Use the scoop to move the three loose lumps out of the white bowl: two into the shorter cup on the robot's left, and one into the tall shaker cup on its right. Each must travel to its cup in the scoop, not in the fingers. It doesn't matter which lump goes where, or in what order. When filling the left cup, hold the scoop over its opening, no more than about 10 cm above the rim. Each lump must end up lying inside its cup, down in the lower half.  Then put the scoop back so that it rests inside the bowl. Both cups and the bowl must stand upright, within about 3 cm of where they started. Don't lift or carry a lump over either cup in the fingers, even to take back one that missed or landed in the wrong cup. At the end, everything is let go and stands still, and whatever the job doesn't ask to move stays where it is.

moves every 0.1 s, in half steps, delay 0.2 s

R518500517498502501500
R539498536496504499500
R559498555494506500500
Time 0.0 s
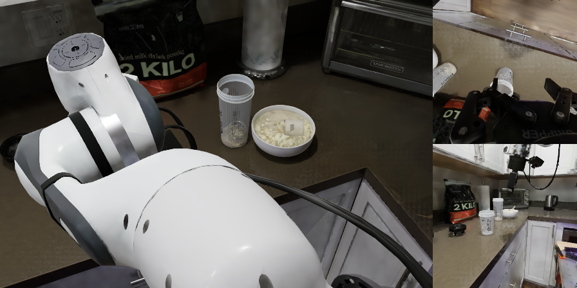C545 R456663389499596527420515443087e516582268

R573494572493506498500
R578492582493506498500
R556492566495504497500
R556494566495502497500
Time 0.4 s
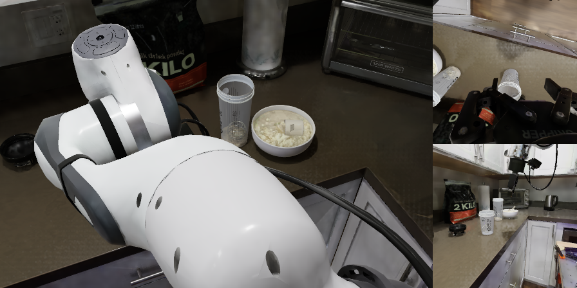C545 R463663394499597525417513445087e515581270

R559494569494502495500
R570492577492504496500
R560492565494504495500
R563494566492504496500
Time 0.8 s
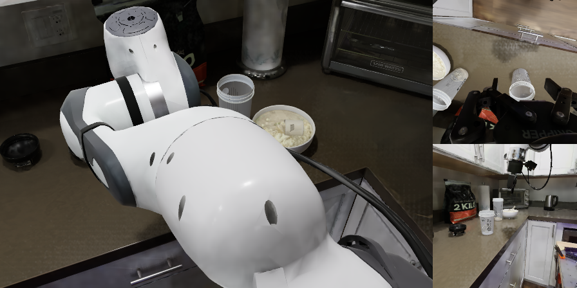C545 R473663403499598522416511447087e513579277

R565496568492504496500
R573494573491504497500
R563494560492502496500
R563496562491502497500
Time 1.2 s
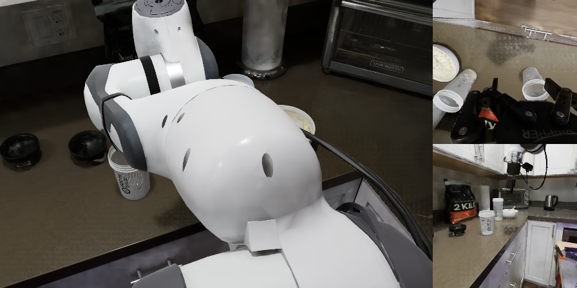C545 R480663411499598520414510450087e511577283

R566496563491504497500
R574496569489504497500
R560496557491504497500
R560496559489504499500
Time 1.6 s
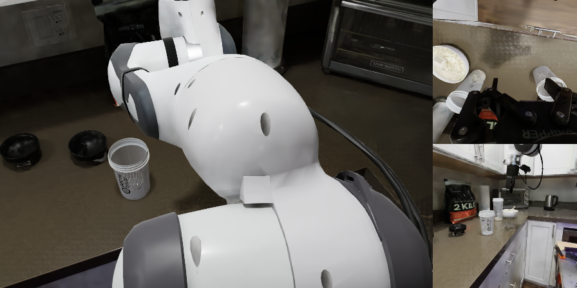C545 R489663419500598518413509452087e509576291

R560498563489504499500
R568496569490504501500
R555496556490502501500
R556498560490504501500
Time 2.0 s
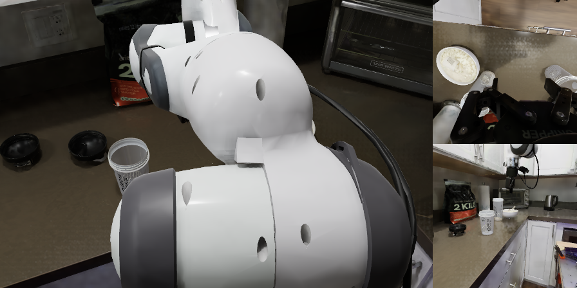C545 R499663428502599515411508454087e507575300

R560500563490504501500
R566500571488504502500
R554500559490502503500
R557500562490504503500
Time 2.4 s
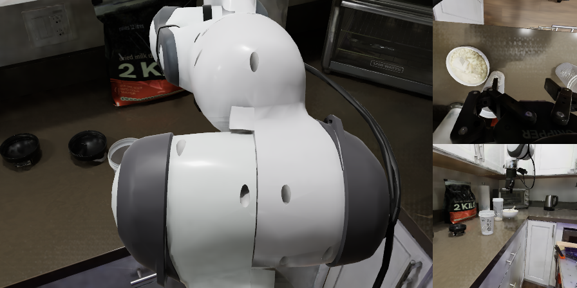C545 R507664436502599511410507456087e506576310

R560502565490504503500
R568500571490504503500
R556500558492502500500
R557502562490502501500
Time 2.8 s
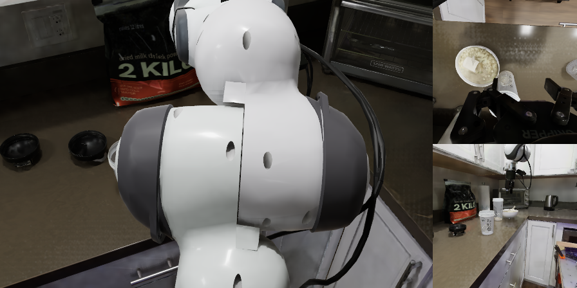C545 R515665442501600509409505459087e505577318

R555502562490504503500
R558500566490504503500
R556500560492502502500
R550500553492502502500
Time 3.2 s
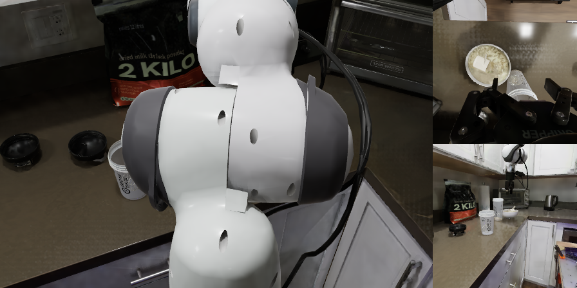C545 R523666450501600505408503461087e504580328

R540500546492502502500
R533498540495500504500
R528496535
R524496528497500503500
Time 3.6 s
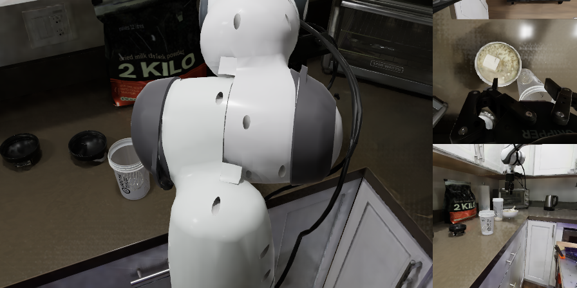C545 R530667456501600503407502463087e504584337

R520494525
R519494521
R519494521495500504500
R519494519
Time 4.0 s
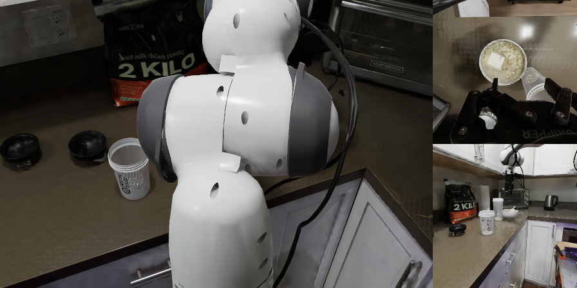C545 R533667460501600502407502464087e504586342

R516494516
R511494513
R506494511
R504492507
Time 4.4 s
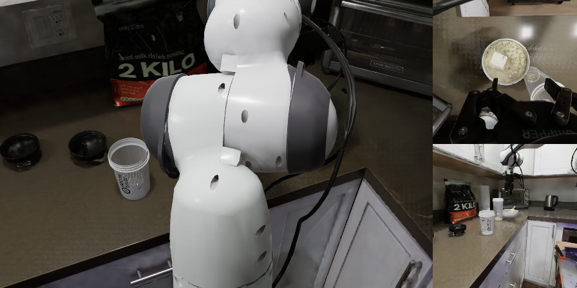C545 R535668461501600501407501464087e505588344

R504494505
R505496503
hold
hold
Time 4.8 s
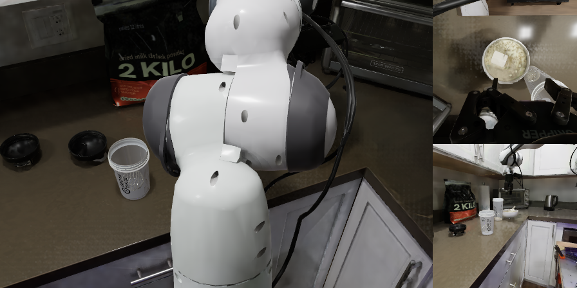C545 R535667462500600500407500464087e505589346

hold
hold
hold
R501506496504506501489
R506512492511510503489
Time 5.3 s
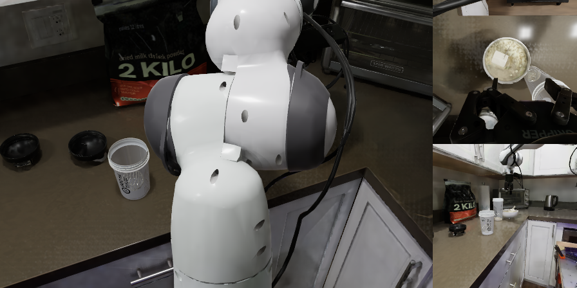C545 R536667463499600500407499463087e505590346

R511526488521520506480
R515534481528528508489
R515540468532534509479
R513542460535536510489
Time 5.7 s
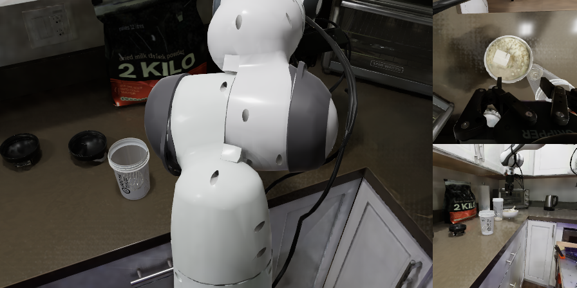C545 R538669464498600504406500467069e506589345

R507544456538536509479
R504546453538536507489
R501552451540536506479
R501556451539536504488
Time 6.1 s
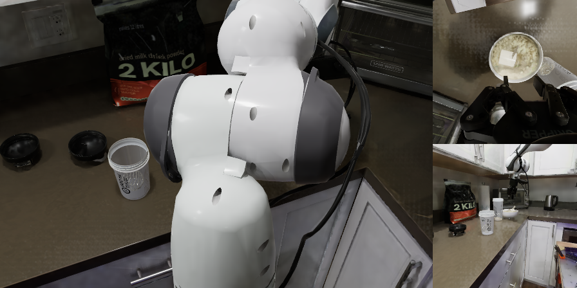C545 R543676462497597523401501484043e507584337

R496558455535530504489
R489556459530524503500
R483546467523518501500
R483536474521512500500
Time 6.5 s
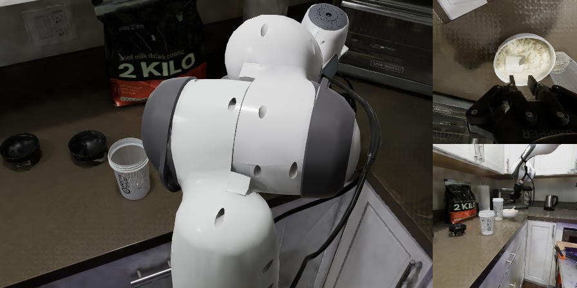C545 R546684459500593538400500498031e507582333

R485520478515506500500
R486516481512502498500
R489512485510500497500
R491514486510500497500
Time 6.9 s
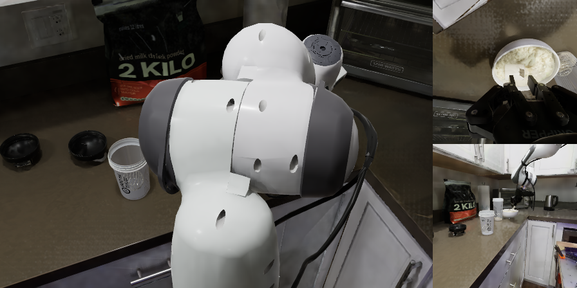C545 R546691457501589545400499506031e507582332

R494518487507500496500
R496520487507500496500
R498522488506500494500
R499518490505500494500
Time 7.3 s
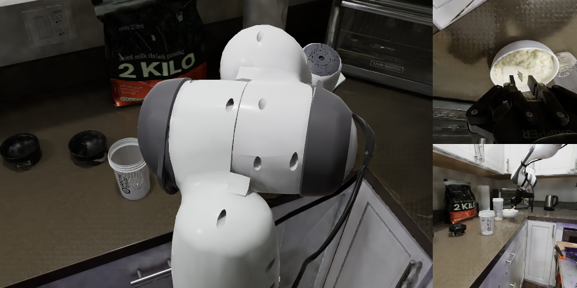C545 R545692457501588548400498506031e506582333

R499512490505500494500
R499506490
R499502490
R498502488
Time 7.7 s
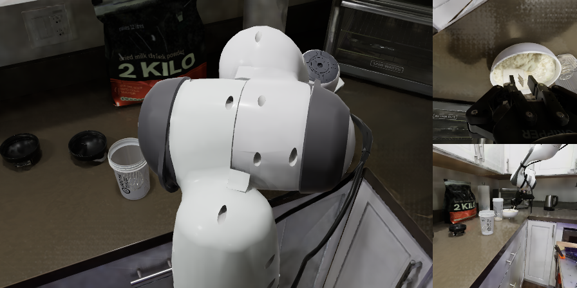C545 R545695457501587549400498506031e506582334

R498502488
R496502489
R496500489
R498496492
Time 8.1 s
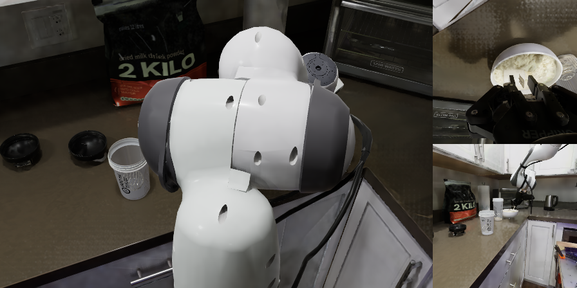C545 R545695457502587550400499506031e506582334

R498492494
R499492496
R497494499
hold
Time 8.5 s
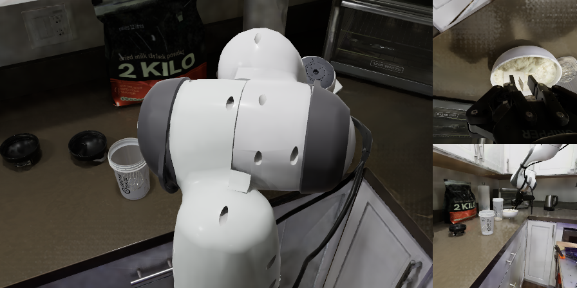C545 R545695456503586550400500506031e506582333

hold
hold
hold
hold
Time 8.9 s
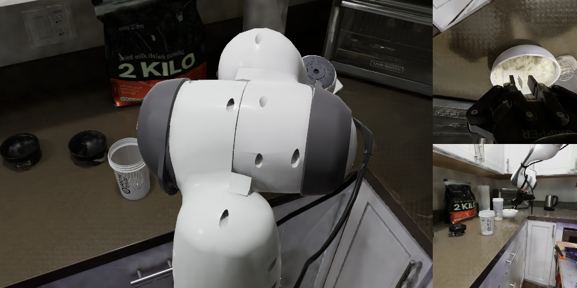C545 R544695455503586551400500506031e506582332

R500502500498500501468
R500502500498500501468
R500502500498500501471
R500502500498500501481
R500502500498500501491
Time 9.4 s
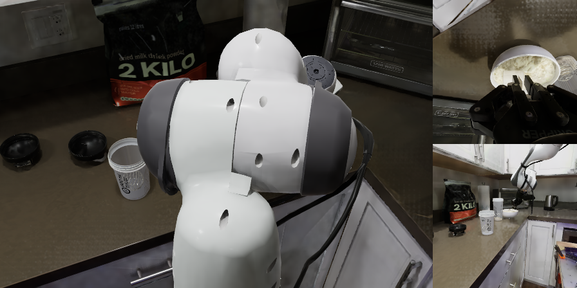C545 R544695455503586551400500506013e506582332

hold
hold
hold
hold
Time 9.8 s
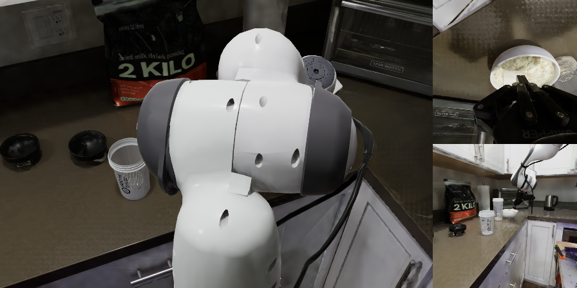C545 R544695455503586550400500505003e506582332

hold
hold
hold
R491484499502506499497
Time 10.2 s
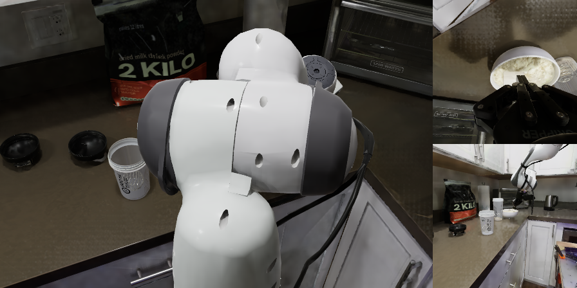C545 R544695455503587550400500505003e506582332

R481470493505512496497
R466470485506522494497
R457474478508526491497
R459484475506522494497
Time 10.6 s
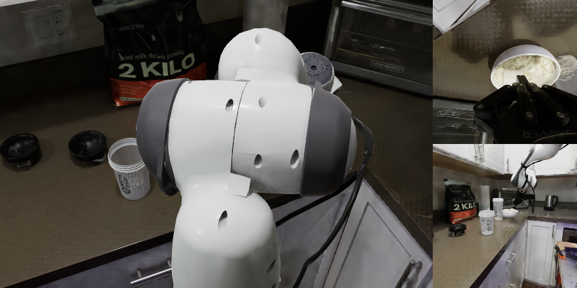C545 R544693455505587549400501509003e506581332

R459492475508520498497
R464494480508518498497
R472494484510516499497
R474500489509510501497
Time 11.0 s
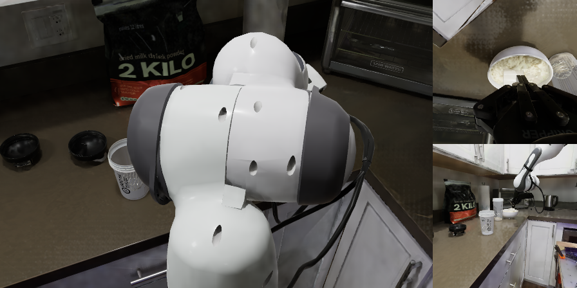C545 R540692453515587548402506520003e505580328

R475504495508504504497
R479506498507500502497
R480508502507498502497
R480512502507498502497
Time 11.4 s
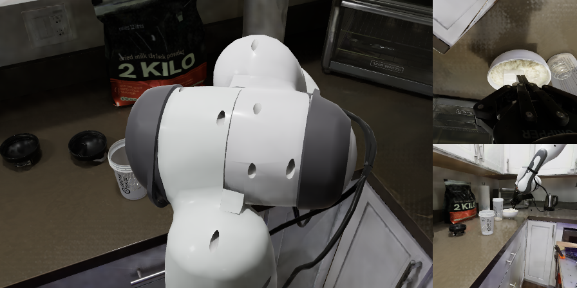C545 R538693451519586548404506527003e504579327

R482512503506498500497
R482510503
R485510505
R484508503
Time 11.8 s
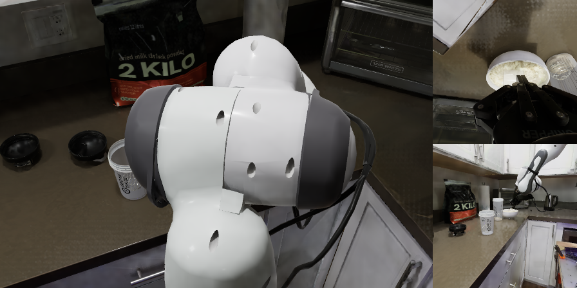C545 R537693451519585549404506527003e504579327

R486508502
R486508502
R488508502
R492508500
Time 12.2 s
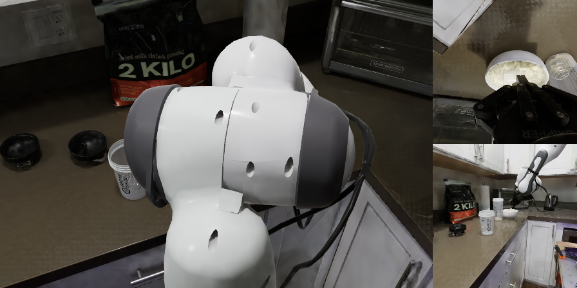C545 R536693452519585549404506527003e504580327

R496508499
R497506499
R499506498
R499506498
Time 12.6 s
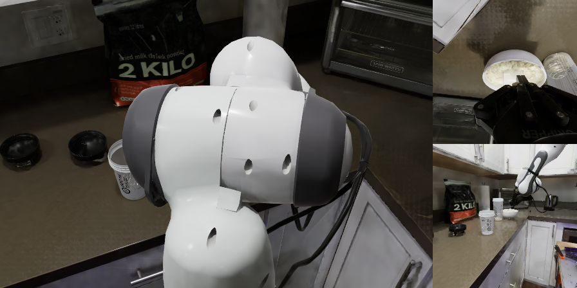C545 R535693452518584551404505526003e504580327

R491506499
R481506500
R473506502
R470506503
R470506505
R472504505
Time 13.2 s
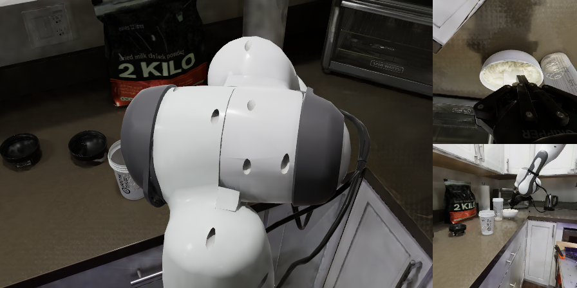C545 R533693452518584551404505526003e503580328

R477504505498494501497
R479504507496488499497
R482502508497482499497
R484502509497476499497
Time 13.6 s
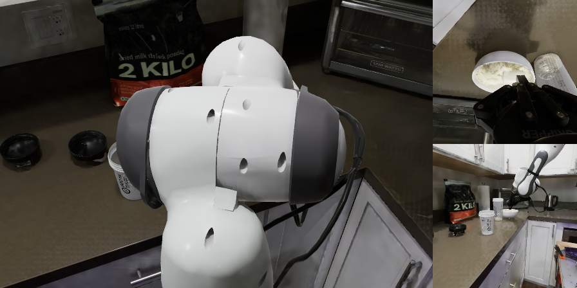C545 R528694453517584552403504525003e502580328

R494494506498474501497
R503488503499474503497
R513478500499476509497
R516470499501478516497
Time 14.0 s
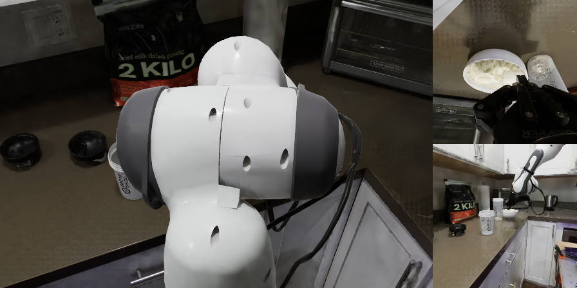C545 R525694454512584553401504516003e502580328

R521442500498480528497
R523414501497480537497
R525386507495478544497
R524364511498478547497
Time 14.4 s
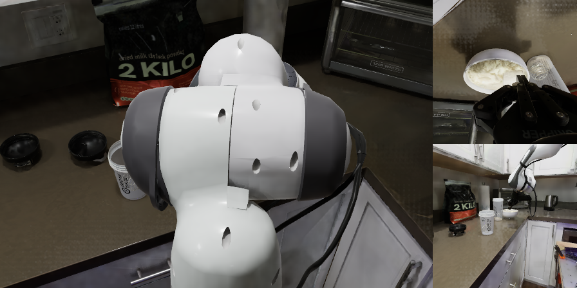C545 R528693454501585552401495509003e504580327

R521346514499476549497
R522340516499476549497
R518332517498474540497
R517326520498474534497
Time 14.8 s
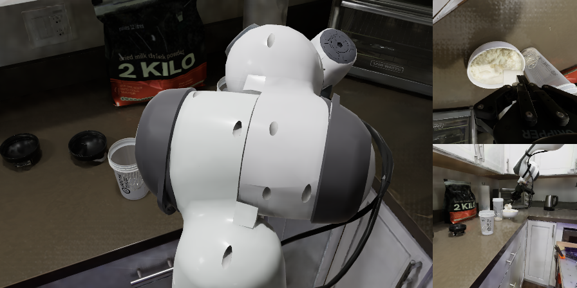C545 R533680453477586546404473504003e508578323

R499338530496470514497
R485354540494466495497
R469394549492466480497
R458426553490468469497
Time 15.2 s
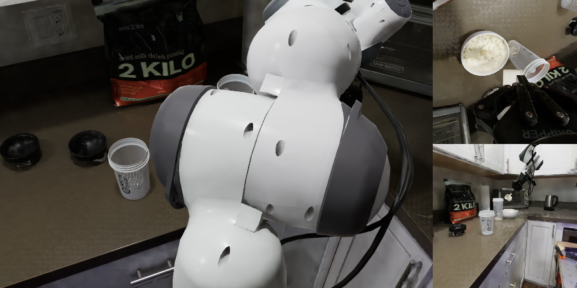C545 R535659454460583539409459495003e510578322

R464452545493476477497
R464468540495478477497
R472474532495482478497
R475472527495482478497
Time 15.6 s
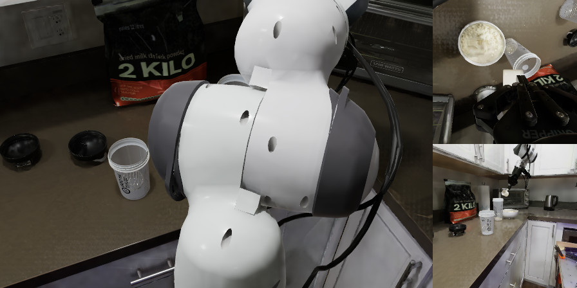C545 R529651460468590530406472483003e509580328

R476468522498486482497
R479466519500488485497
R482466516500490487497
R484468516501490489497
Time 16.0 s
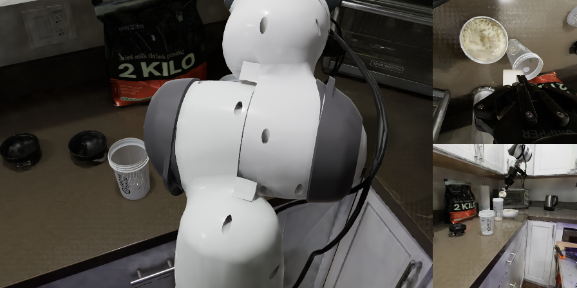C545 R525653463476594525404481478003e508581331

R484468516501490489497
R484470516501492489497
R486468515501492491497
R490468514502494493497
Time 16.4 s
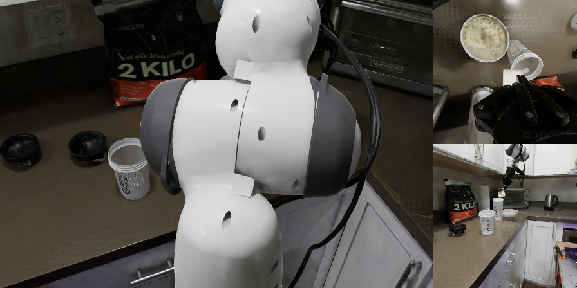C545 R523653465480595523404486474003e507582332

R495466510503496497497
R499464509
R498464507
R498464507
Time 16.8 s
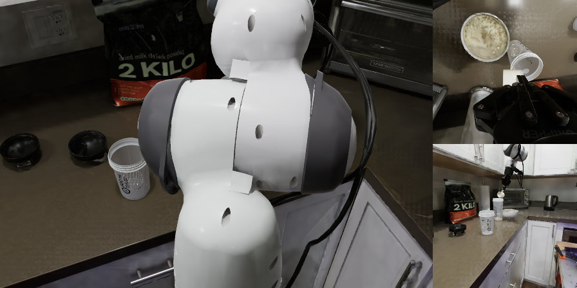C545 R522654465482596522404489473003e506582333

R499470504
R497480499
R500490494
R502496493
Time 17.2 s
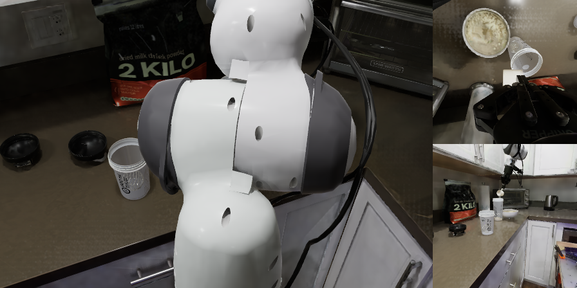C545 R522650467483595524404490472003e506582333

R502500493
R501500496
hold
hold
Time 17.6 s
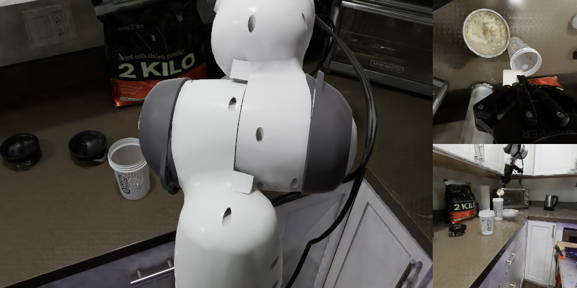C545 R522649467482595524405489472003e507582333

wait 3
R484508488504500486497
R466518479508500472497
R453522477513500460497
R440522477517500455497
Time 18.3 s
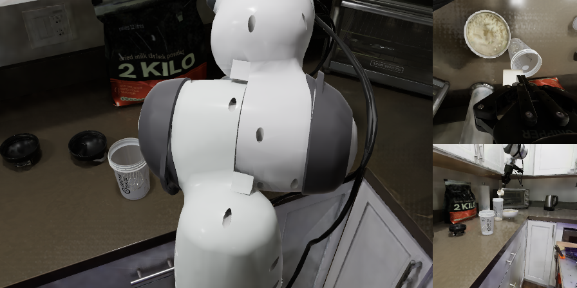C545 R522649466486596523404493472003e506582332

R443518478520498452497
R452516480522498451497
R458516480522498451497
R462516480522498451497
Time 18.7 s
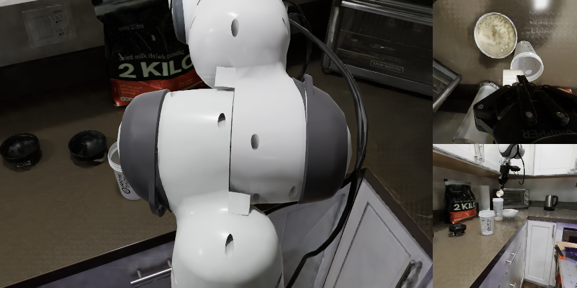C545 R515651464510595529406519472003e503579326

R463518482521498454497
R462518485521496454497
R460520487519496454497
R459520490519496454497
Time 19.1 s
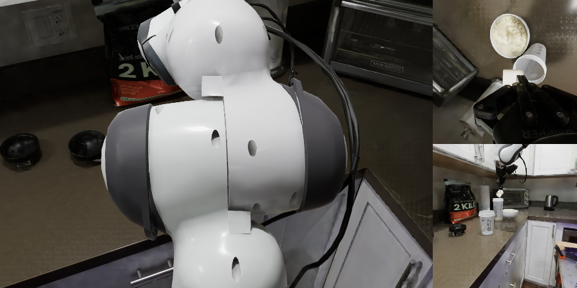C545 R511653462537585537416547475003e501578321

R467518489513496467497
R477514488507498481497
R498500494498498507497
R515486500492498528497
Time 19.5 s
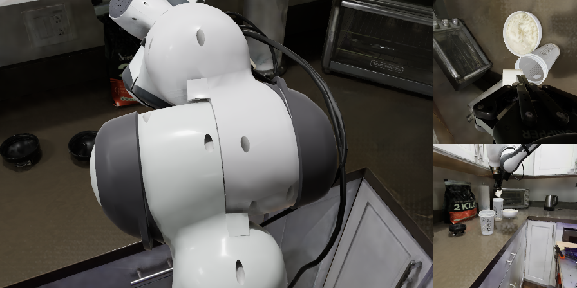C545 R506654461554571545429567479003e499577319

R542484499496500541497
R562482504502498546497
R578494501511500549497
R580508496516502550497
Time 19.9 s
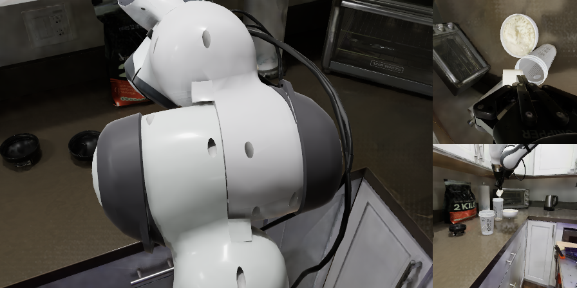C545 R510652460548577542422559481003e500577318

R577530491520502550497
R571544486522504550497
R544538488517502534497
R536550487518502530497
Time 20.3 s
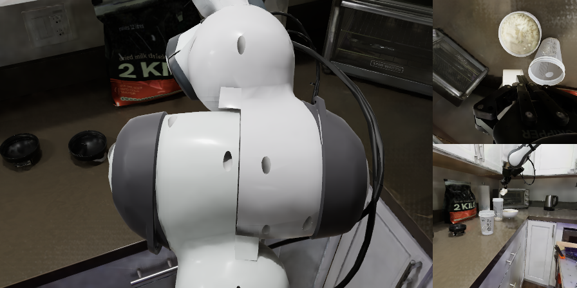C545 R524651461531583546409540488003e504576314

R528562489520504529497
R526566490520504529497
R531580490519504526497
R530588495517504522497
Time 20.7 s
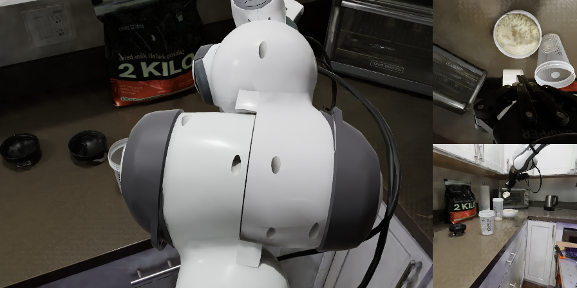C545 R532658459519583552403525495003e506576314

R527596498517504520497
R519576500512504513497
R518576503513504508497
R516568505513504507497
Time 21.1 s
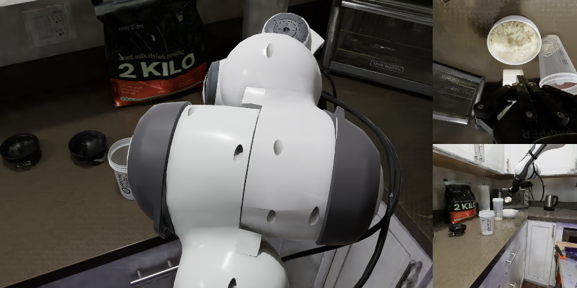C545 R536670457510581557401512500003e507577317

R518562503512504505497
R521562502511504501497
R520550502508504498497
R522538504507504496497
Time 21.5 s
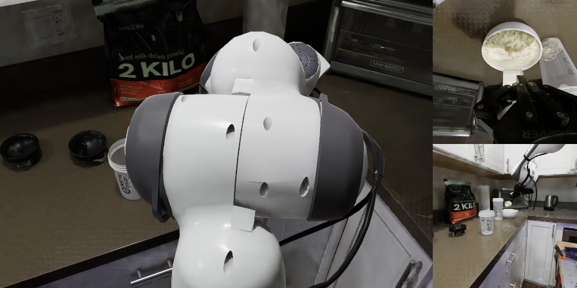C545 R536680457505579561400504503003e505578323

R527542506505504494497
R531546505505504494497
R531550505505504494497
R531548505502504493497
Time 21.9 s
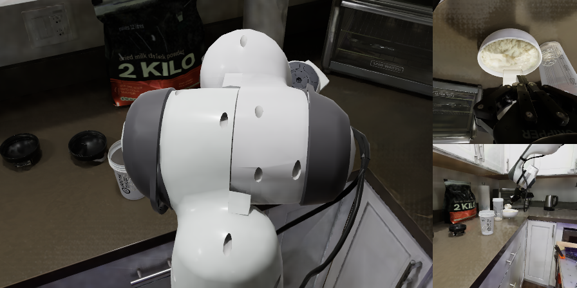C545 R536685457503578563400501503003e504580327

R531544505502504493497
R531536505501504491497
R526532502500504492497
R523530501500504492497
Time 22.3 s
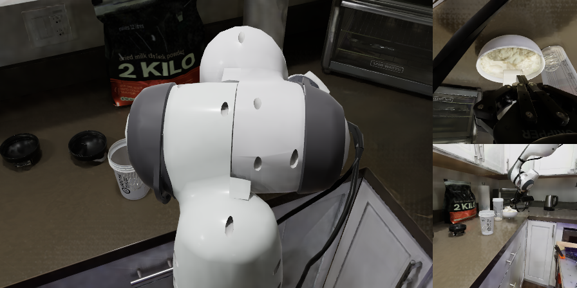C545 R536691457502577564400500503003e504581331

R521526500500506492497
R518526498500506492497
R520526498499506490497
R522522495497504490497
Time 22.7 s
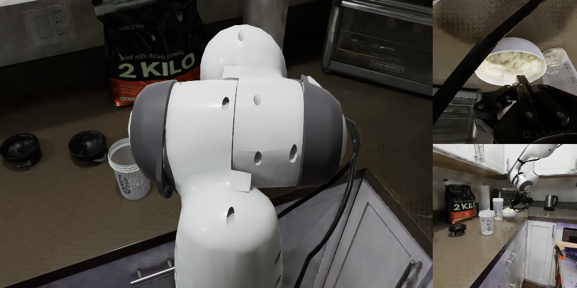C545 R536694458502576565400499503003e504582334

R523518495497504490497
R525516494497504490497
R525514494497504490497
R525514494497504490497
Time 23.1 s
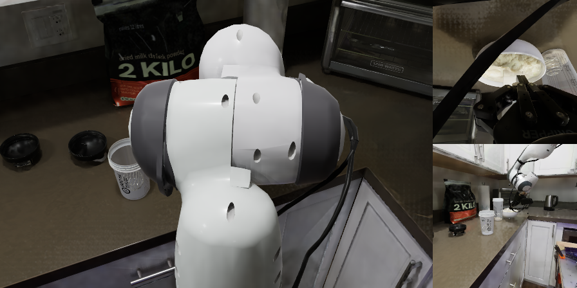C545 R535695458502576565400499503003e504583335

R525514492497506490497
R521514493498504492497
R515512495
R509512495
R506510494
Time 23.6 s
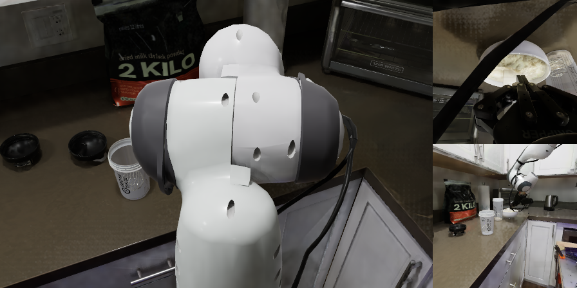C545 R538695458505576565400503505003e504583336

R505510494
R503510495
R501510496
R501508496
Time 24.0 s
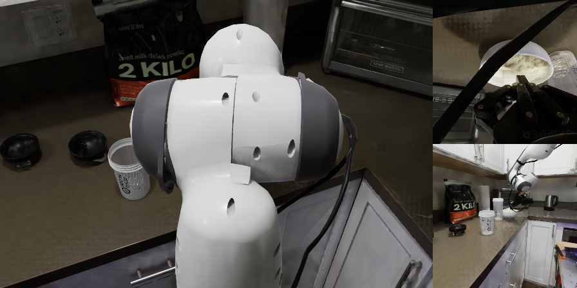C545 R539695458506576565400504505003e504584336

R499508496
R499508496
R491506497
R480506496
R472506496
R463506497
R458504499
R454504500
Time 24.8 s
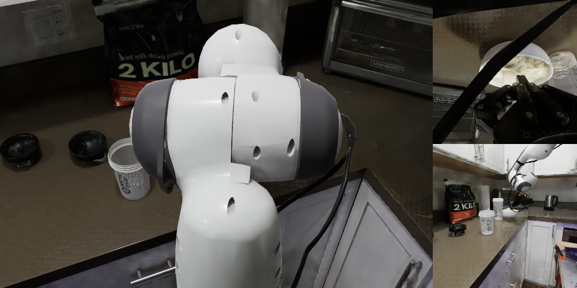C545 R538696458507576564400504506003e504584337

R452504500
R450504501
R448502502
R448502502
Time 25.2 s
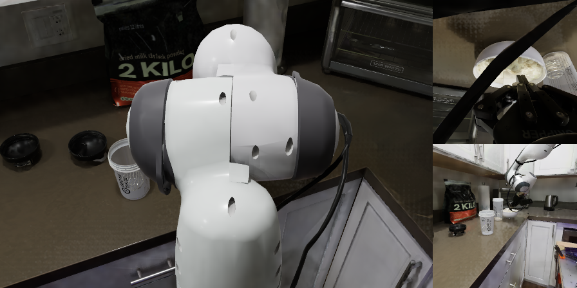C545 R534696458507576564400505506003e503584337

R458496501499496504497
R468488499500496508497
R483480499501494516497
R489472497501492523497
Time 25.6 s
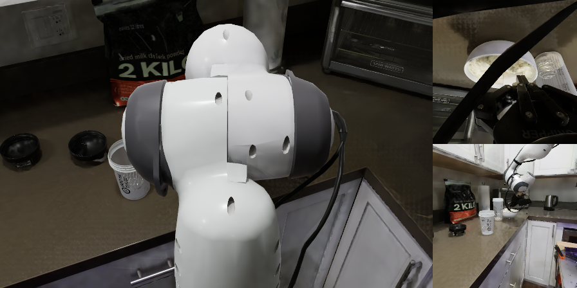C545 R530696458507576564400505505003e502584337

R494464494494502533497
R498456488488512542497
R496452480483522547497
R490452474480526550497
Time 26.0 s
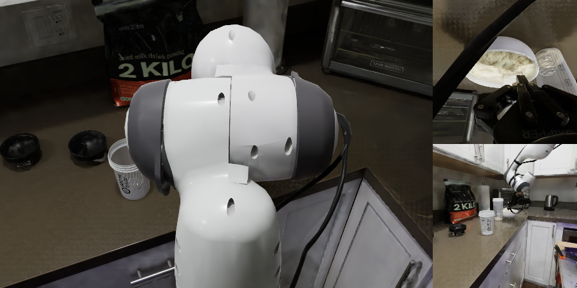C545 R531695460501577563400498504003e503583336

R490454469478528551497
R490456469478528551497
R491458471478528549497
R493458477478528549497
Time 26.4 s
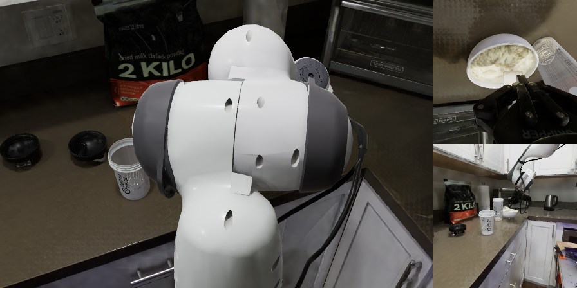C545 R534690460491582557405476520003e506582332

R495460478477528547497
R496462480476530545497
R495468483469532535497
R489472485462534525497
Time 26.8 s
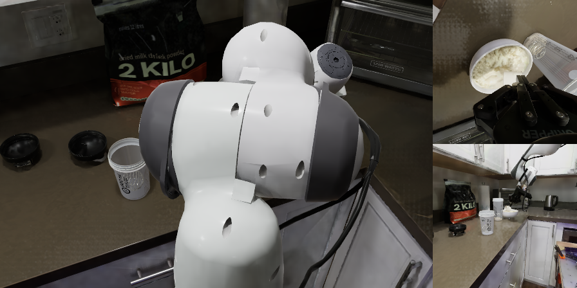C545 R536687459482584552414461534003e507581330

R484478490457534516497
R484484497453534511497
R486492502452534507497
R491496505449534505497
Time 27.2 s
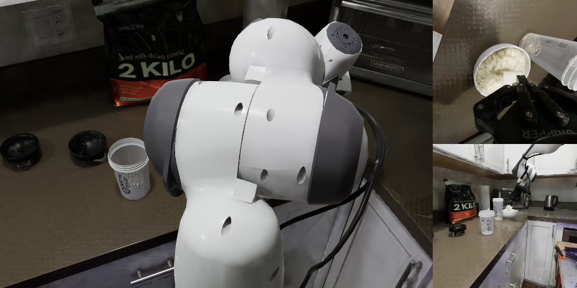C545 R536685458480589541425459552003e508581331

R494500508449534504497
R499500509448534502497
R502500512448536502497
R504500513448536502497
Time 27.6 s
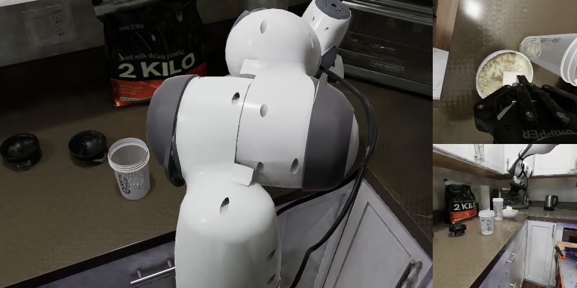C545 R534685460481596522437471572003e508585339

R509500514448536502497
R513498515448536502497
R515498514450534501497
R519496513454532502497
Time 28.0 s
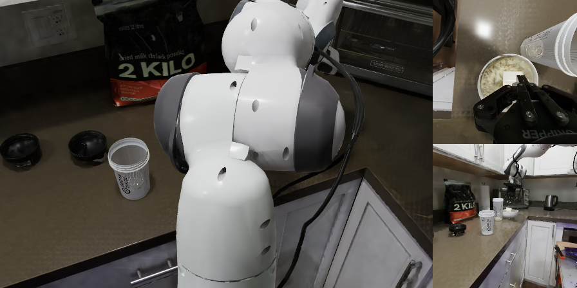C545 R533688463479598503450486585003e508593350

R517492507466524500497
R511494503479518498497
R506498498484512497497
R501500496489510497497
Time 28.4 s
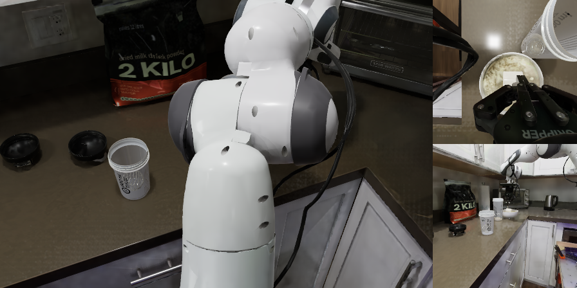C545 R535689465477597492458498591003e510601359

R498504494489510497497
R498510492491510497497
R497510490491508497497
R499510490491508497497
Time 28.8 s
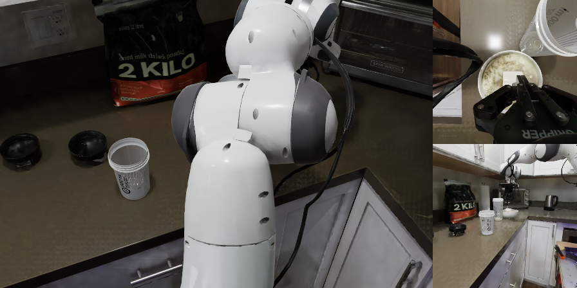C545 R535689467477597491459499591003e511603361

R498510488491508499497
R498510488491508499497
R498510488491508499497
R498510488491508497497
R498510488491508497497
R498510488491508497497
R491508499491506497497
R487506511491504497497
R482506516491504497497
R476506518489502499497
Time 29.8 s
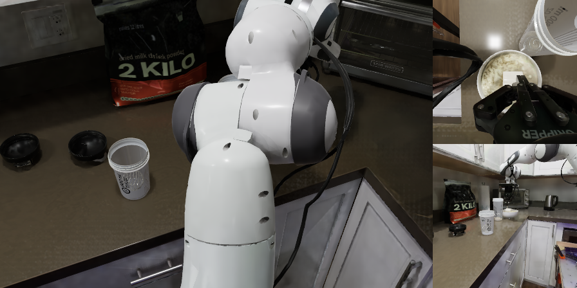C545 R535689467477597491459499591003e511604362

R474506517489502499497
R474506517489502499497
R476506516489502499497
R476506516489502499497
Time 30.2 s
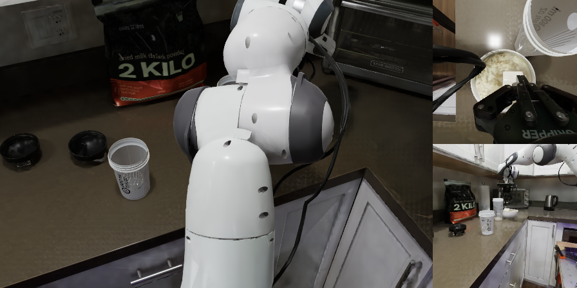C545 R534689471478597490456499590003e511608365

R478506517491502499497
R479506519491502499497
R483498512494504500497
R489492504494506502497
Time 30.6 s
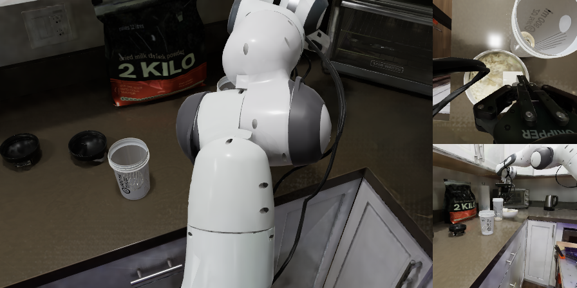C545 R531689475478597489453500588003e511612368

R494482494501508504497
R497474484509508508497
R508440479518496509497
R514404472525484513497
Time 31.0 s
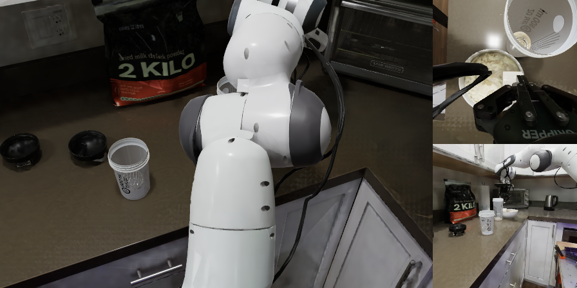C545 R531689477477597490453498588003e512614369

R518374465529474514497
R517354461533470517497
R509350455531466518497
R503358451529464518497
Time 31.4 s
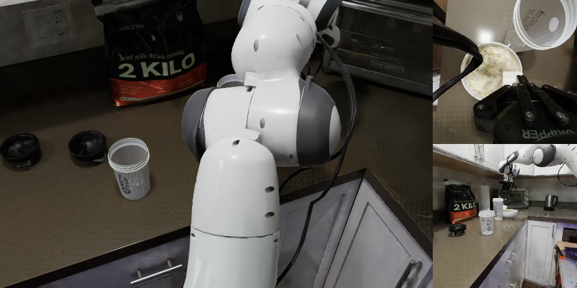C545 R535680478473596501445484582003e514608364

R489368445527462519497
R478376438523460520497
R455384424519456521497
R438388415517454520497
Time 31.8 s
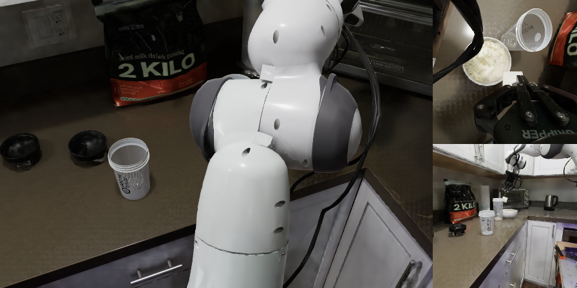C545 R538661476464592512433465566003e517600357

R419410408509460516497
R407430405506466511497
R402446403502470506497
R421462414497480505497
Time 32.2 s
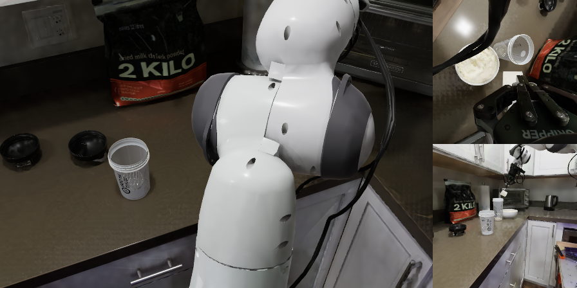C545 R532648470454588514424453545003e518594350

R422474411496482501497
R421482408495484497497
R413486404494482495497
R432488417494488494497
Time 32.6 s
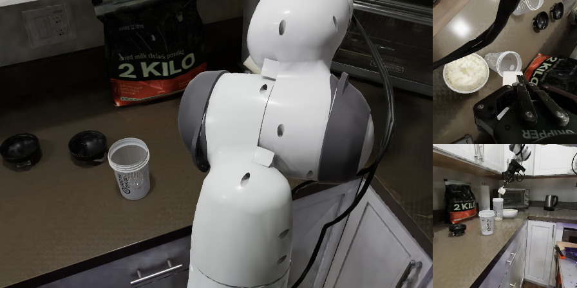C545 R521644464450586511421449534003e515589344

R430492417495488491497
R430496417496486489497
R422500411498484486497
R440498422498488488497
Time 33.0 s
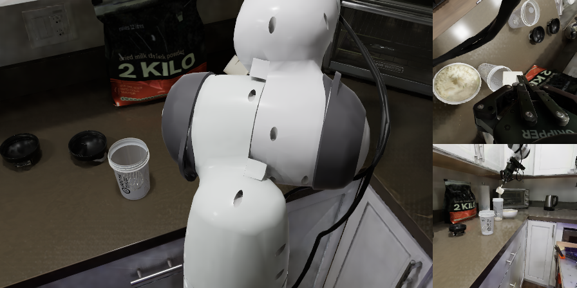C545 R510643457449586506418450528003e511585338

R438500421498486486497
R436504417499484484497
R429508413498480482497
R443506426499486484497
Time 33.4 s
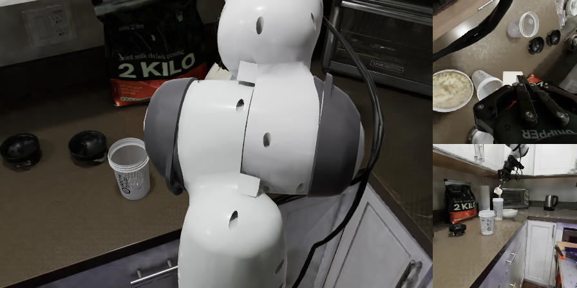C545 R500645451452588502414453521003e508581332

R443508424499484484497
R443514424500482481497
R437518419502478479497
R451514430500482481497
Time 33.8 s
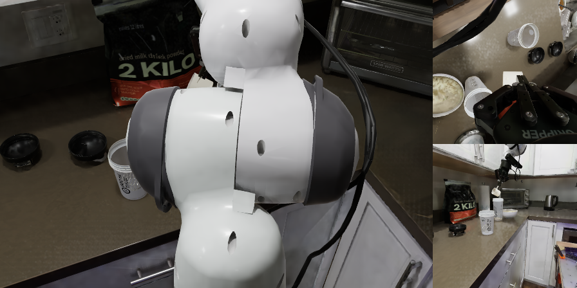C545 R489647445457590498410457512003e505579326

R451518430502482479497
R451522430503478476497
R446526429505476475497
R441530426506474473497
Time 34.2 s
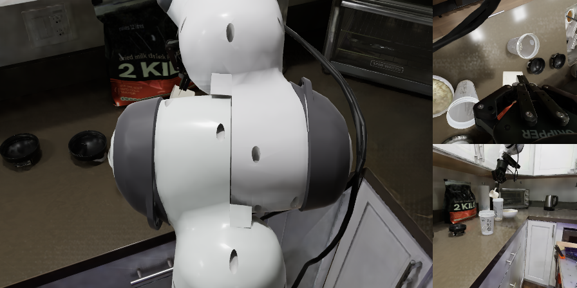C545 R478651438465593495406465499003e502578322

R448530428507476475497
R460528433507478475497
R475520441506484479497
R486516448507486481497
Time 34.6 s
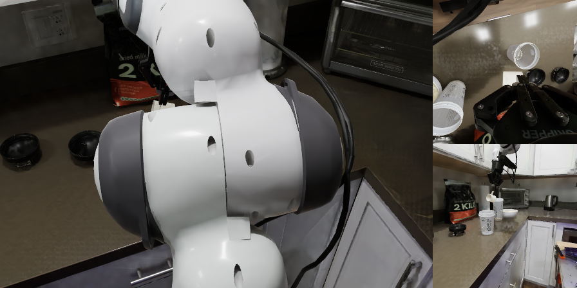C545 R468656433474596494405473487003e500577319

R494510454505490484497
R497508457506490486497
R500504460506492486497
R501502462504494486497
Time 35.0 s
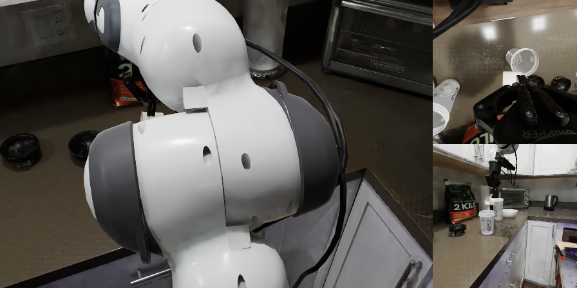C545 R463660430480598494405479478003e499577316

R503500461505494488497
R501500464505496488497
R503500463505496488497
R506498467503498489497
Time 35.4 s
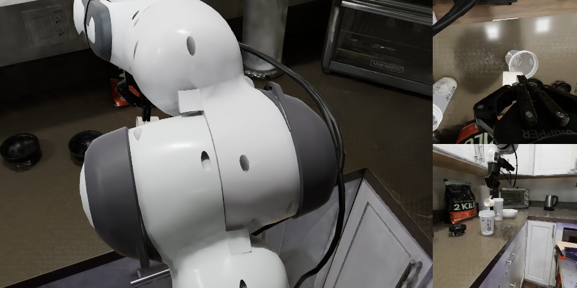C545 R460662428483598495405482474003e498576315

R511494469503500489497
R514492472501500491497
R517490474501502491497
R515490474501502491497
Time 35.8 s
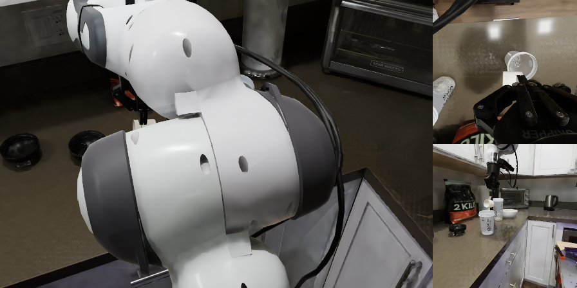C545 R459663427484599496406484471003e498576314

R515490474501502491497
R513490475502502493497
R510492480
R507496487
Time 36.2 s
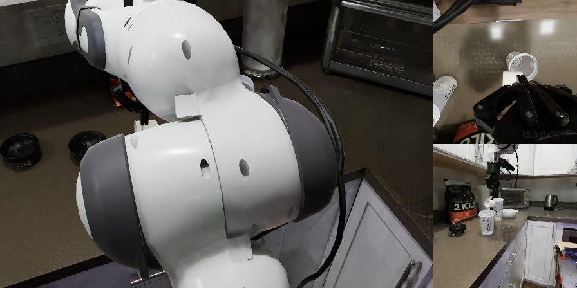C545 R460662426487599497406486470003e498576313

R505500494
hold
R499504504
R497502505
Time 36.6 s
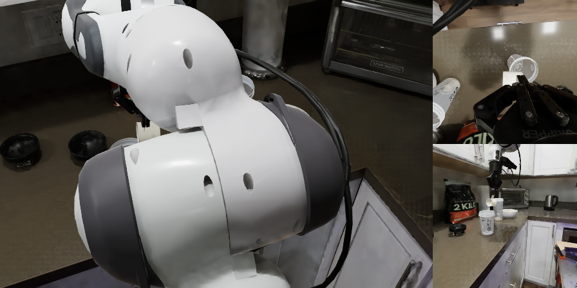C545 R461661423488599498405488471003e499576309

R497502505
R497502505
R497502505
R497502505
R497500505
R497498505
R497496505
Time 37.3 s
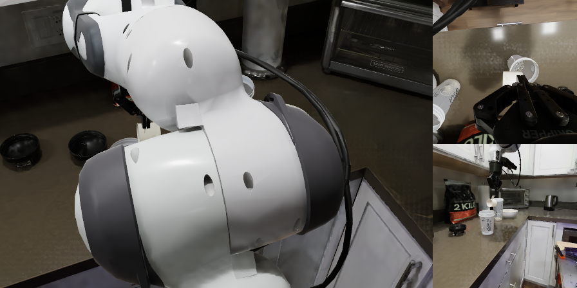C545 R461662423488599497405488472003e499576310

R497496505
R499498503
hold
hold
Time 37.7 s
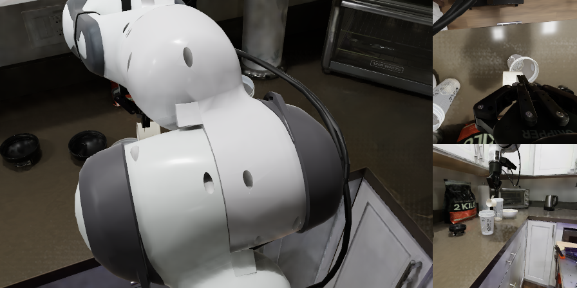C545 R461662423488599497405488472003e498576310

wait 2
R481506493504500486497
R462512487507500470497
R448514483512500457497
R442516483516500451497
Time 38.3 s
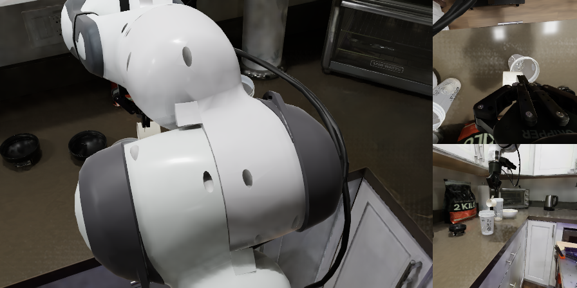C545 R460662423492600498405491471003e498576310

R450514486517502448497
R461512489517502448497
R470510491515502447497
R473510494513502448497
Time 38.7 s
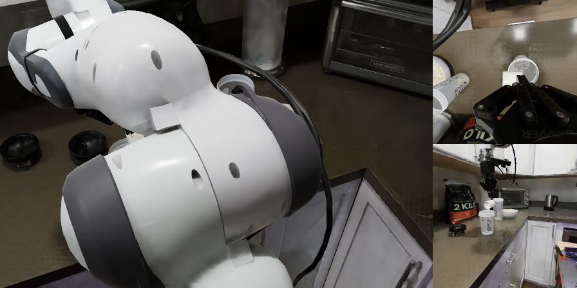C545 R452664421517598506406518471003e495576311

R473510494513502448497
R472512496513502448497
R472514496513504448497
R470516497513504448497
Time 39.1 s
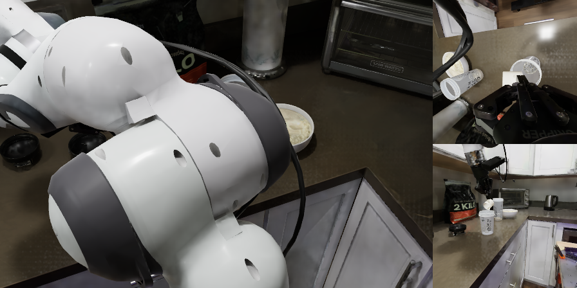C545 R447666419543589515415546474003e490578316

R477510499509502462497
R483506499505502475497
R506488505497502503497
R525470507491502524497
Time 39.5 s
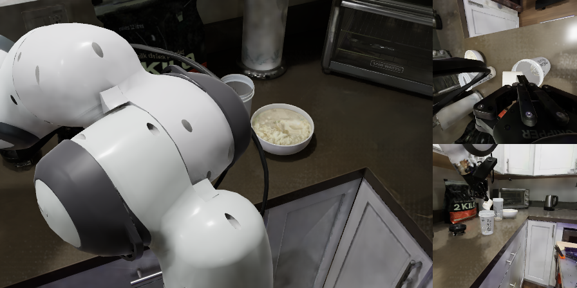C545 R443668418563575521428566479003e484581324

R550456514487504533497
R571448520486504536497
R572454517489502531497
R576462516490500528497
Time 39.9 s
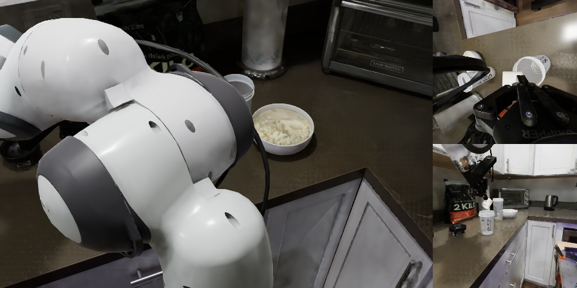C545 R446665421558580517423561480003e485581324

R575470512491500526497
R579472513490500528497
R558482503492498521497
R561482506495498523497
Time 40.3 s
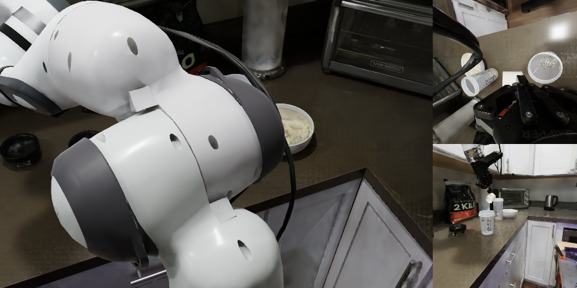C545 R457657426548587512415550481003e490578320

R561482508495498523497
R573478513494500527497
R557484507494498521497
R560482511495498523497
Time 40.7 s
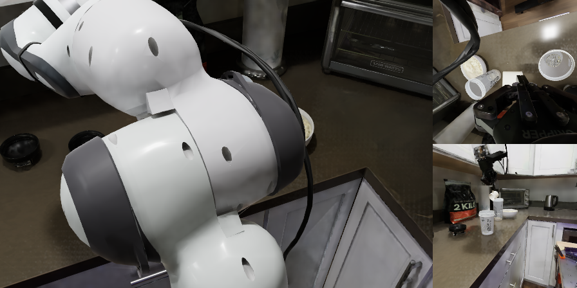C545 R467653430540591508411541482003e493577317

R559482513496498522497
R569478520496500526497
R553482517498498520497
R557482520498498521497
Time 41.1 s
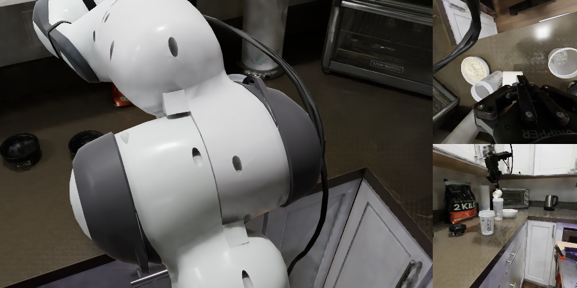C545 R477651432532594505407533484003e496577316

R557484522498498521497
R569484527497500524497
R553486523498498520497
R557490528498498520497
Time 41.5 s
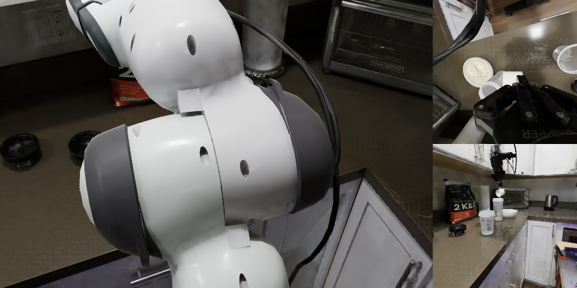C545 R487648436525597503404525486003e498577316

R558494532498498520497
R568494537498500520497
R553496529499498517497
R556500533499498517497
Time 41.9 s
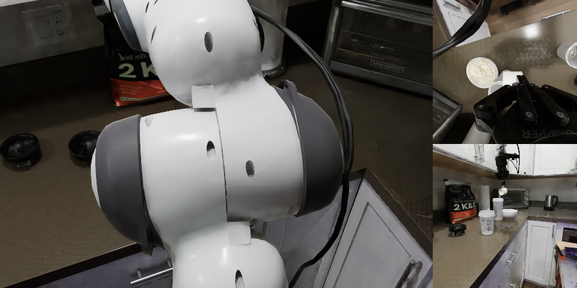C545 R498646439518598502402518488003e500577318

R559502534499498517497
R571502539499500517497
R554502531498498515497
R558506532498500515497
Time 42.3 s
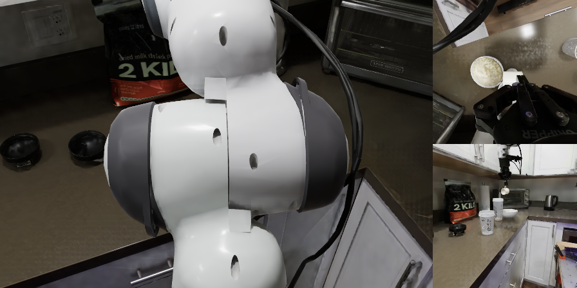C545 R509645444512599501401512491003e502578322

R561512533498500515497
R572514536498500515497
R555512527498498513497
R555520529498500513497
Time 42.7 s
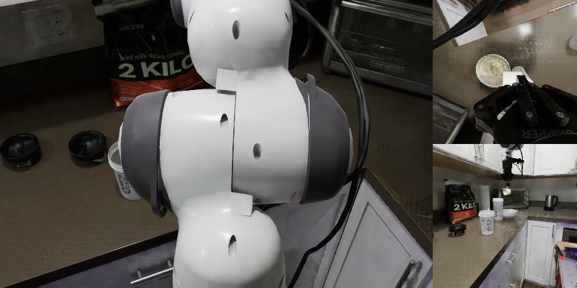C545 R519647448507600501400507493003e504580327

R555530529498502513497
R563538533500502515497
R565554532500502515497
R561566533502504512497
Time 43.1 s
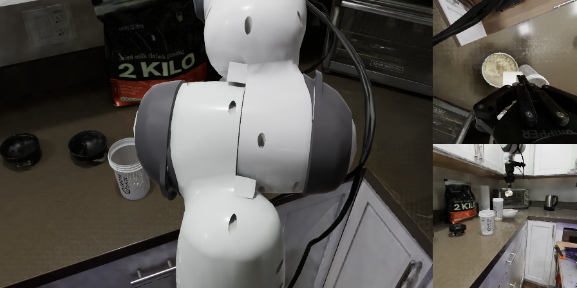C545 R527650451504600500400504496003e506582332

R555574535503504510497
R544582532505504509497
R536584528504504507497
R531588524504504507497
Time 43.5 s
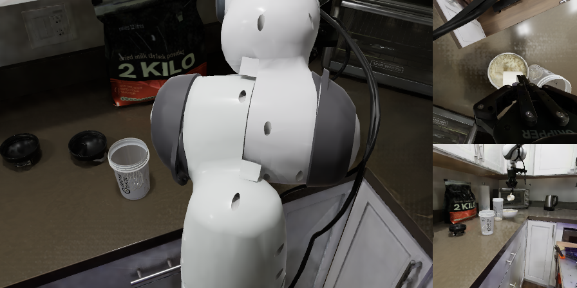C545 R537661455501600498400501500003e509585338

R519564515504502507497
R518566511506502506497
R517564507506502506497
R516566505506502506497
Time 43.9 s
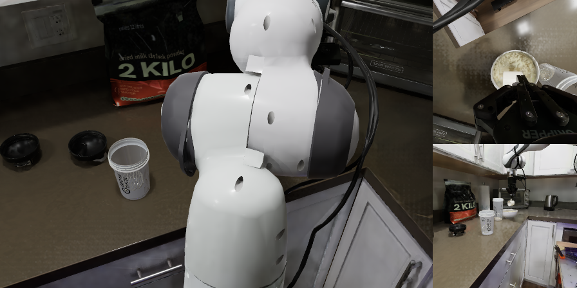C545 R541673458501600498400501503003e511588344

R516564503506502506497
R511556503506502506497
R509546501506502506497
R504536501506500505497
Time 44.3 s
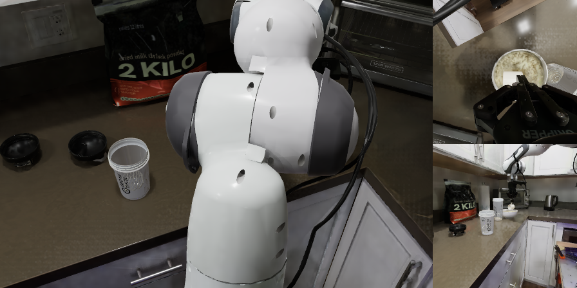C545 R544682459500600498400501505003e511590347

R504530499504500505497
R503524497504500505497
R502522499506500505497
R502522499506500506497
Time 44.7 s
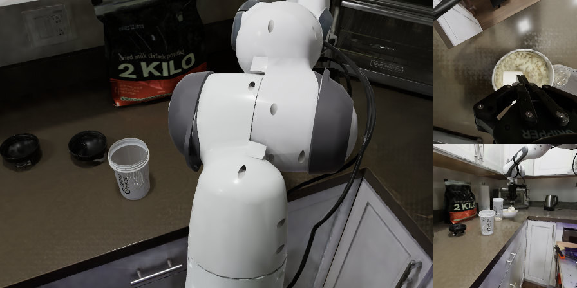C545 R544688460500600498400501506003e512592348

R502522499506500506497
R503518497506500506497
R503512497506500505497
R503508497506500505497
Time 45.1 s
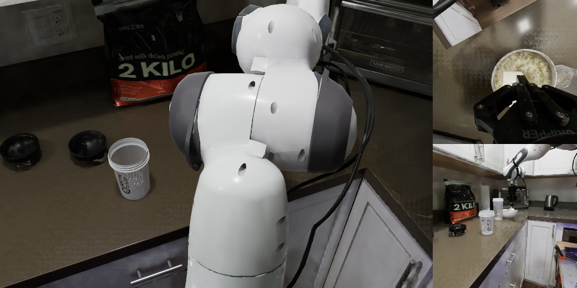C545 R544691460500600498400500506003e512592349

R503504497506500505497
R503504497504500505497
R503504497504500505497
R503502497504500505497
R501502497504498505497
R501502496
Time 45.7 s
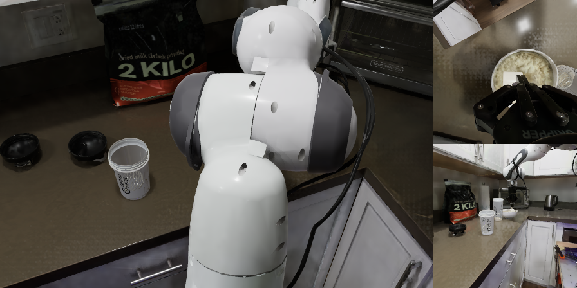C545 R545692460500600499400500507003e512592349

R499500496
R496498495
R496498495
R494498495
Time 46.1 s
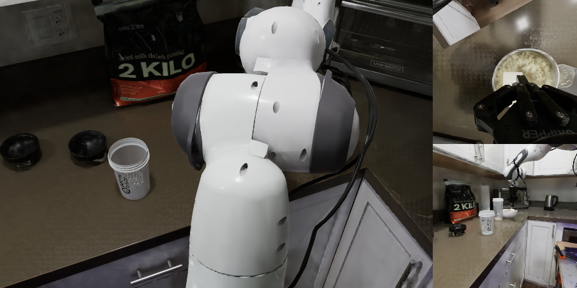C545 R545692460498600500400498506003e513592349

R494498495
R497500497
hold
hold
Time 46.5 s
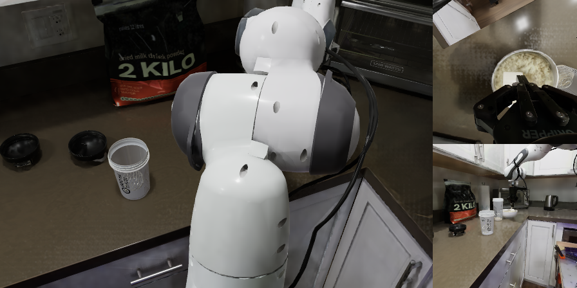C545 R545692459498600500400498505003e513592349

hold
hold
R501500502500500500523
R501500502500500500523
R501500502500500500521
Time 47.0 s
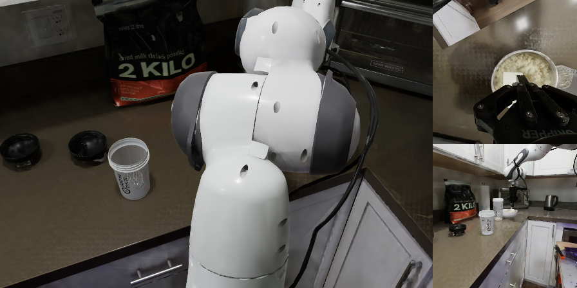C545 R545692459498600500400498505004e513592348

R501498502500500500512
R501498504
R501498504
R501498504
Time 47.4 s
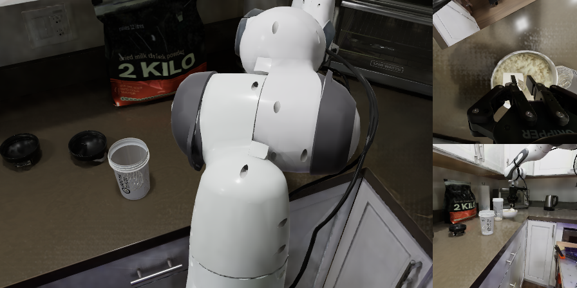C545 R544693459498600500400498505026e513592348

R501498504
R501498504
R501498504
R501498504
hold
R501480502500500500507
R500464500500500500507
R501430496500500500524
R500402487498500501519
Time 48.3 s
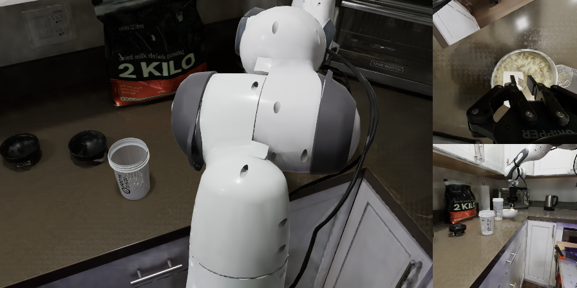C545 R545691460498600501400498505030e513591348

R504378478496500499538
R506366471496500499529
R509378468496500499532
R511396467495500497523
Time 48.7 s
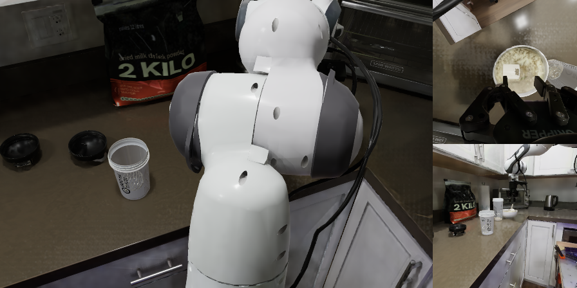C545 R545678460497600502400497505059e512589345

R510438472495500497514
R510472478492500496500
R507496483492500496500
R508504487492500496500
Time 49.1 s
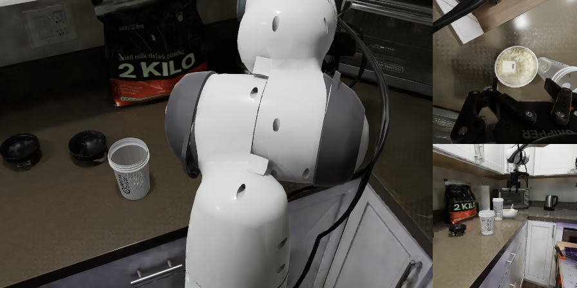C545 R545662458496600504400496505087e512586340

R509504489492500496500
R509504489492500496500
R508504491495502497500
R504502499
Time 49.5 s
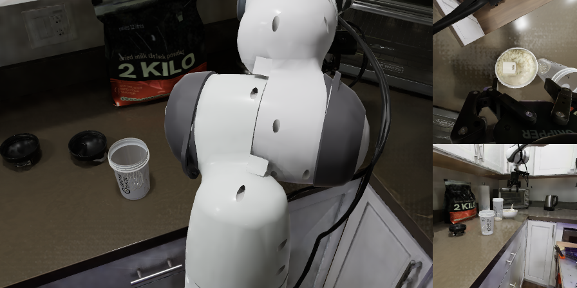C545 R545662457497600502400497505087e512586340

hold
hold
R497500503
hold
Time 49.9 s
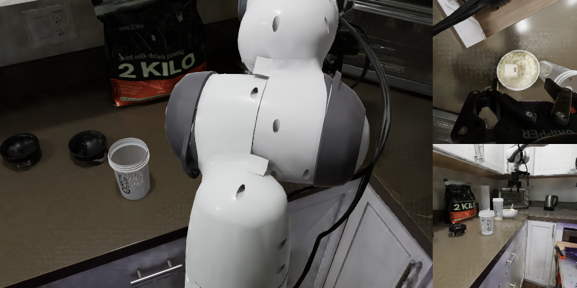C545 R546662456498600500400498505087e512586340

hold
hold
hold
hold
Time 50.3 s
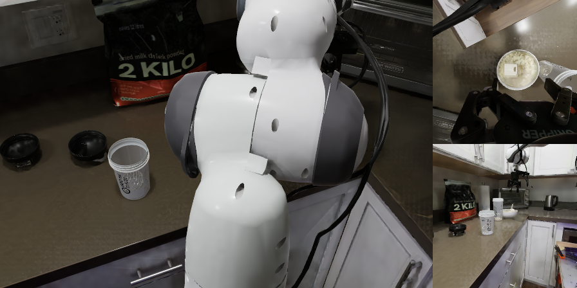C545 R546662456498600500400498505087e512587341

hold
hold
hold
hold
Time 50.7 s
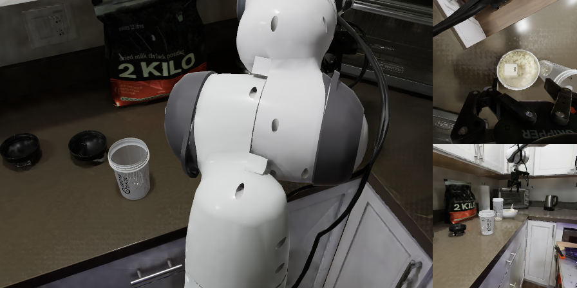C545 R546662456498600500400498506087e512587341

hold
hold
hold
hold
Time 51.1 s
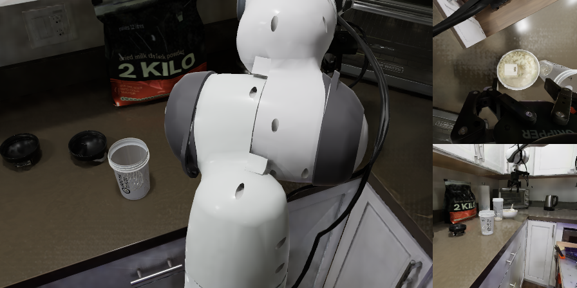C545 R546662456498600500400498506087e512587341

hold
hold
hold
hold
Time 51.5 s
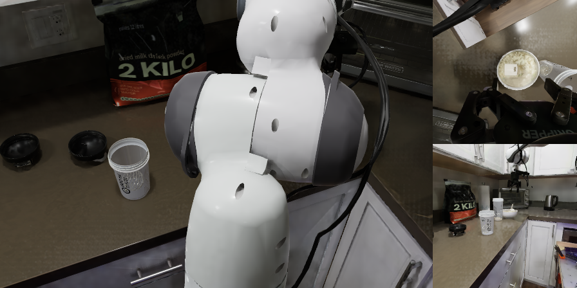C545 R546662456498600500400498506087e512587341

done
